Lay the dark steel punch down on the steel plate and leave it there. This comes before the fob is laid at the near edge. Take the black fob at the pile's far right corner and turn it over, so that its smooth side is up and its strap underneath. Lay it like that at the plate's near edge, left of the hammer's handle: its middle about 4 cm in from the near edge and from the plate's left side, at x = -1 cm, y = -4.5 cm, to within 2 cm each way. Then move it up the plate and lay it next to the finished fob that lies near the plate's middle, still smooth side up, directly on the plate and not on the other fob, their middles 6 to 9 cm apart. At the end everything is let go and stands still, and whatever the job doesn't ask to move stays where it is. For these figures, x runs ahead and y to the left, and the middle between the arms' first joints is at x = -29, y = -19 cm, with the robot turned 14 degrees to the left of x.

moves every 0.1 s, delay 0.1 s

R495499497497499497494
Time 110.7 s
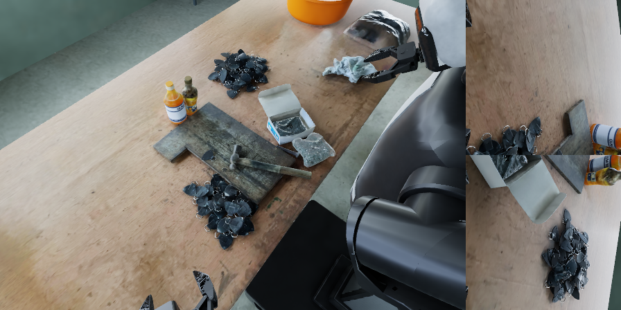C556 R611651439423558527532498595093e672633341 L467655272463559572589499546093e573633227

R490497493493498495493
R485494489491496493488
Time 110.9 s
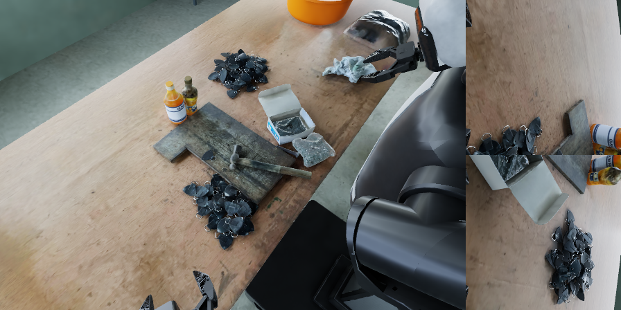C556 R610651438425561525533502595091e673632344 L467655272463559572589499546093e573633227

R483494489490496491490e522484542
R478492487489495489487e521479559
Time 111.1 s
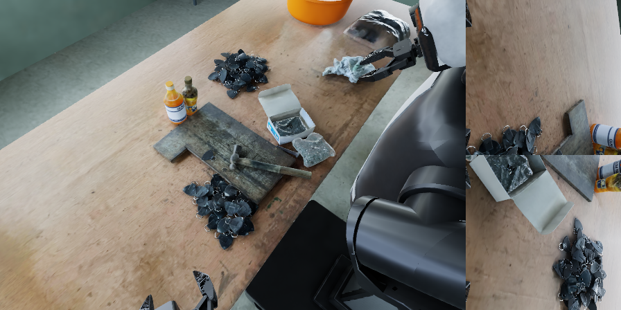C556 R607650436428566518531508595084e677630352 L467655272463559572589499546093e573633227

R476493483486494487491
R473491482485493487487
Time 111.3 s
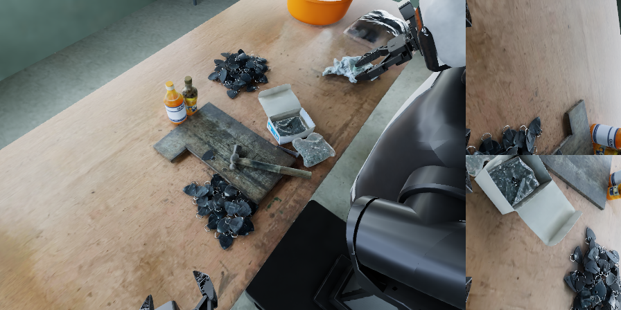C556 R603649433433574509530515594077e681625364 L467655272463559572589499546093e573633227

R475491484487488492491
R485494493492497492494
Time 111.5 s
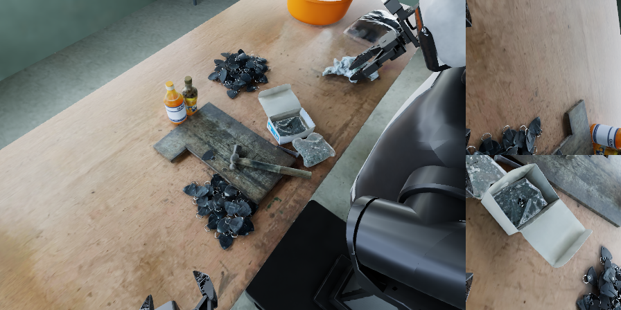C556 R598647428438579496524523594071e682619379 L467655272463559572589499546093e573633227

R486497492492502488490e513421559
R480493482488502484492e502408570
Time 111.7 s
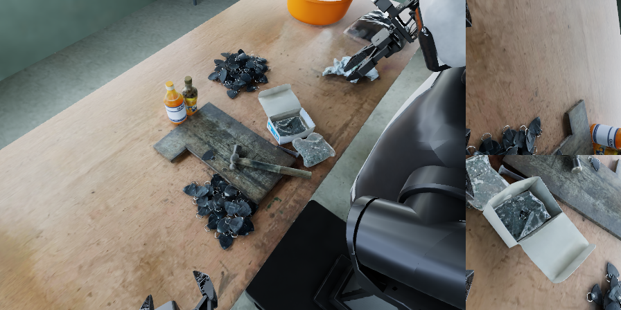C556 R595648428441580490521527594066e683613387 L467655272463559572589499546093e573633227

R471492470487502483486e492401573
R463491461488502482489e482396573
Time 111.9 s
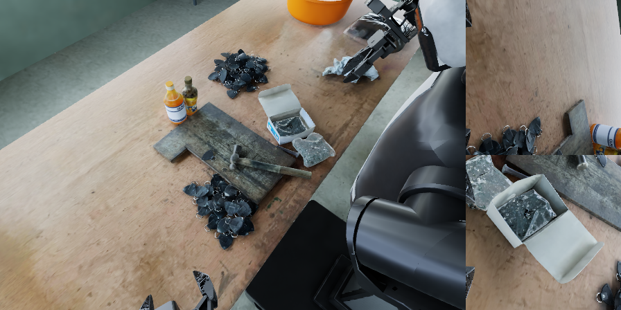C556 R594650427445583488522529593060e685606392 L467655272463559572589499546093e573633227

R459497452491505482485e476404565
R457505446494509481489e470413558
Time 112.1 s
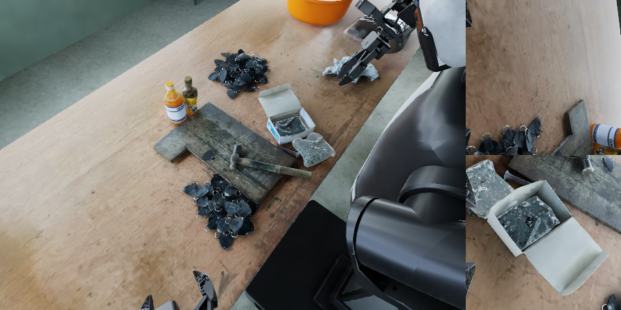C556 R589650423449585485521530593052e684596399 L467655272463559572589499546093e573633227

R457518440498513481485e467428549
R462532437502515482489e461441544
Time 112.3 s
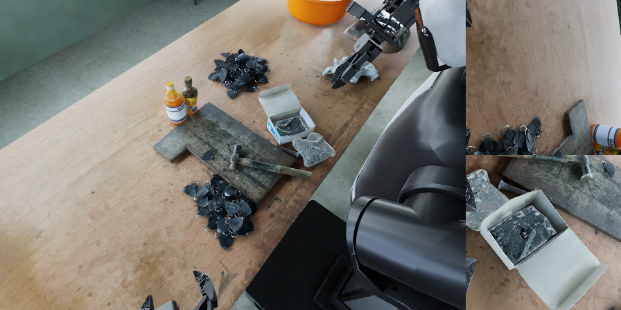C556 R582650418452587485524529593044e682586406 L467655272463559572589499546093e573633227

R470544434506515482485e451448542
R479550433507512484489e434454542
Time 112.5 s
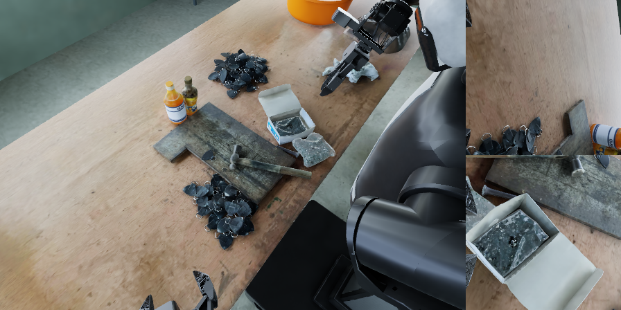C556 R572653410457590494535523591036e676576413 L467655272463559572589499546093e573633227

R486547438508508487485e417461540
R487541447509506490489e400475533
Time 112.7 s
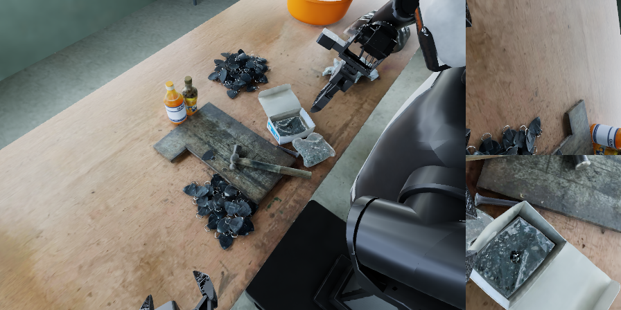C556 R566661400463593502544515588028e663568421 L467655272463559572589499546093e573633227

R488535452508503492491e402495522
R490530457506502493495e413513510
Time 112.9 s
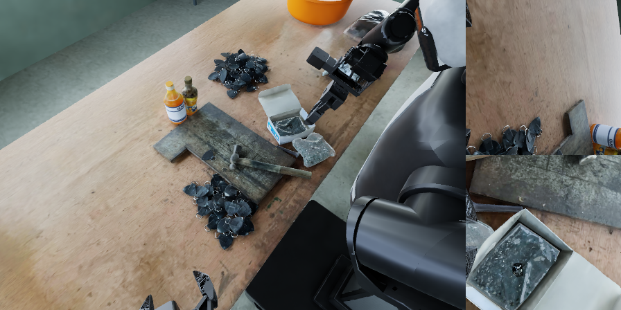C556 R562668392469594511550506587021e644563426 L467655272463559572589499546093e573633227

R490522467504502495500
R491518474503501496500
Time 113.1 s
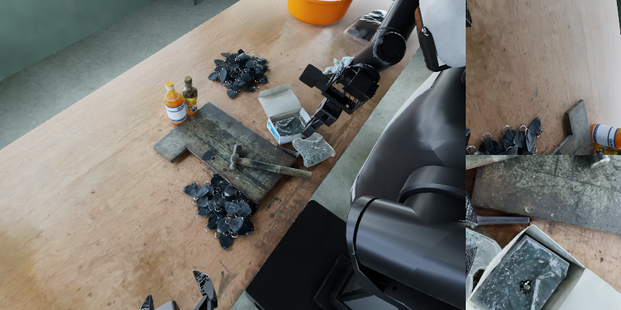C556 R560673385473595517552500585018e628566428 L467655272463559572589499546093e573633227

R494510486
R499504494
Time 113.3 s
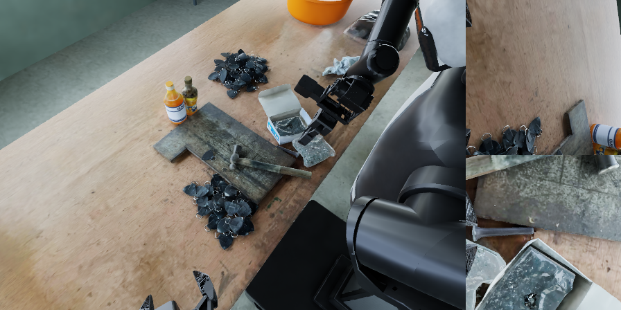C556 R558676380475595519552497585018e619569428 L467655272463559572589499546093e573633227

hold
hold
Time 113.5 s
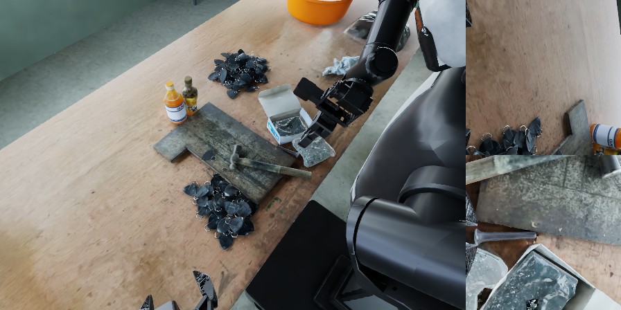C556 R558677380475595519552497585018e618570428 L467655272463559572589499546093e573633227

hold
R499507502497500500500
R498513503493499500500
R498521507490499499500
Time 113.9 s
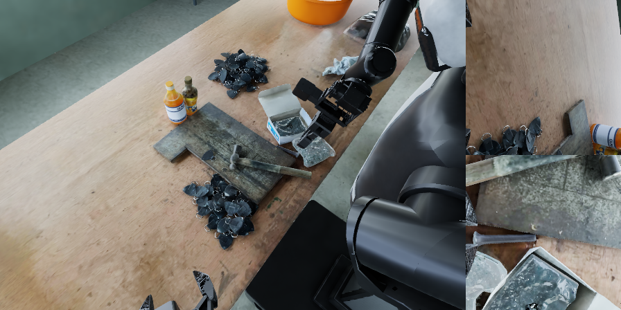C556 R557679379475596515551500586018e619570428 L467655272463559572589499546093e573633227

R496524510488499498500
R496525512488499498500
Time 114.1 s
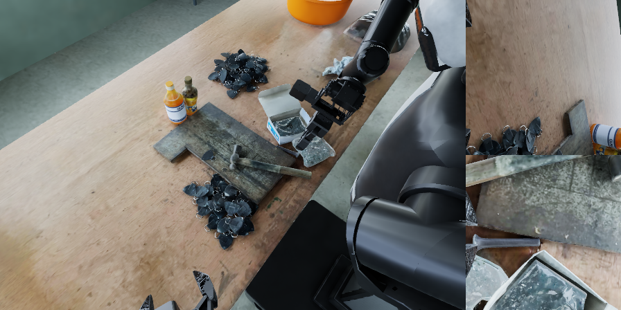C556 R557683380476597505550508586018e621570428 L467655272463559572589499546093e573633227

R495524512488499499500
R497521509491499499500
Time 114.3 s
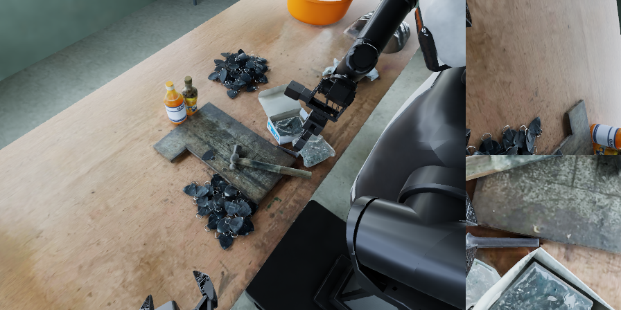C556 R556688381477597496549515586018e622570428 L467655272463559572589499546093e573633227

R498518507495500499500
R499514501
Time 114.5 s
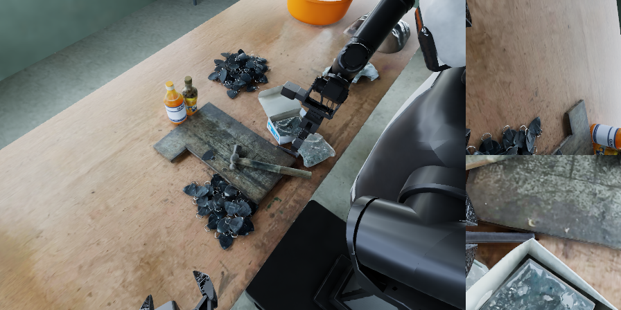C556 R555692383477597490548520585018e622571428 L467655272463559572589499546093e573633227

R500512499
R500509497
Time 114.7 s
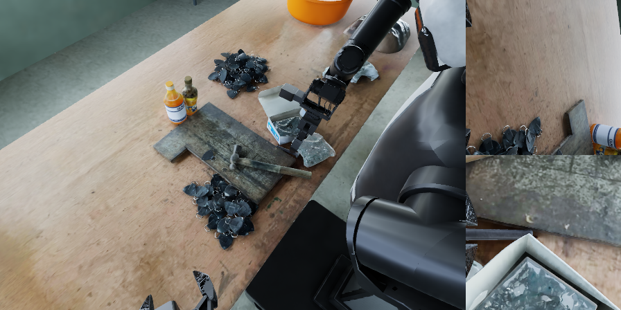C556 R555695383478597489549521585018e621572428 L467655272463559572589499546093e573633227

R500507498
R500504499
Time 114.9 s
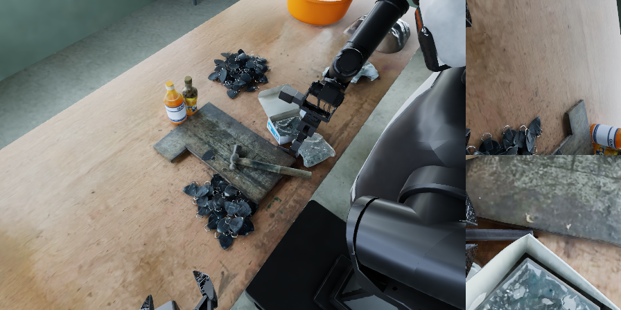C556 R555697383478597489549521585018e620573428 L467655272463559572589499546093e573633227

R500502499
R500501499500500500489
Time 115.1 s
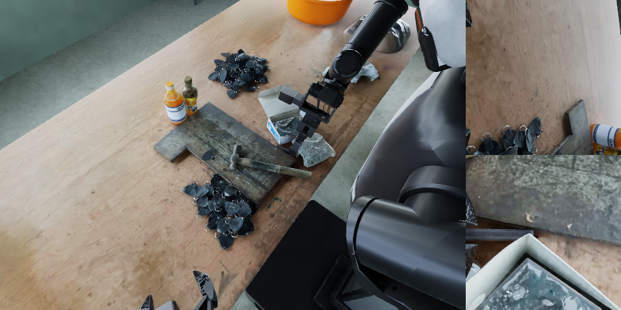C556 R555697383478597489549521585018e619574428 L467655272463559572589499546093e573633227

R500501499500500500489
R500500500500500500493
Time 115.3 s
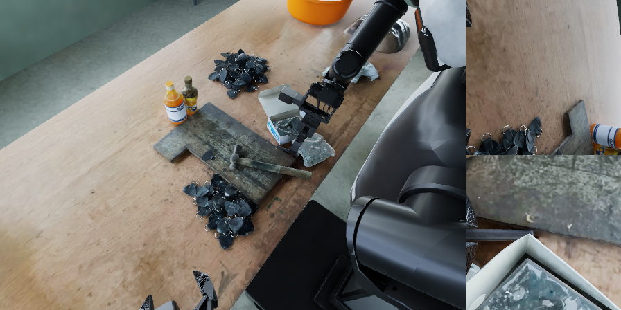C556 R555697383478597489549521585013e619574428 L467655272463559572589499546093e573633227

R500500500500500500495
R500500500500500500495
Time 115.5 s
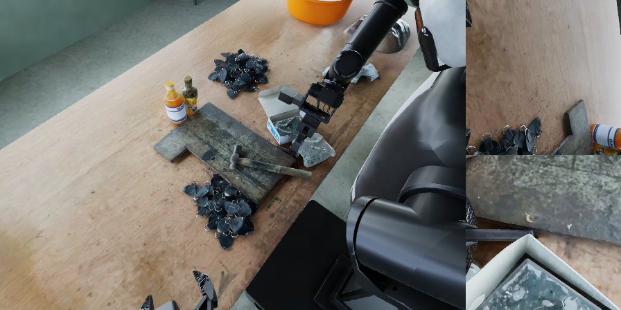C556 R555697383478597489549521585012e619574428 L467655272463559572589499546093e573633227

R500500500500500500495
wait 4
R501493498 L502503508499500500493
R501486497 L504506516499501500493
R496480494 L508508524499502499486
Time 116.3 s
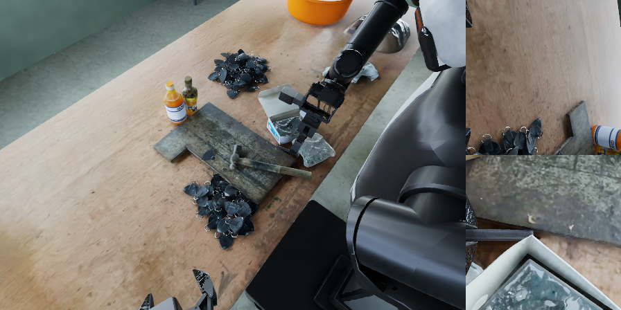C556 R555696382478597489549521585012e620573428 L467655274463559571588500547090e573633227

R490478492 L509510527498501499489e503493490
R478483491 L511512534498502499485e501491488
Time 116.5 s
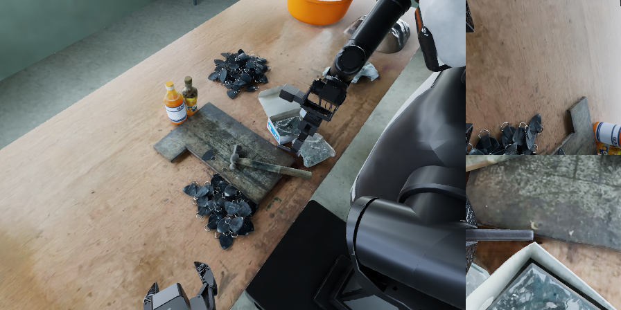C556 R555692381478597489549520585012e620572428 L468657279463560571589500546082e574633227

R469490491 L514515538497503498489
R461493499 L515514542498503498485
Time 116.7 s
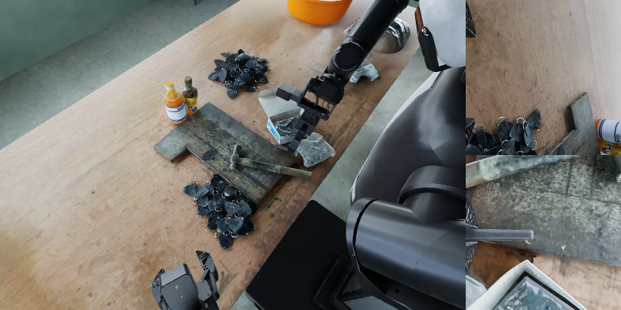C556 R550689379478597489549521585012e616570427 L470660285464562570589500546074e574632225

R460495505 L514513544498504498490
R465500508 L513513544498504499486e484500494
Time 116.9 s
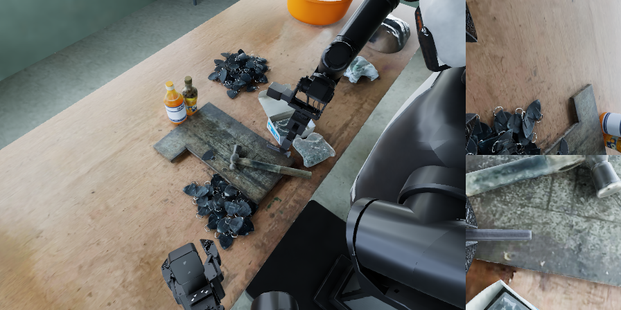C556 R542688379478597489549521585010e610570426 L473663293466564569589500545066e573632226

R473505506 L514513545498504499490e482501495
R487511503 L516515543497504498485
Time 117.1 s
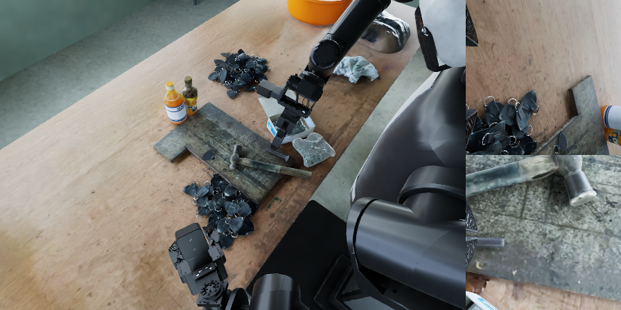C556 R536689381478597489549521585004e606570425 L475666302467565568590500543059e570633225

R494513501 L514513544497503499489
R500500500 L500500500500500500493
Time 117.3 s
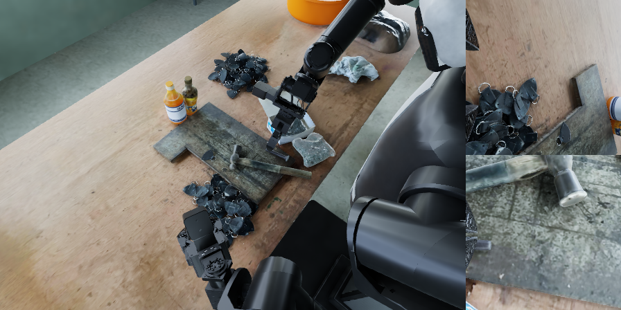C556 R533691381478597489549521585003e603571424 L477669309469568567591500542051e567634226

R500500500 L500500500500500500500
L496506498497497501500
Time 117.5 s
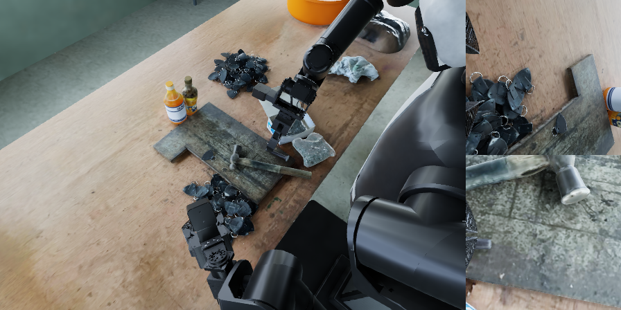C556 R533691381478597489549521585003e603572424 L478669310469567567591500542046e565634226

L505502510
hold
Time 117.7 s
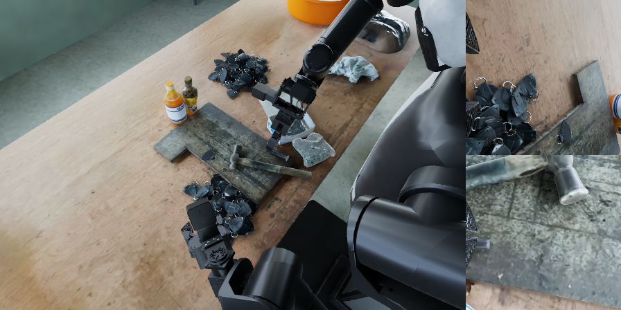C556 R533692381478597489549521585003e603572424 L478670311469568566591501542046e565635227

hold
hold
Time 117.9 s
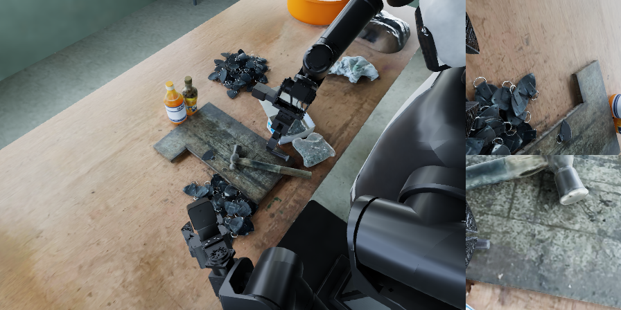C556 R533692381478597489549521585003e603572424 L478670311468568566591501542046e565635227

hold
R503496498502500500525
R506491497503501500525
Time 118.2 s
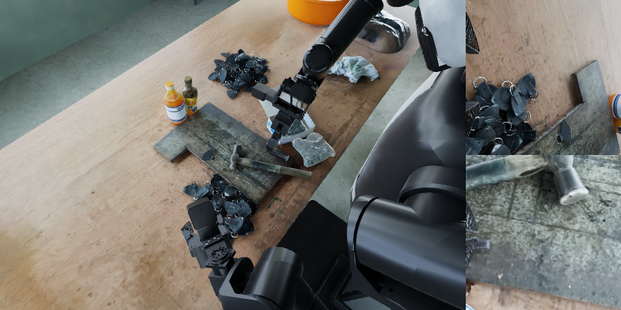C556 R533692381478597490549520585006e603572424 L478670311468568566591501542046e565635227

R512488494506501501515
R514487494509502501500
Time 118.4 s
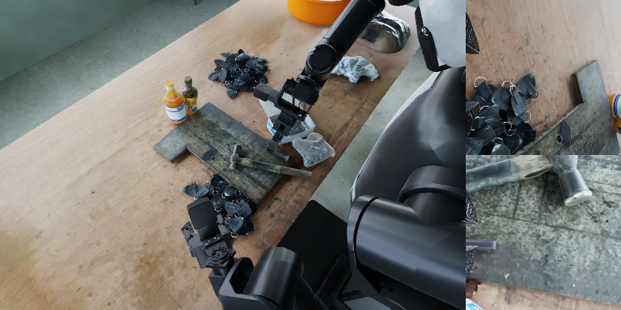C556 R535690381477597493550517585023e604571424 L478670311468568566591501542046e565635227

R519489489509502500500
R519491490510502500500
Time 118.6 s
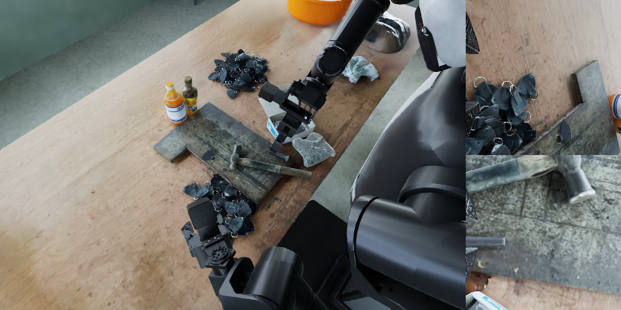C556 R538687380477597501551511585025e605571424 L478670311468568566591501542046e565635227

R518494491509501500500
R516496489508501500500
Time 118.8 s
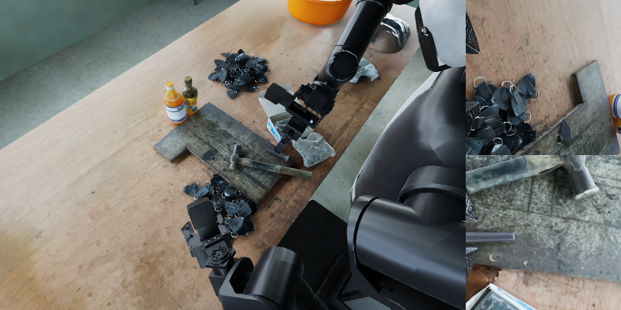C556 R541685379476597509553505585025e604571424 L478670311468568566591501542046e565635227

R510499493504501500500
R505501494
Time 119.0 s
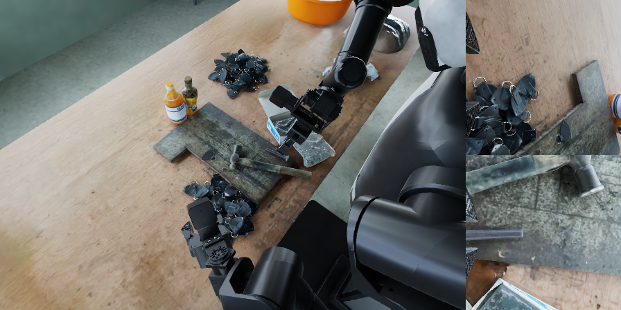C556 R543685377476596515554501584025e603572424 L478670311468568566591501542046e565635227

hold
hold
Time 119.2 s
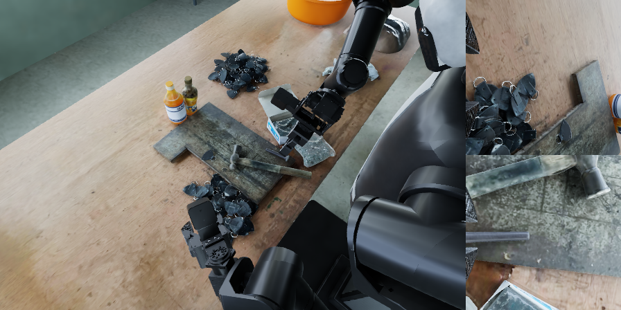C556 R544685376476596514554501584025e602573423 L478670311468568566591501542046e565635227

hold
R500505501500499499495
R499511503501498499495
R498516504
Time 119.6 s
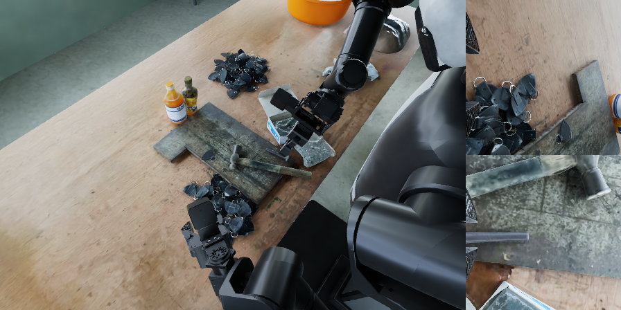C556 R543686377476596514553500585023e602573423 L478670311468568566591501542046e565635227

R499517503
R500514502
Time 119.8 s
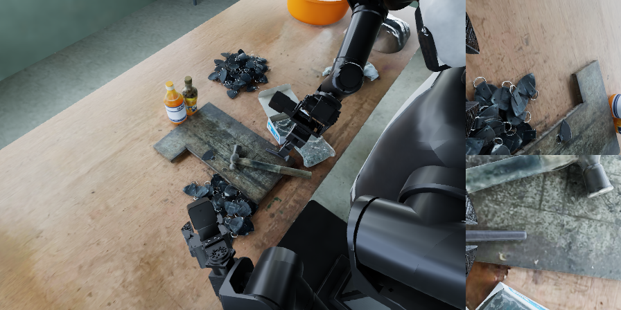C556 R543689377476596515552500585021e601574423 L478670311468568566591501542046e565635227

R500512501
R499509500
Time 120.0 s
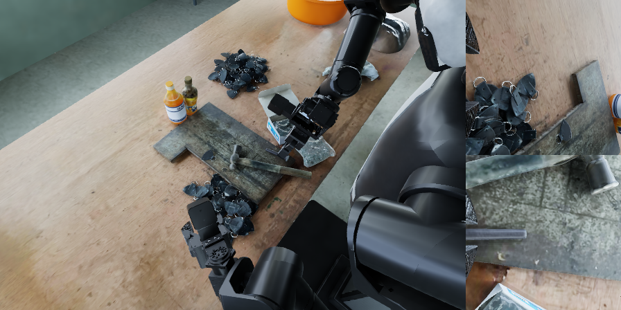C556 R543692378477596515552500585020e600576422 L478670311468568566591501542046e565635227

R500507500
R500504500
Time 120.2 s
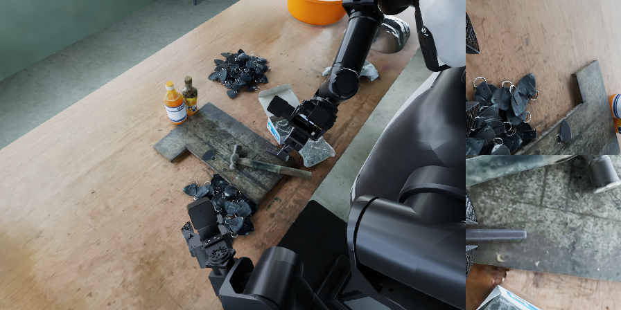C556 R543694378477596515552500585020e600577422 L478670311468568566591501542046e565635227

hold
R500500500500499500480
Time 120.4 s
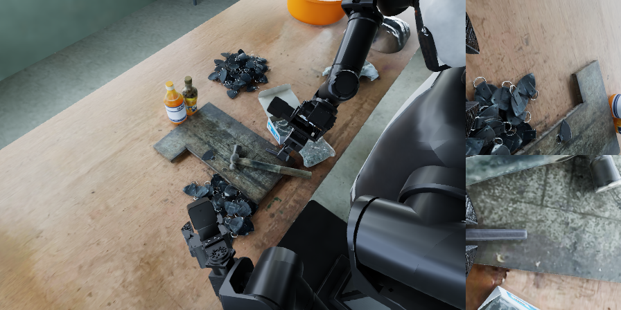C556 R543694378477596515552499585020e599577422 L478670311468568566591501542046e565635227

R500500500500499500480
R500500501500499500488
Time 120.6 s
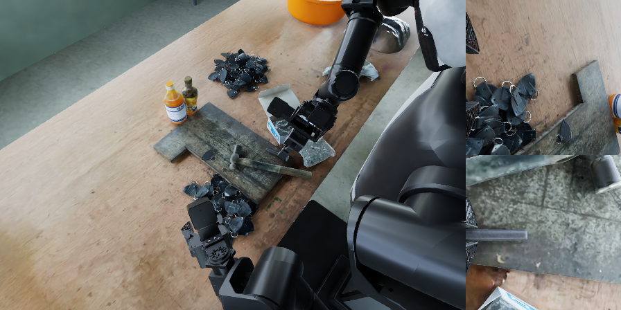C556 R543694378477596514552500586013e599577422 L478670311468568566591501542046e565635227

R500500501500500500490
R500500501500500500490
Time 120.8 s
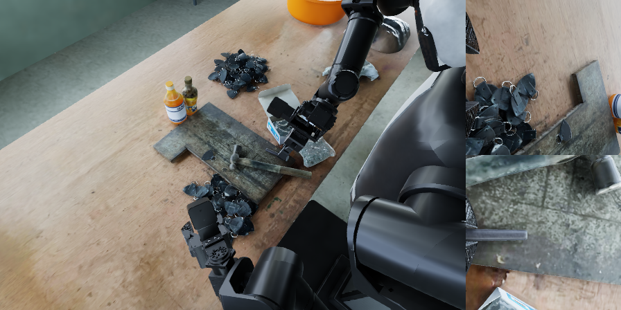C556 R543694378477596514551500586012e599577422 L478670311468568566591501542046e565635227

R500500501500500500490
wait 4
R498495501 L502502506500501499474
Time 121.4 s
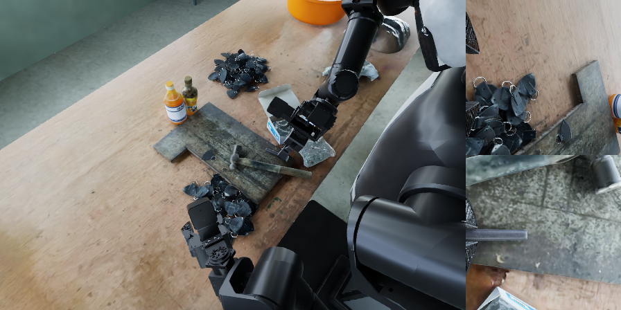C556 R543694378477596514551500586012e599577422 L478670311468568566591501542046e565635227

R496490502 L504504513499501499474
R488487504 L505506520499501499481
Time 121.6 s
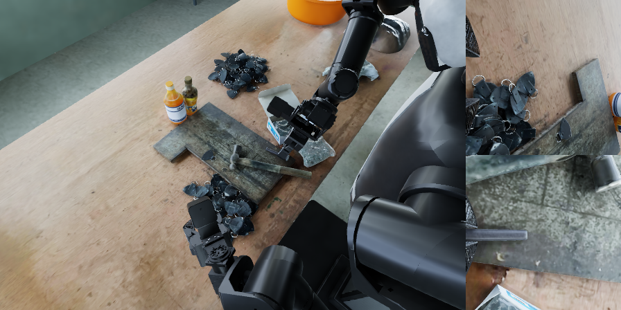C556 R543694378477596514552499586012e600576422 L478671313469569566591501542033e564635227

R482487505 L508507525499502499494
R476493508 L509509530
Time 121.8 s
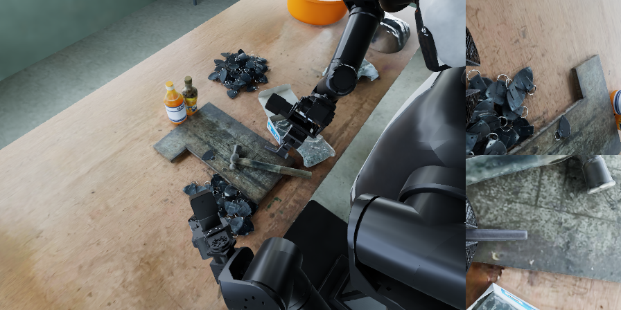C556 R541691379478596514552499586012e599575422 L479672317470569565591501542022e562637229

R474499508 L511511533499503499500
R481505506 L513512536498503498500e479508515
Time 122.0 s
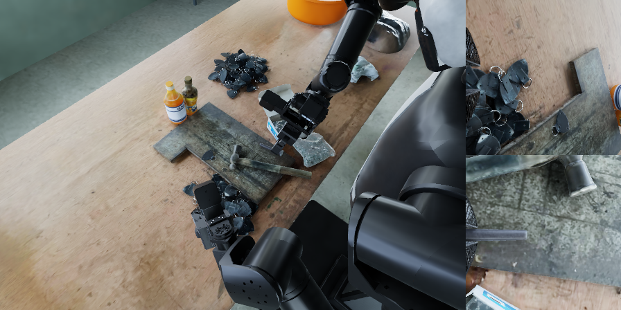C556 R536691381477596514552500586012e598574421 L481674323470570565591501541021e559638231

R487508503 L512512537498503498500e478509518
R495510499 L512510537499503499500
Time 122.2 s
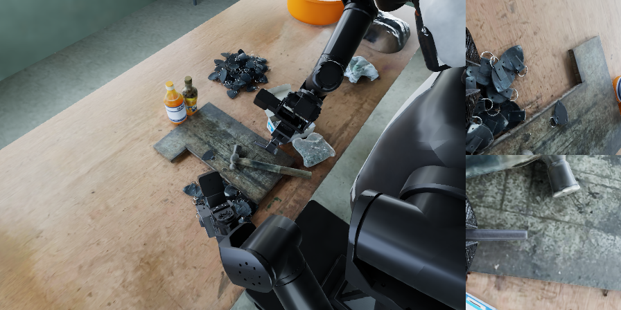C556 R532692383476596515552500586012e596574421 L483676330472571564592501540021e555640235

R499508498 L511511536498503499500
R500504497 L512510532499503498500
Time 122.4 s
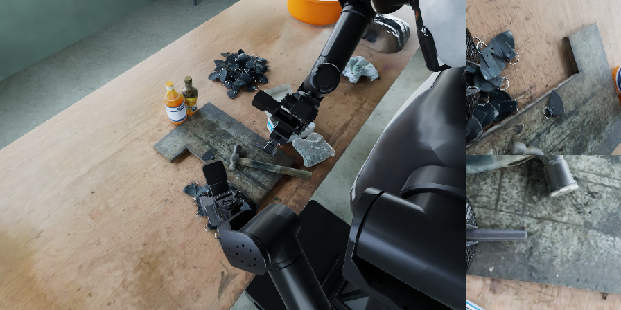C556 R532693383477596515552500586012e595575420 L485679337473573563592501538021e552642239

R500502498 L509508528499502499500
R499500498500500500518 L508508522
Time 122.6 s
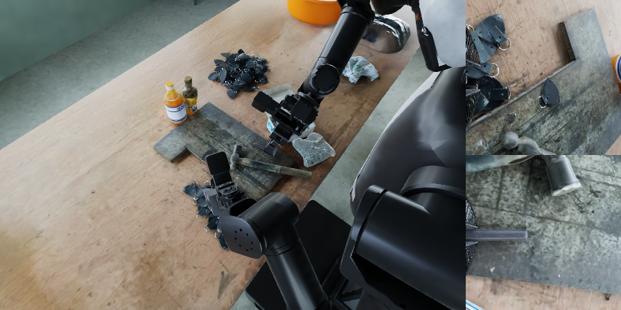C556 R532694383477596515552499586012e595575420 L487680343475573563593501536021e549643244

R499500498500500500518 L507506521499502499500
R499500497500500500514 L505504511
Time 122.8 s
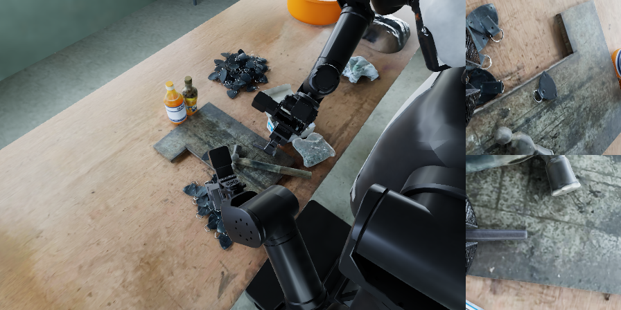C556 R532694383477596515552499586018e595575420 L488682347475574563593501536021e548644247

R500500497500500500506 L501501504
hold
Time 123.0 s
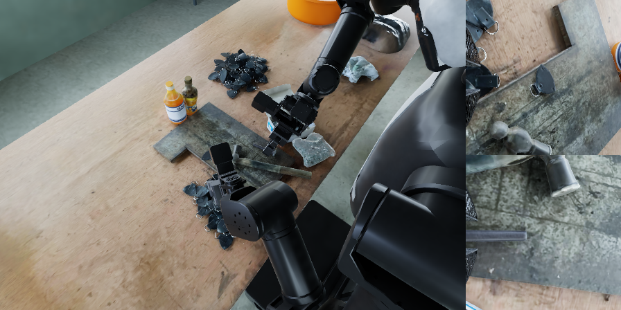C556 R532694383477596515552499586027e595575420 L489682349476574563594500535021e547645248

hold
hold
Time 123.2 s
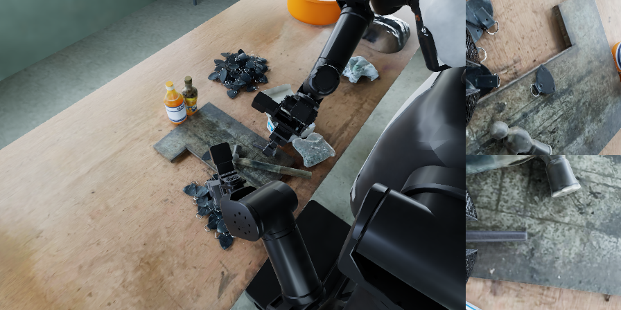C556 R532694383477596515552499586028e595575420 L489682349477574563594500535021e547645249

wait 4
R499491500 L499506505500499500500
R499481500 L498512509499498499500
R496473501497500504500 L498519515498498498500
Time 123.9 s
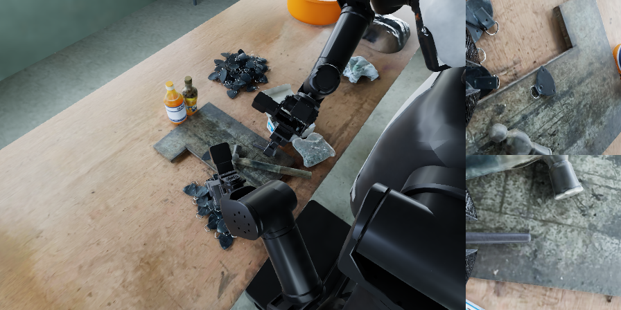C556 R532692382477596515552499586028e595574420 L488684350476575562593500536021e547645250

R495471501494501506500 L496522518498498499500
R493474501490502509509 L498522517498498499500
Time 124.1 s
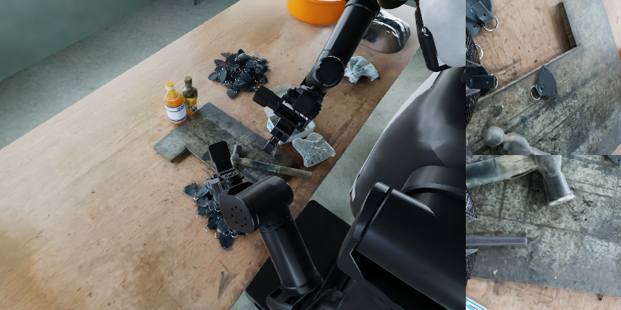C556 R531687382474596512552503585028e599572422 L487688353475576560593500538021e547646254

R489477499486502513509 L499522515498498498500
R490483499484502515511 L499517510
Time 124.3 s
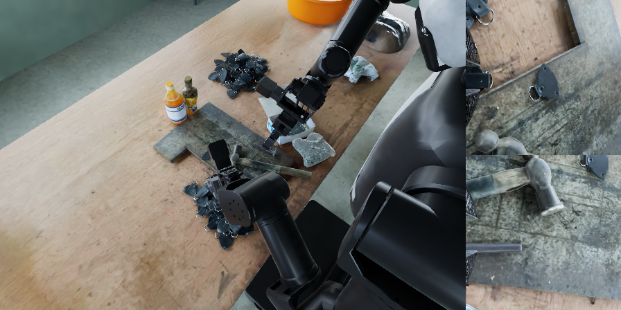C556 R529682381467594503552515584032e605570424 L487693356475577559592500539021e548646257

R490485499482503516507 L499513505e496500500
R492488498481503515508 L499509501e495499496
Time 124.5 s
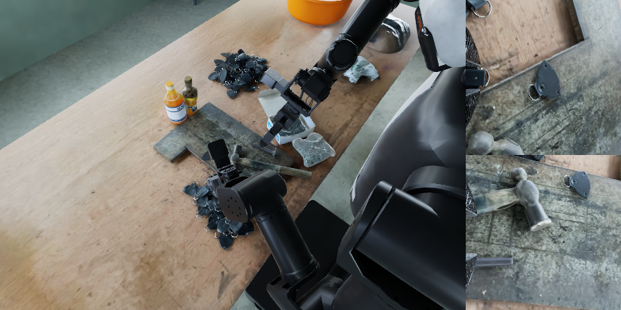C556 R526677380456589492550532581038e614571427 L487696358475577558592500540021e548647259

R493489499482503515506 L500507499
R492489500482503516509 L502504500
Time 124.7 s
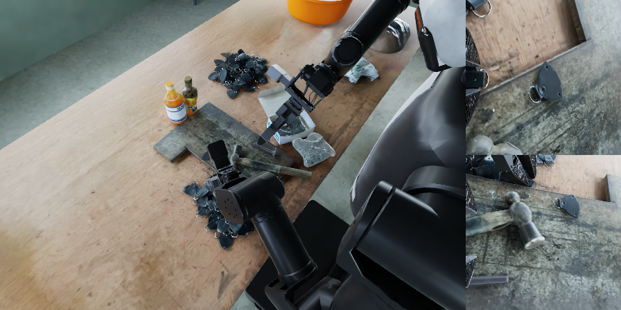C556 R524674379445581480546549574042e622573428 L486697358475577558592500540021e547646258

R492490500482504515507 L502502500
R492490500482504515509 L503502499500500499495
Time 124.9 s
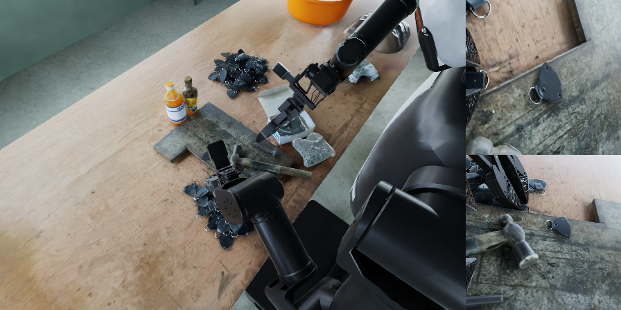C556 R522671378435570471540564565047e628576428 L486698358475577558592500540021e547646258

R491489500482503516506 L503502499500500499495
R496496503490502508500 L503502499500500499494e494499495
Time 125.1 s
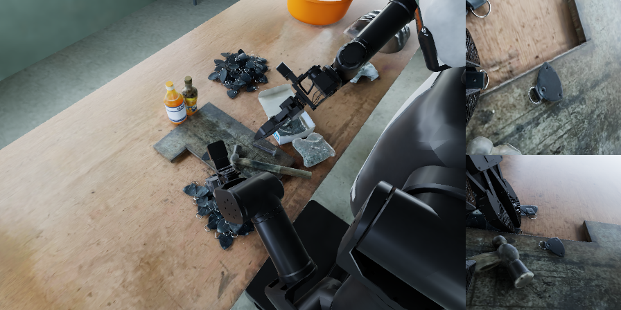C556 R520668377427557463533577555051e631579428 L486697358475577558592500540020e547646258

R500503504 L502503499500500499494e493499495
L501502499499501500494
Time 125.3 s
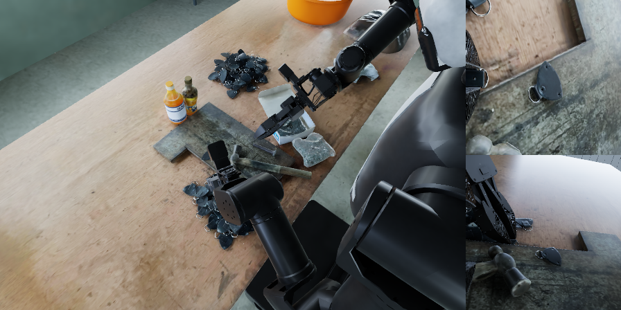C556 R519668377424552461530581550053e633581428 L486697359475577559592500540017e546646257

L501502499499500500494
L501502499499500500495
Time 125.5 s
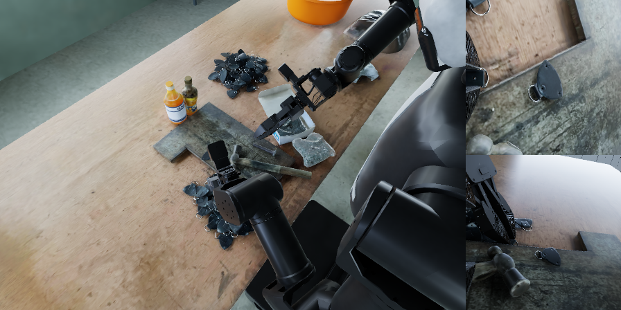C556 R519668377424552461530581550053e633581428 L486697359475577559592500540016e545646257

L501502499500500500495
L501502499500500500507
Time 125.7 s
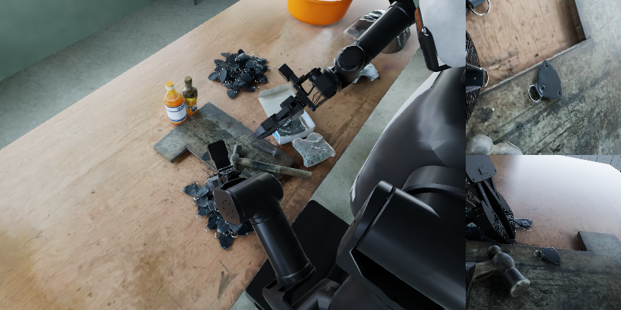C556 R519668377424552461530581550053e633581428 L486697359475577559592500539016e545646257

L501502498
L501502498
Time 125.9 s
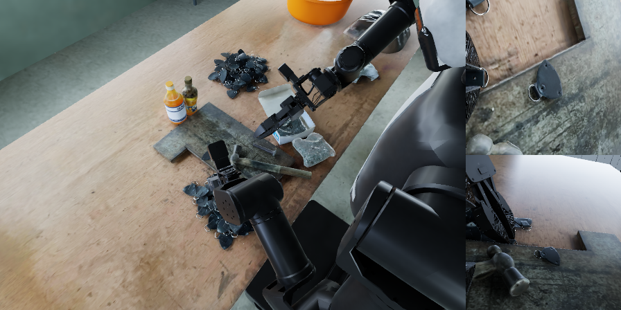C556 R519668377424553461530581550053e633581428 L486697359475577559592500539016e546646257

L501502498
L501502498
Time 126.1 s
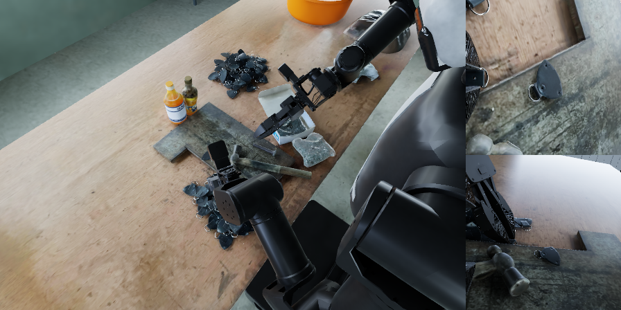C556 R519668377424552461530581550053e633581428 L486697359475577559592500539016e545646257

L501502498
L501502499
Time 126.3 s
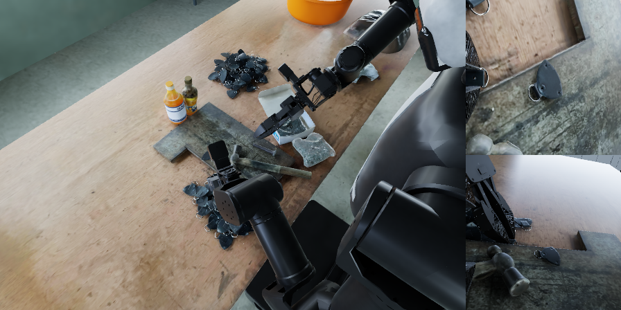C556 R519668377424552461530581550053e633581428 L486697359475577559592500539016e545646257

L501502499
L501502499
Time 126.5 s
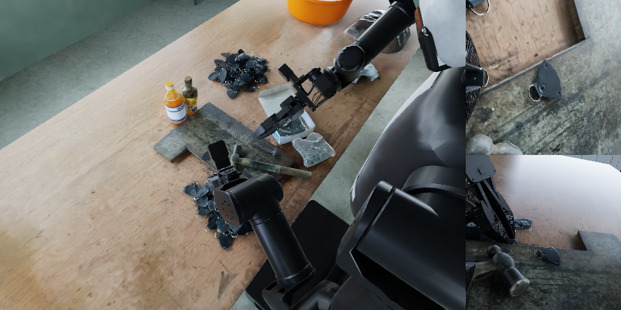C556 R519668377424552461530581550053e633581428 L486697359475577559592500539016e545646257

R495494498492501507505 L498500500
R491488496484502514505 L496499501
R491491498482504515509 L493491503
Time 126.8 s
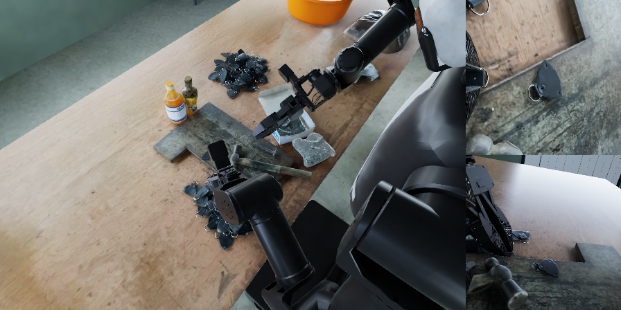C556 R517665376420542457524587543056e633583428 L486697359475577559592500539016e545646257

R491491498482503515507 L490484505
R491491497483502515508 L489473508502499499500
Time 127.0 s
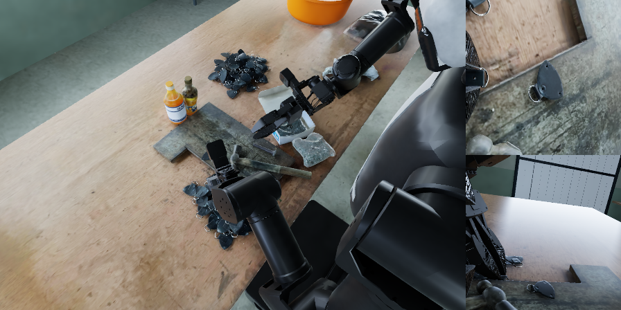C556 R515662376415526455513595529060e632587427 L486697358476578557592499539016e543646258

R491492498484503514505 L490464511505498497500
R493495497487502511500 L493463512510496494500
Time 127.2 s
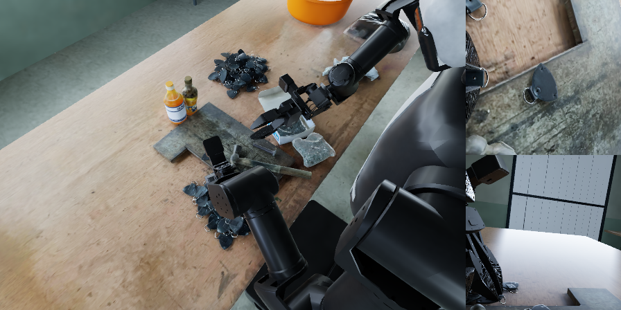C556 R513659375412510454502599517064e629592426 L485693359478579557592496540016e541646260

R494497498490501508500 L497465512513495490500e499500508
R497498499495501504500 L501471510515494485500e505501508
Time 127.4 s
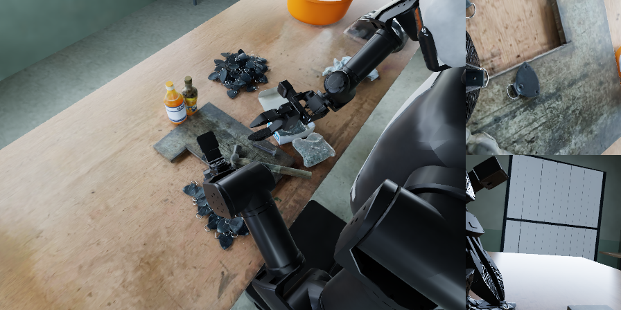C556 R512658375411499454495600508066e627596424 L486687361482576562590487541016e541646263

L497474508517492484500
L500477509518491483500
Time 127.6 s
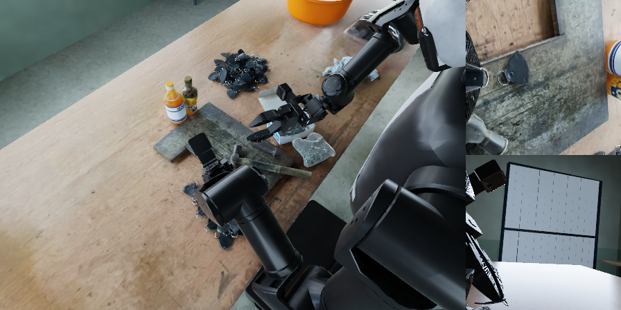C556 R511658375411496455493600505066e626598424 L487682363489571570586472543016e542646264

L502480508517491482500
L502480508517492481500e513501512
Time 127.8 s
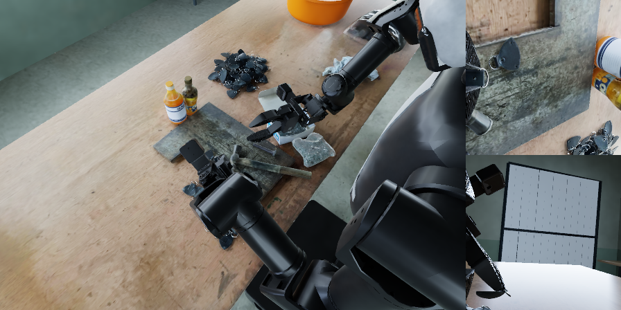C556 R511658375411496455493600505066e626598424 L489678365494563577579455543016e546647267

L502479508518492481500e505500500
L498482505517491482500
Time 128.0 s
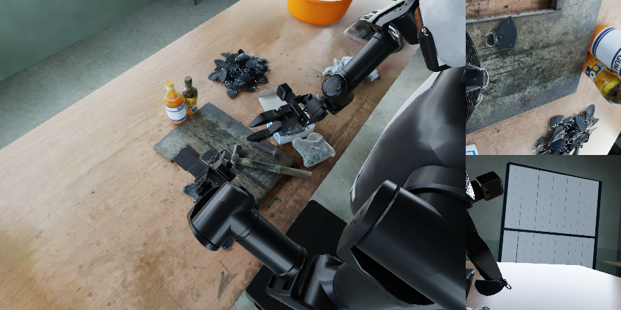C556 R511658375411496455493600505066e626598424 L492674367500553585569438538016e549647269

L498485504516491482500
L500484505516491481500
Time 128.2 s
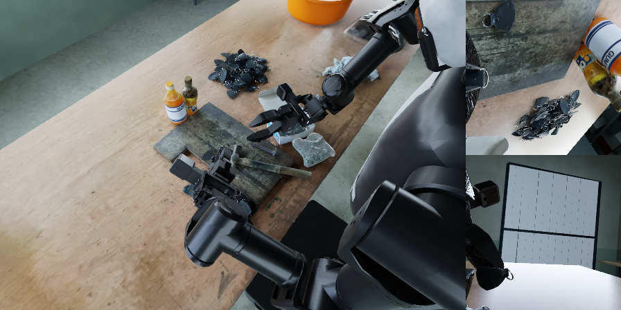C556 R511658375411496455493600505066e626598424 L493670369502542591557425533016e550647267

L501484505515492481500
L502486505515492481500
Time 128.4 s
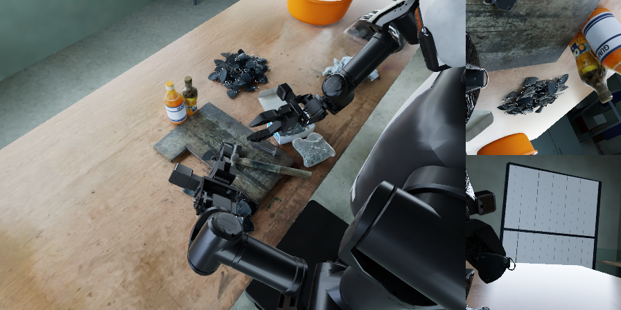C556 R511658375411496455493600505066e626598424 L494667370502530595544414526016e552647265

L503485506516492481500e511499486
L505487506515493481500
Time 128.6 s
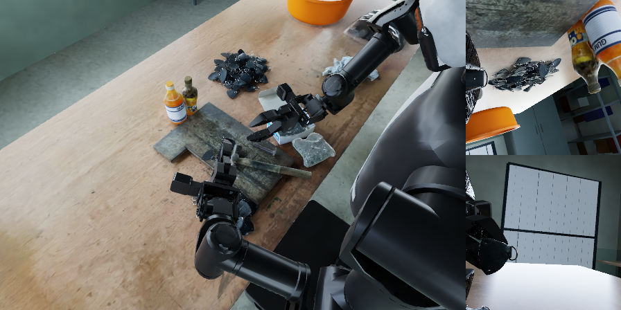C556 R511658375411496455493600505066e626598424 L495663371501518598529406517016e554647263

L506489506514494483500
L503489506512494486500e509499491
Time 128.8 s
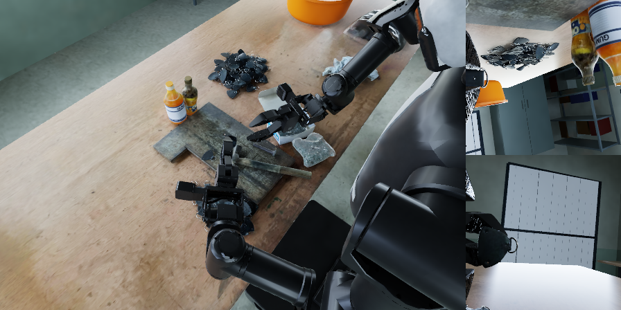C556 R511658375411496455493600505066e626598424 L496660372498507600515401508016e557647261

L504492506509496489500e506499491
L502495503504498495500
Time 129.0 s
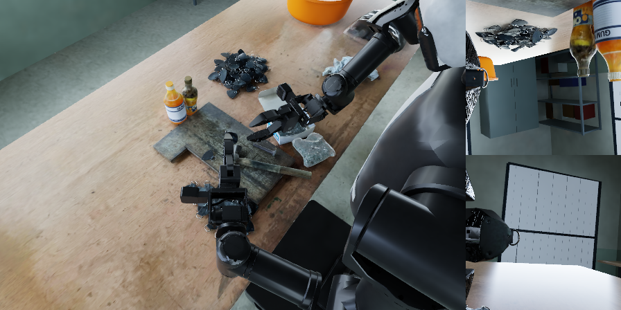C556 R511658375411496455493600505066e626598424 L497658373494499600505400500016e559647259

L499497502
L496497501
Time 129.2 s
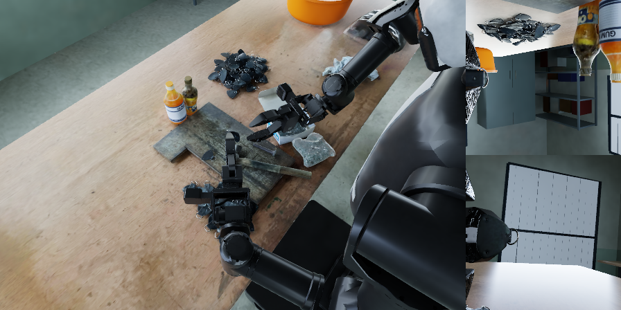C556 R511658375411496455493600505066e626598424 L498658374494498600502400498016e560647258

L496496501
L496496501
L496496501
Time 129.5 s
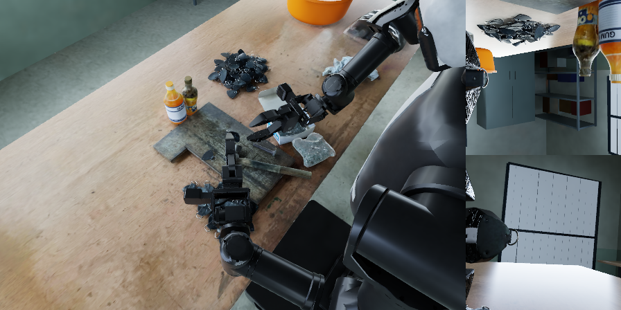C556 R511658375411496455493600505066e626598424 L498658374494498600502400498016e560647258

L497497501
L498498501
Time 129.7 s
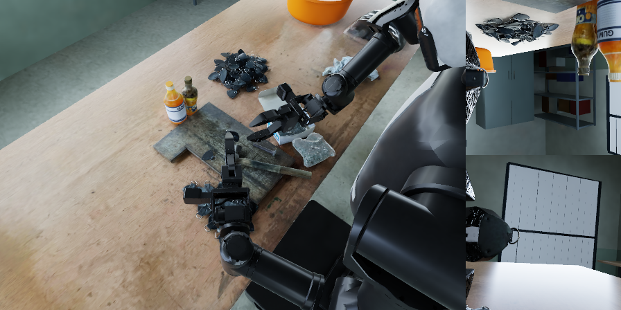C556 R511658375411496455493600505066e626598424 L498658374493498600502400498016e560647258

hold
hold
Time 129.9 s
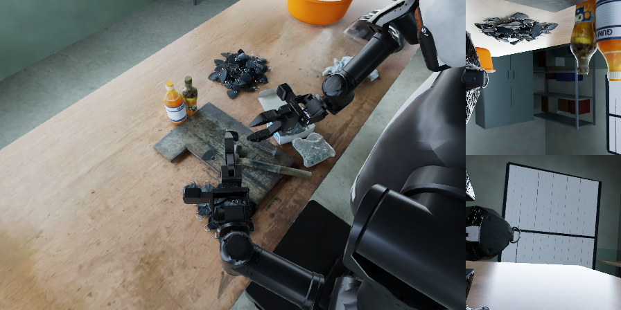C556 R511658375411496455493600505066e626598424 L497657374493497600502400498016e559647258

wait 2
R494500498
R489499495501500501500
R484498492
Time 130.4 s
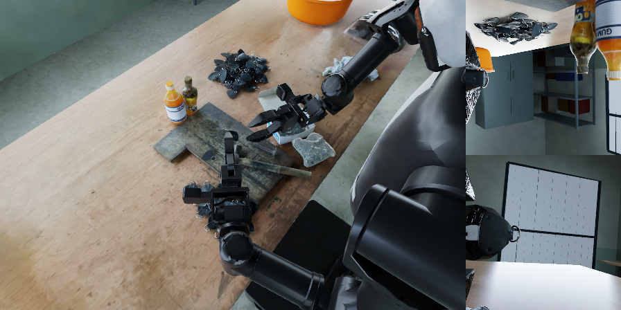C556 R510658374411496455493600506066e625598423 L497657374493497600503400498016e559647258

R482499490501499501500
R483499491
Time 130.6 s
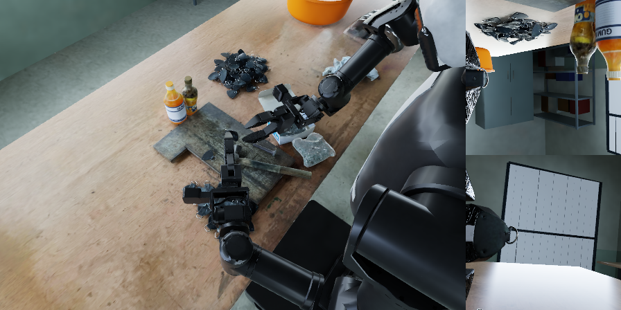C556 R507657373411496455492599506066e623599423 L497657374493497600503400498016e559647258

R485499493
R490500495
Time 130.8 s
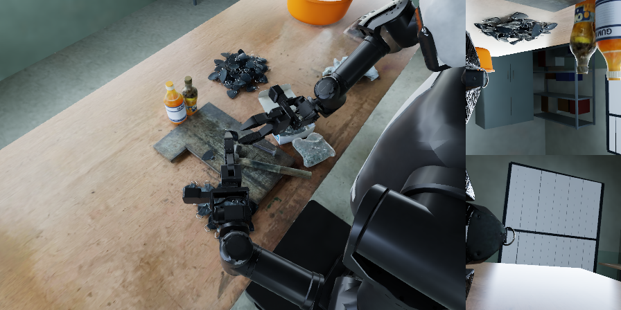C556 R503657371411495454491599507066e620600422 L497657374493497600503400498016e559647258

R493500496
R496501499
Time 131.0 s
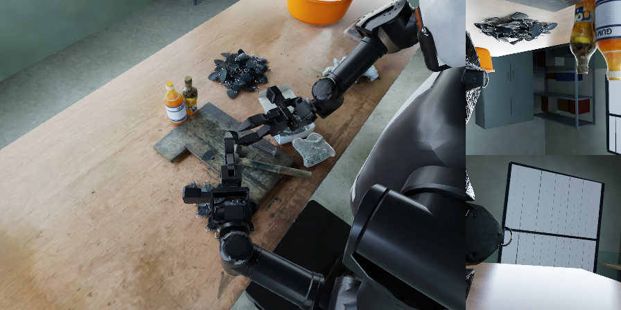C556 R502657370411495454491599507066e619600422 L497657374493497600503400498016e559647258

R498500500
R499500500500500500494
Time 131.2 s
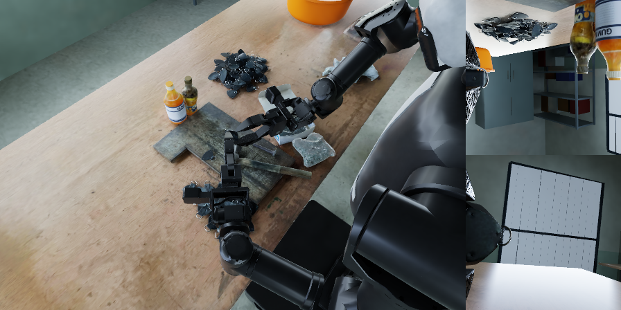C556 R501657370411495454491599507066e618600422 L497657374493497600503400498016e559647258

R499500499500500500494
R500500499500500500488
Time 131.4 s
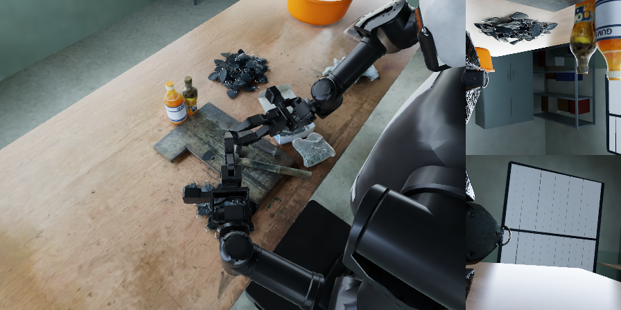C556 R501657370411496454491599507064e618600422 L497657374493497600503400498016e559647258

R500500499500500500488
R500500499500500500488
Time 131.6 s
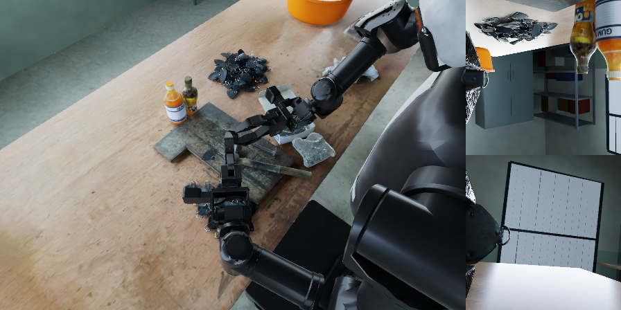C556 R501657370411496454491599507057e618600422 L497657374493497600503400498016e559647258

R500500499500500500488
R500500499500500500488
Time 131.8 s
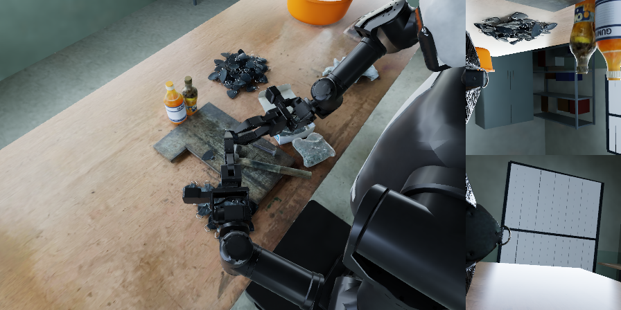C556 R501657370411496455491599507052e618600422 L497657374493497600503400498016e559647258

R500500499500500500494
R500500499500500500494
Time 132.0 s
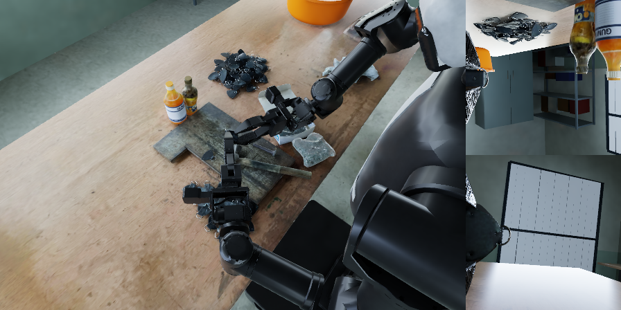C556 R501657370411496455491599507052e618600422 L497657374493497600503400498016e559647258

R500500499500500500494
R500500499500500500504
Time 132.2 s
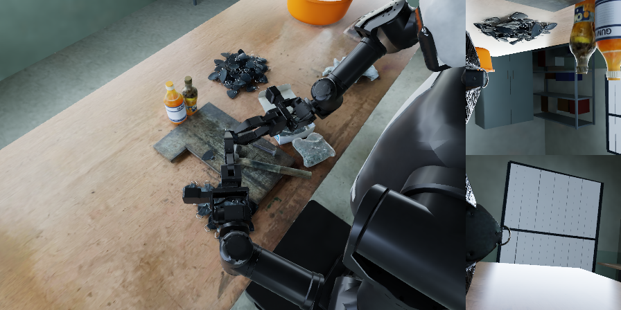C556 R501657370411496455491599507052e618601422 L497657374493497600503400498016e559647258

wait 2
L501500500500500500514
L501500500500500500513
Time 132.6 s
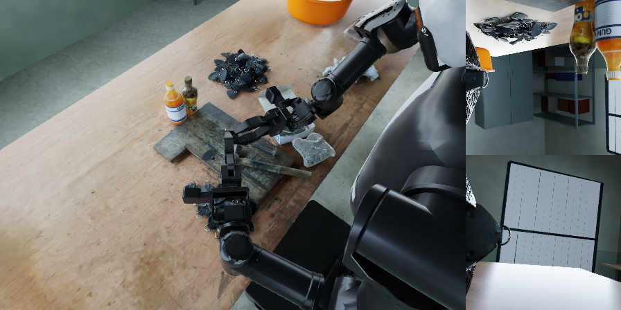C556 R501657370411496455491599507052e618601422 L497657374493497600503400498017e559647258

L500500500500500500510
hold
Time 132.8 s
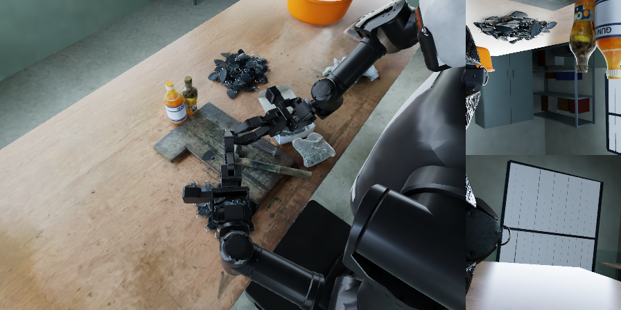C556 R501657370411496455492599507052e618601422 L497657374493497600503400497026e560647258

hold
hold
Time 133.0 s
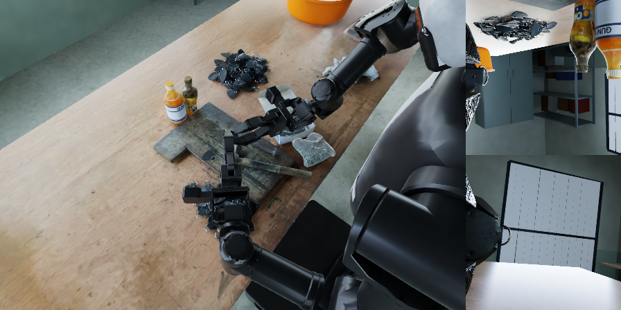C556 R501657370411496455492599507052e618601422 L497657374493497600503400497028e560647258

hold
R501499502 L499501489
R503500504 L497502478
R505503506504499499500 L491501464e491493463
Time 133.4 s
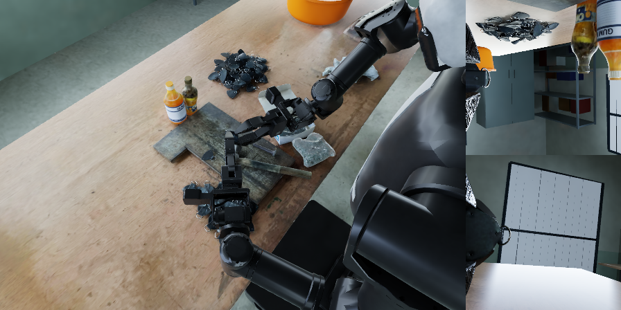C556 R501657369411495454491599507052e618600422 L498657372494497600502400497028e559646256

R507505507508498498500 L489499456e487490453
R508508502514496497500 L490501452
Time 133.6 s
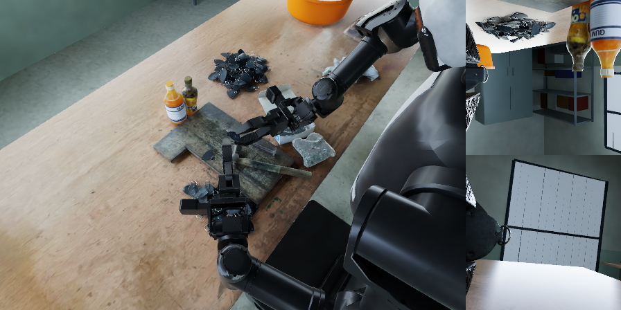C556 R503657369412498453492599510052e619599422 L496657364493496600502400496028e558645249

R510511498518494496500 L487498450
R510511495521493495500 L484495451e488483461
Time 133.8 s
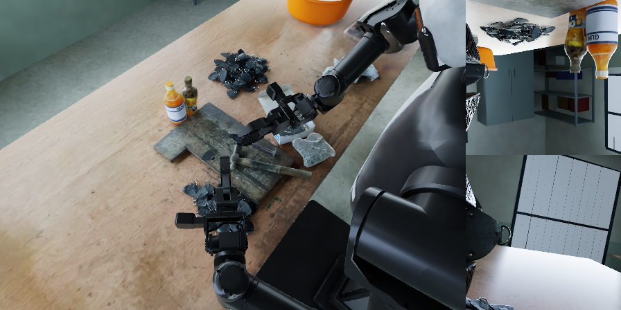C556 R505660368414505449494598521052e619597423 L494657354494497600502400497028e556642241

R510512494524492495500 L484495453e488482462
R511511492525491495500 L488497462
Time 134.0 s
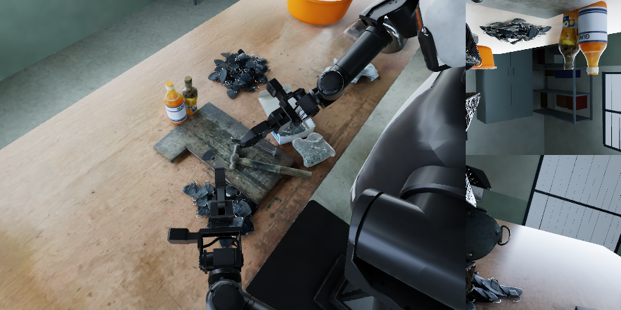C556 R507663366418517446496593536052e620592425 L491655345493496600502400497028e554639234

R511512493525492495500 L490497469
R510511493524492495500 L494497483
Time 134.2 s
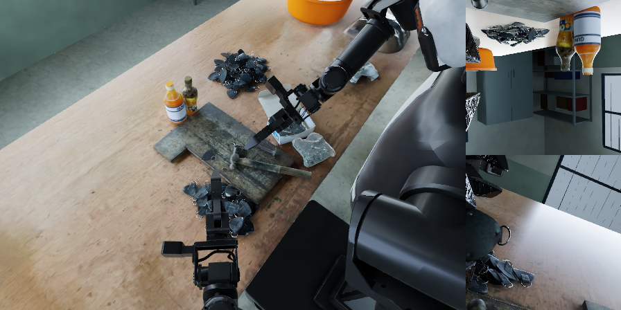C556 R510666363423531445496585553052e619588426 L489654338493497600502400497028e553637229

R510512492524491494500 L496499494
R510511490525491494500 L498499499
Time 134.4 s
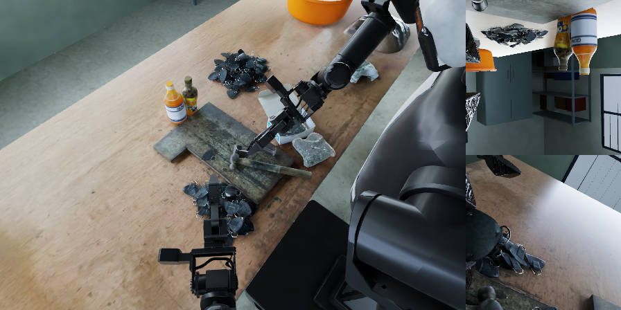C556 R512669361428544447496574567052e617583427 L488654335493498600503400498028e552636227

R510511490525491495500 L499499499
R511511489524490495500 L499498500
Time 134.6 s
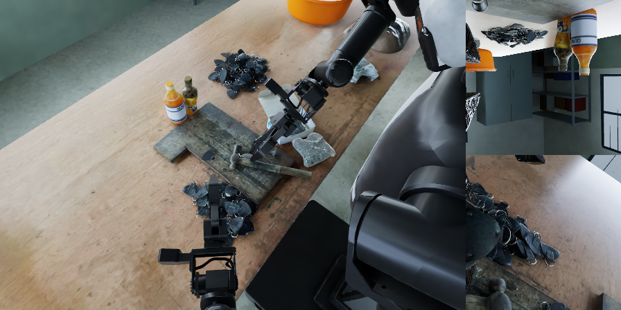C556 R514672359434557451494561579052e613579426 L488654335493498600502400498028e552636227

R510511490524490495500 L499498500
R509511490524491495500e472485491 L499498500
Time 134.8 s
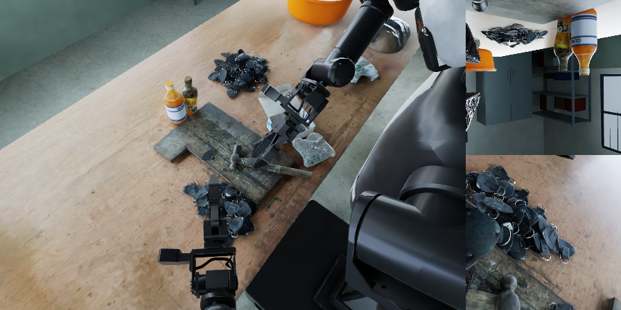C556 R517675356440568458490546588052e608575425 L488654335493498600502400498028e552636227

R510511490524491495500e468487488
R508510489523491495500
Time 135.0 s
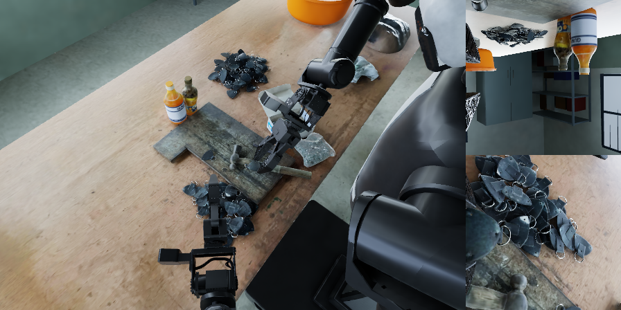C556 R520678354446577467486530594052e602572423 L488654335493497600503400498028e552636227

R507511489522491496500
R506515490517493497500
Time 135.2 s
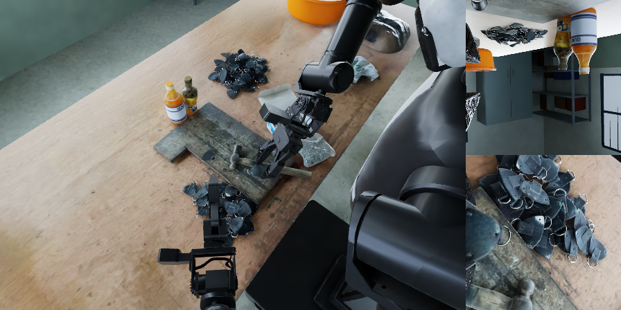C556 R522681352451584477480515597052e594569419 L488654335493497600503400498028e552636227

R505519490512495497500
R503522494507498498500
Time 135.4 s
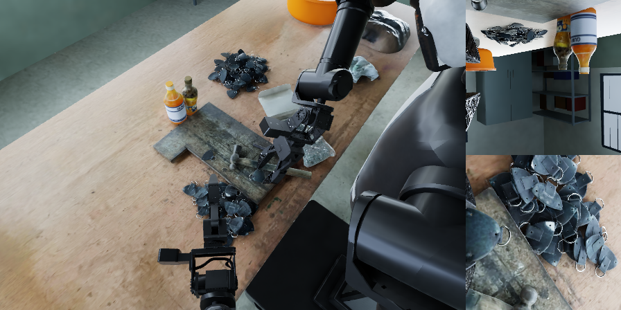C556 R523684349453587484476504597052e587569415 L488654335493497600503400498028e552636227

R502524495503500499500e495526496
R501522499e503527500
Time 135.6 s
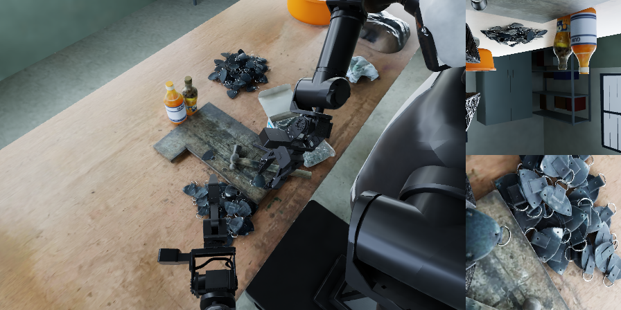C556 R524688348454588487474500596052e584572413 L488654335493497600503400498028e552636227

R499517499
R498511503
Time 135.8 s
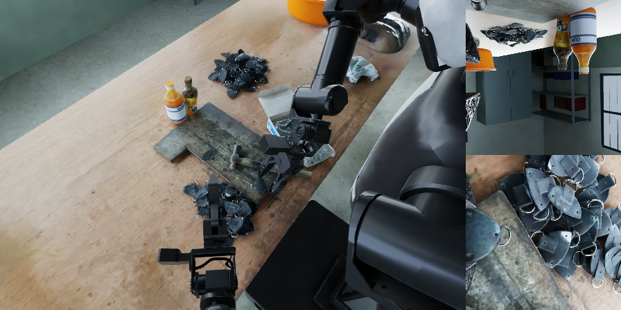C556 R524692346455588487474500596052e584577413 L488654335493497600503400498028e552636227

R498508503
R499504503e505509502
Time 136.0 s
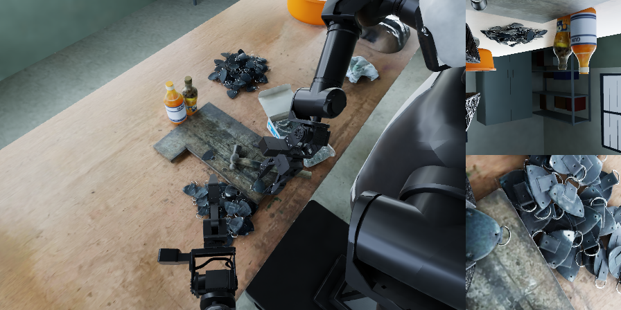C556 R524694346455588488474500597052e584579413 L488654335493497600503400498028e552636227

R499502503e505507503
R498500504500501500514
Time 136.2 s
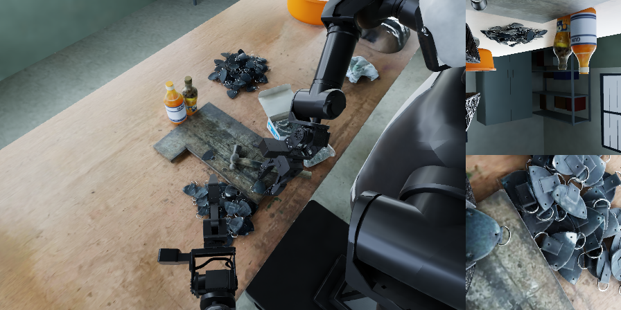C556 R525695346455588487474500596052e584581413 L488654335493497600503400498028e552636227

R497500504501501500513
R497500505501501501510
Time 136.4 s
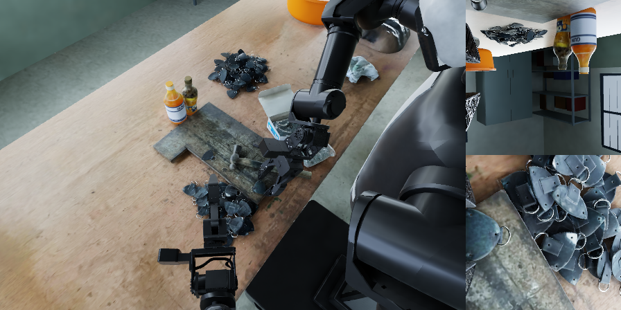C556 R525695346455589487474501596057e585581413 L488654335493497600503400498028e552636227

R497500504
R499500503
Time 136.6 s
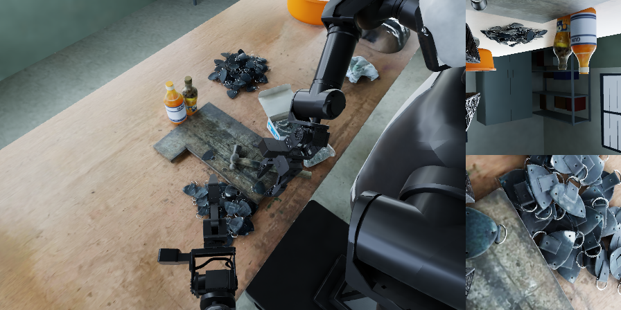C556 R524695346455588488474500597063e585581413 L488654335493497600503400498028e552636227

R500501502
R500501502
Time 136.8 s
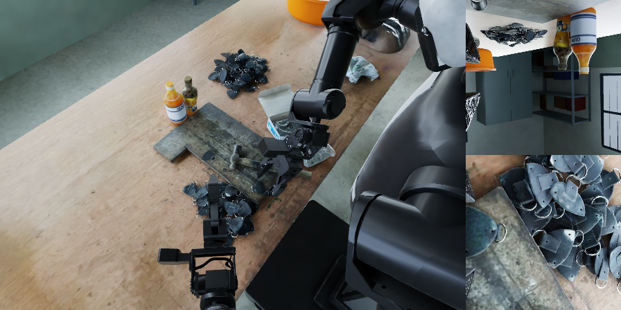C556 R524695347454588488474500597064e585581413 L488654335493497600503400498028e552636227

R500495502
R500490500
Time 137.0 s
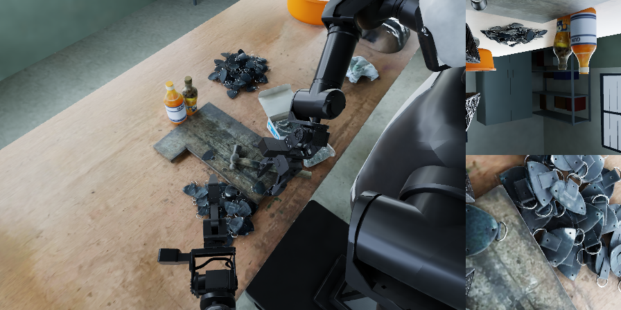C556 R524695347455588488474500597064e585581413 L488654335493497600503400498028e552636227

R499486499
R499486499
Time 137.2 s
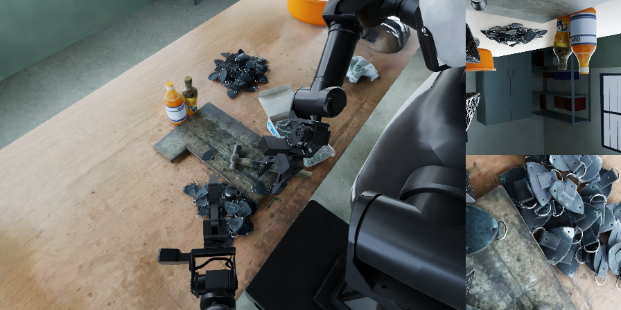C556 R524693347455588488475500597064e585579414 L488654335493497600503400498028e552636227

R499491500e506500504
R499496500e505504503
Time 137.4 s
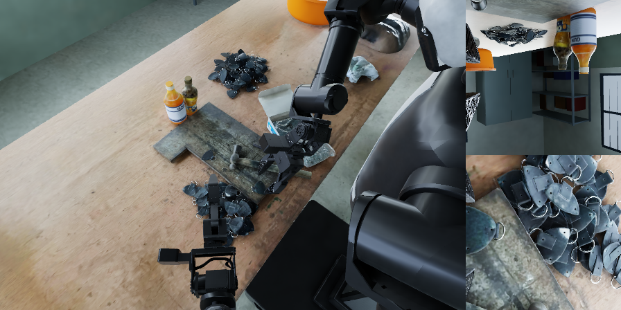C556 R524690347455588489475499597064e586578414 L488654335493497600503400498028e552636227

hold
hold
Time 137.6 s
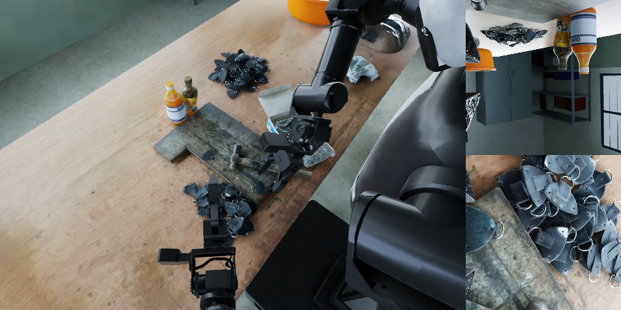C556 R524690347454588488475500597064e587579415 L488654335493497600503400498028e552636227

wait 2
R500502499
R500505499
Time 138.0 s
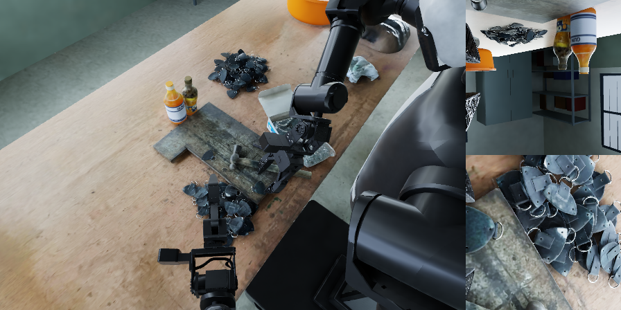C556 R524690347454588488474500597064e587579415 L488654335493497600503400498028e552636227

R500508498
R501509497
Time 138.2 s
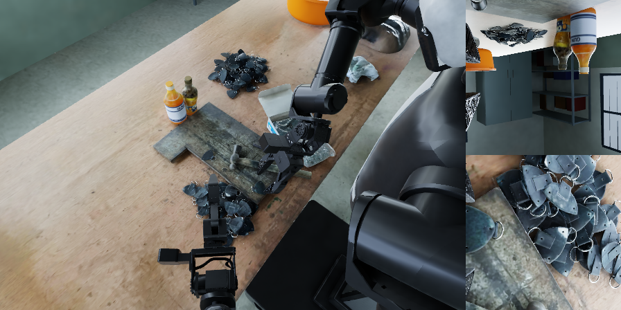C556 R524691347454588488475499597064e587580414 L488654335493497600503400498028e552636227

R501510497499501499500
R501510497e503514499
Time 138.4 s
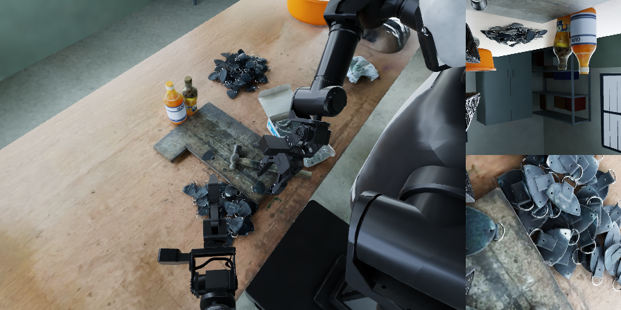C556 R524693347454588488475500597064e586582414 L488654335493497600503400498028e552636227

R501508497e504514500
R500506497
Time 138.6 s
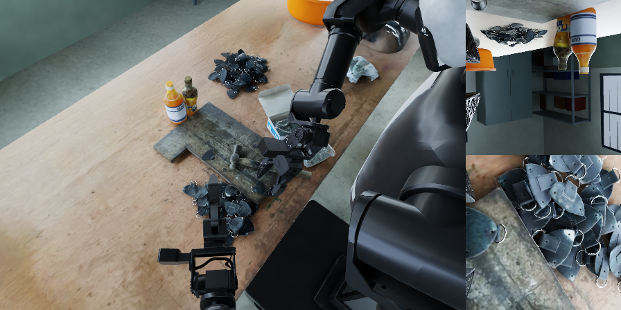C556 R524695346455588488475500597064e587584414 L488654335493497600503400498028e552636227

R499503499
hold
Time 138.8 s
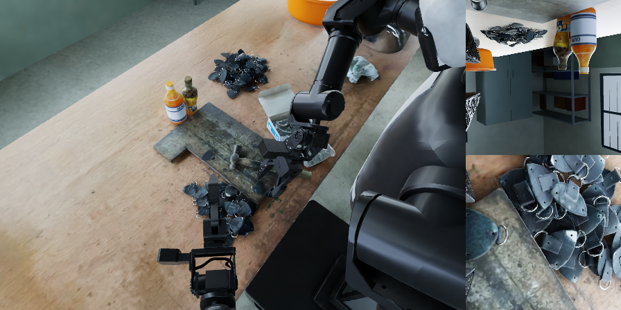C556 R524696346455588488476501597064e587586414 L488654335493497600503400498028e552636227

R499500499500500500495
R500500499500500500495
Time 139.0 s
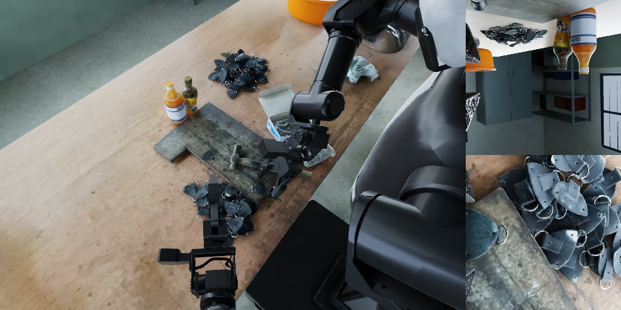C556 R524696346455588488476500597063e587586414 L488654335493497600503400498028e552636227

R500500499500500500492
R500500499500500500492
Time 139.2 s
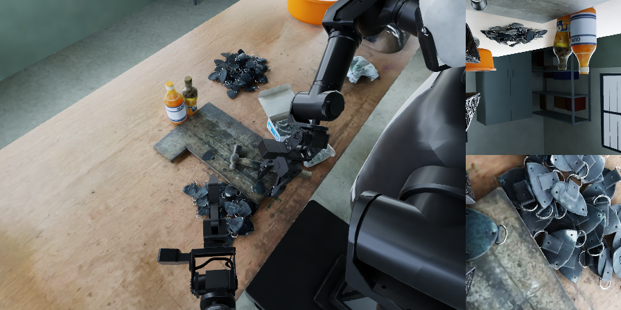C556 R524696346455588488476500597060e587586414 L488654335493497600503400498028e552636227

R500500499500500500492
R500500500500500500492
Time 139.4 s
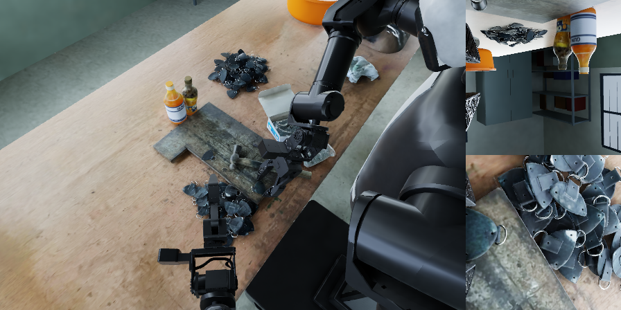C556 R524696346455588488476500597055e587586414 L488654335493497600503400498028e552636227

R501500500500500500492
R501500500500500500492
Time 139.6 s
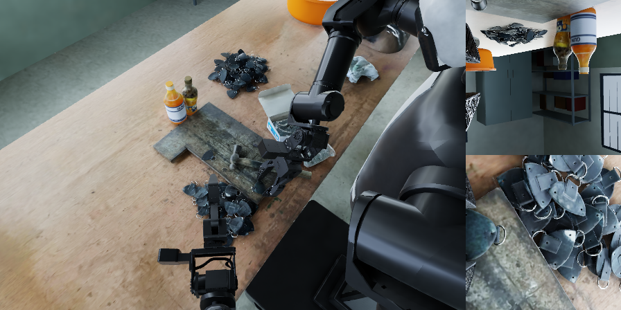C556 R524696346455588488476500597052e587586414 L488654335493497600503400498028e552636227

R501501500500500500495
R501501500500500500495
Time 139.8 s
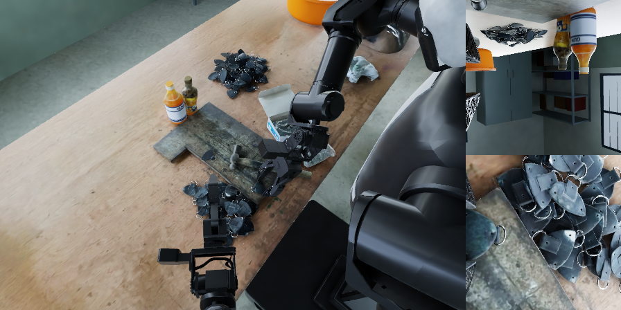C556 R524696346454588488476500597052e587586414 L488654335493497600503400498028e552636227

R501501500500500500506
hold
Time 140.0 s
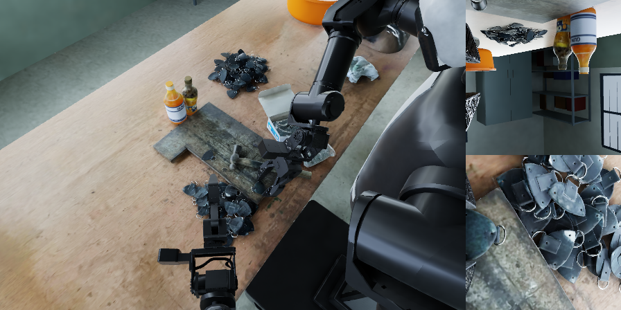C556 R524696346454588488476500597052e587586414 L488654335493497600503400498028e552636227

hold
hold
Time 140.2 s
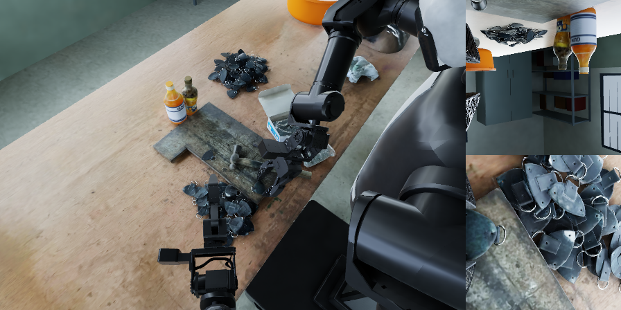C556 R524696346454588488476500597052e587586414 L488654335493497600503400498028e552636227

R499493503
R496485505
R484474513
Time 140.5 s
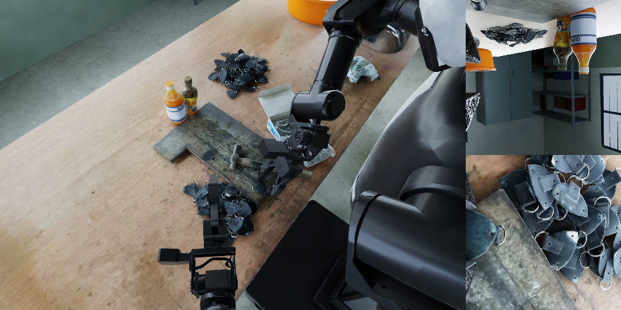C556 R524695346455589488476501597052e587585414 L488654335493497600503400498028e552636227

R475467519
R466470529501499502500
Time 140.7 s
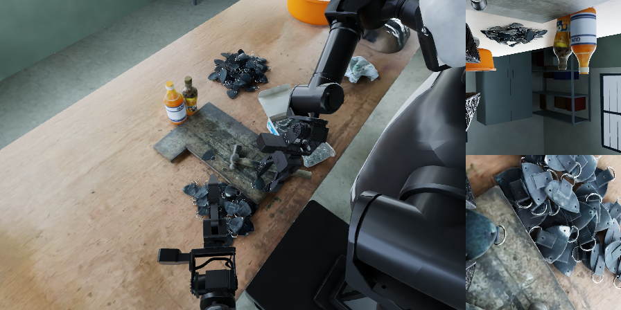C556 R522690348456589488475501597052e588580415 L488654335493497600503400498028e552636227

R460476535
R456485540501499502500e498488500
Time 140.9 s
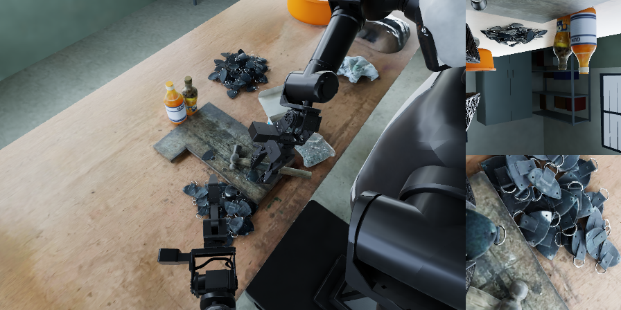C556 R516685354456589487474501596052e588576416 L488654335493497600503400498028e552636227

R455491540e495495497
R455495540501499501500
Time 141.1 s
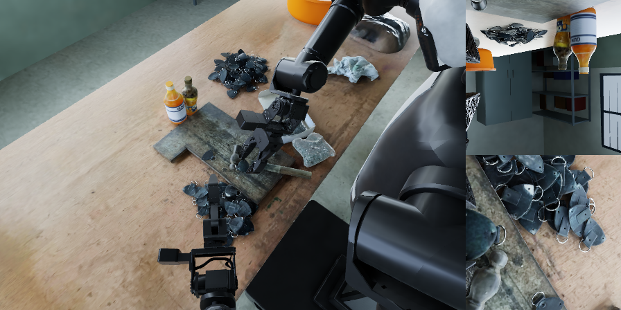C556 R508683362456589486472501596052e587573415 L488654335493497600503400498028e552636227

R455497539501498501500
R454496540501498502500
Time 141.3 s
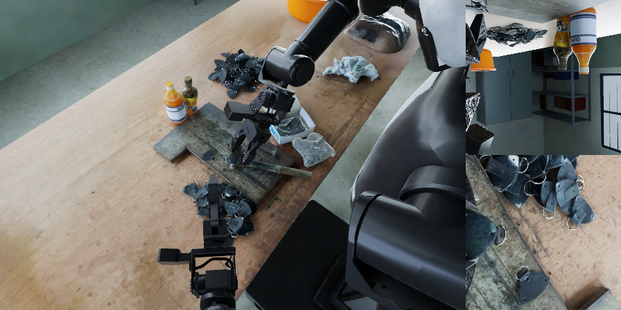C556 R500683369456589485471502596052e585573414 L488654335493497600503400498028e552636227

R457497542501498501500
R459498540501498501500e484511486
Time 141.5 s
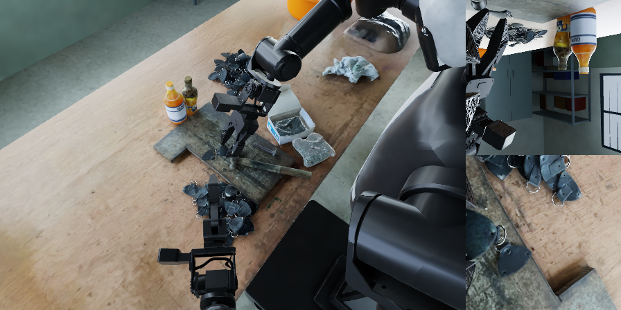C556 R491683377456589484469502595052e582573411 L488654335493497600503400498028e552636227

R460500538502498501500e483516483
R468509527
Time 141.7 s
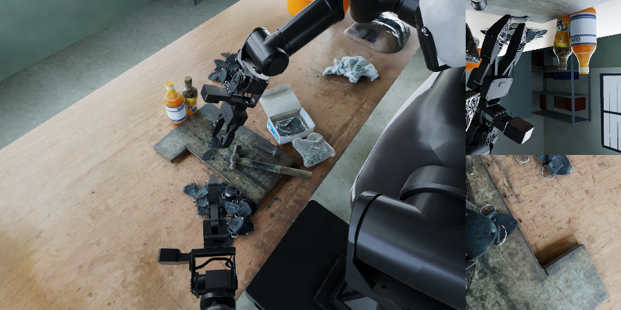C556 R484683385457589484466500594052e578575408 L488654335493497600503400498028e552636227

R473514520
R482520516
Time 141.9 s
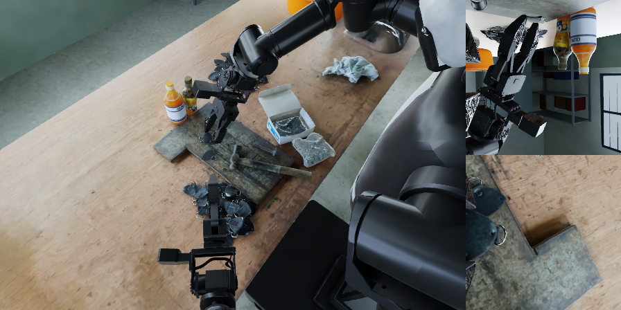C556 R478685390456589484466500594052e575579404 L488654335493497600503400498028e552636227

R487521512
R493518507e496523488
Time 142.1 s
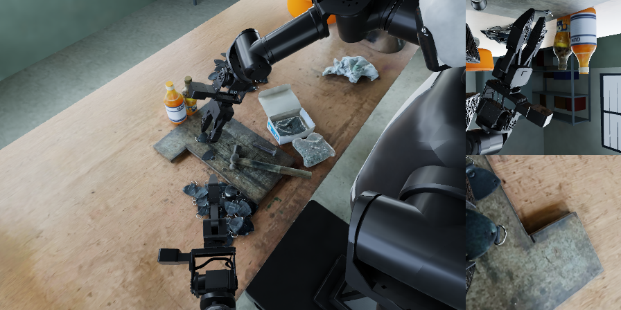C556 R474690393456589484466500594052e572583400 L488654335493497600503400498028e552636227

R496514503e499519492
R496507498
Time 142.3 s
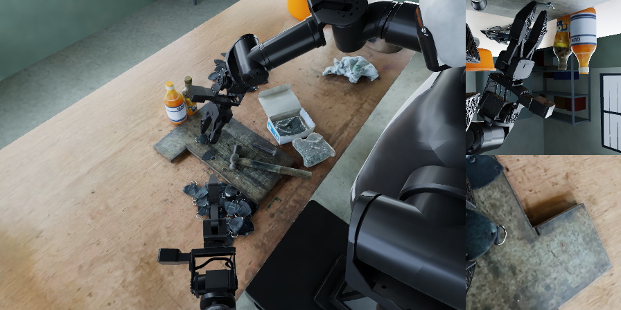C556 R474694395457589485466499594052e571587398 L488654335493497600503400498028e552636227

R497504498
R496500499
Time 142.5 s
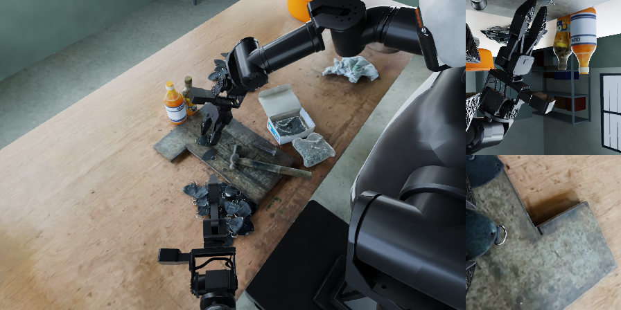C556 R474695395457589485467500594052e571589397 L488654335493497600503400498028e552636227

R497499499
R498499499500500501514
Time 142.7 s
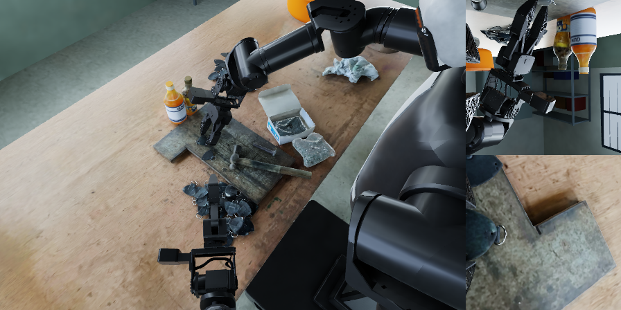C556 R473695395456589485467500594052e571590396 L488654335493497600503400498028e552636227

R498499499500500501513
R499499499500500500510
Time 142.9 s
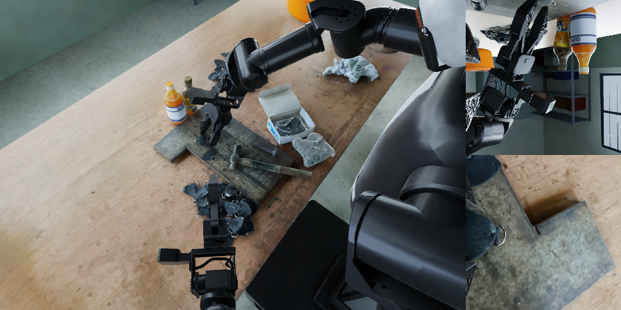C556 R473696395456589485466500594057e571590396 L488654335493497600503400498028e552636227

R498498501
R498498500
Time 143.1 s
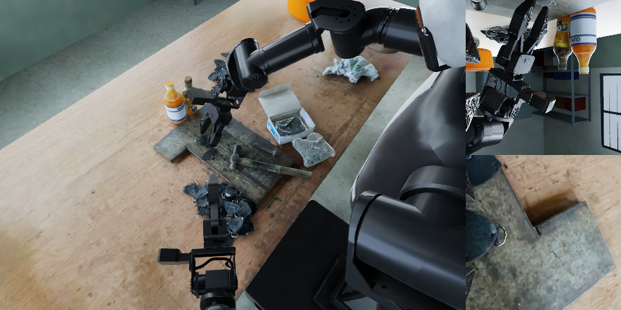C556 R473696395456589485467500594063e571590396 L488654335493497600503400498028e552636227

hold
hold
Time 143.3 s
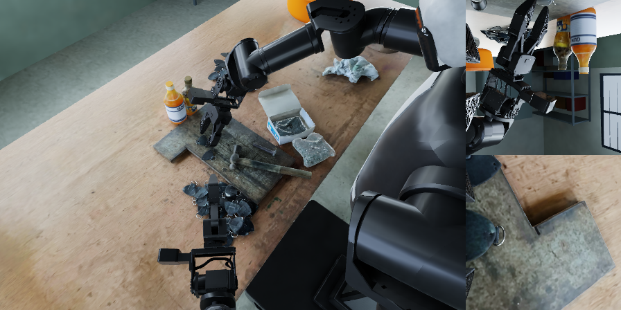C556 R473695395456589485467500594064e571590396 L488654335493497600503400498028e552636227

R500493500
R501487501
R504478503500500501505
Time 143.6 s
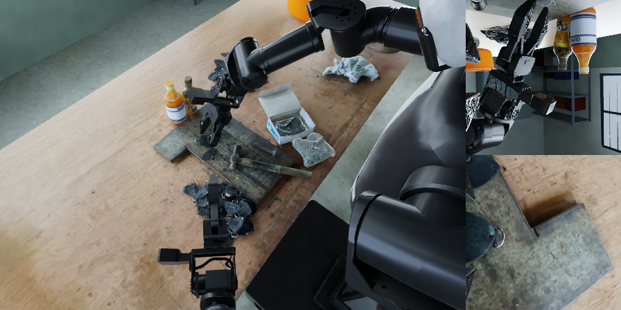C556 R473694394456589485466500594064e571588397 L488654335493497600503400498028e552636227

R508474505500500500505e515486523
R514469506499500500511e520483527
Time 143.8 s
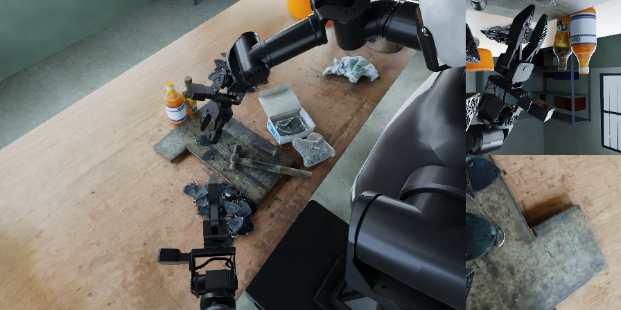C556 R475690395457589485466499594066e573585401 L488654335493497600503400498028e552636227

R516465504498500501509
R523467507500500501511
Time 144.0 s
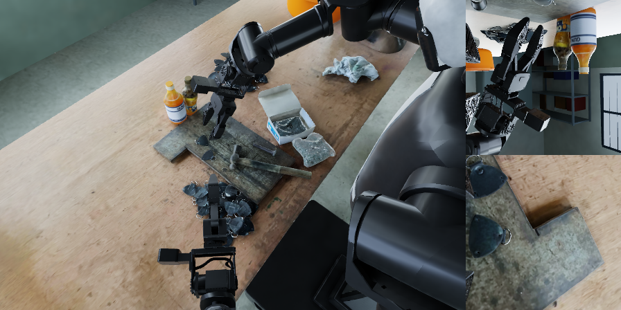C556 R478684396456589484466500594071e577582406 L488654335493497600503400498028e552636227

R523467507500500501508
R521474505500499500505
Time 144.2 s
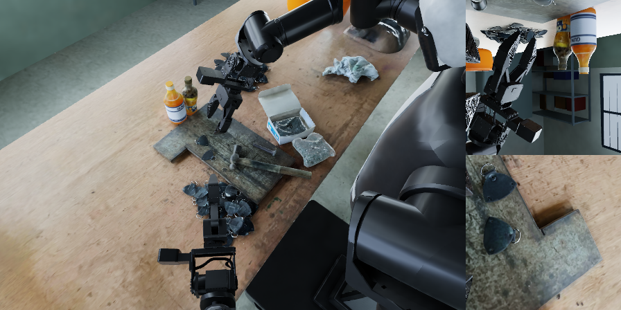C556 R483677398456588484467500594077e583577412 L488654335493497600503400498028e552636227

R516479505
R509489502
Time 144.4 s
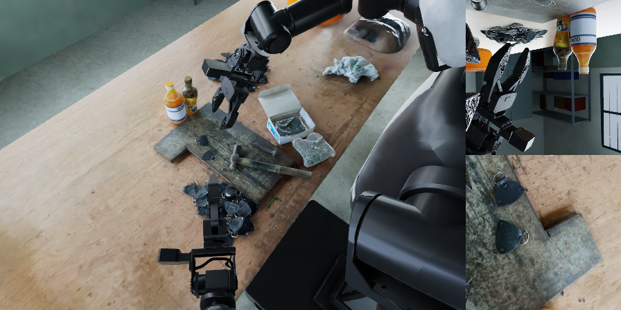C556 R487672398456588484466500594080e587574415 L488654335493497600503400498028e552636227

R503496502
hold
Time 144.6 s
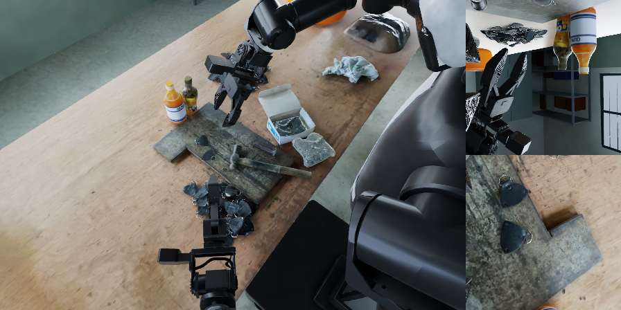C556 R488670399456588484466500594080e589572416 L488654335493497600503400498028e552636227

hold
hold
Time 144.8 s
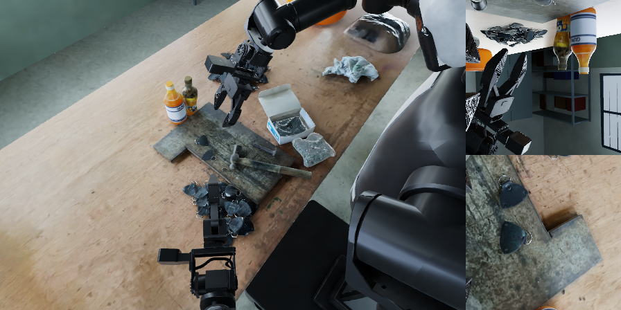C556 R488670399456588484466500594080e589572416 L488654335493497600503400498028e552636227

hold
hold
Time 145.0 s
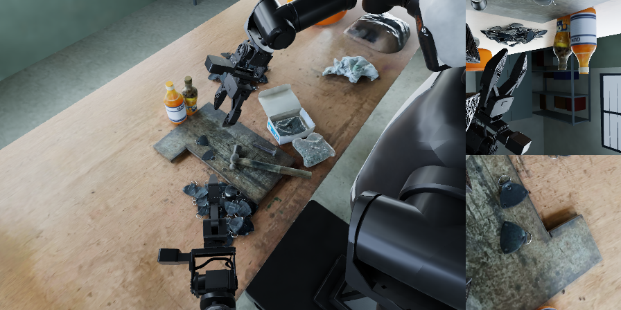C556 R488670399456588484466500594080e589572416 L488654335493497600503400498028e552636227

hold
hold
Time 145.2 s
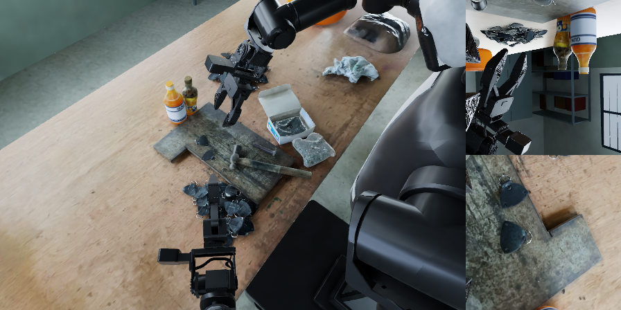C556 R488670399456588484466500594080e589572416 L488654335493497600503400498028e552636227

hold
hold
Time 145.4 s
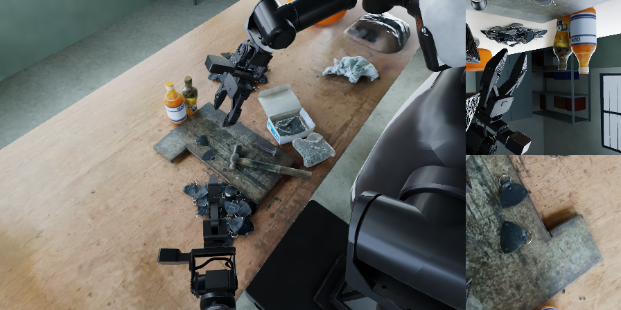C556 R488670399456588484466500594080e589572416 L488654335493497600503400498028e552636227

hold
hold
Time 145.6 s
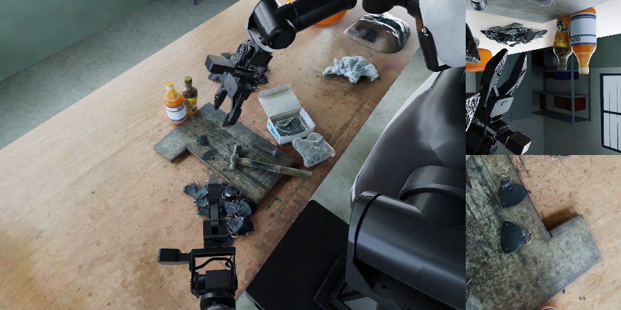C556 R488670399456588484466500594080e589572416 L488654335493497600503400498028e552636227

hold
hold
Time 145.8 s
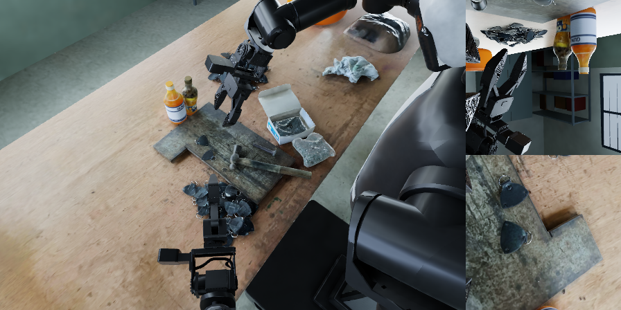C556 R488670399456588484466500594080e589572416 L488654335493497600503400498028e552636227

done
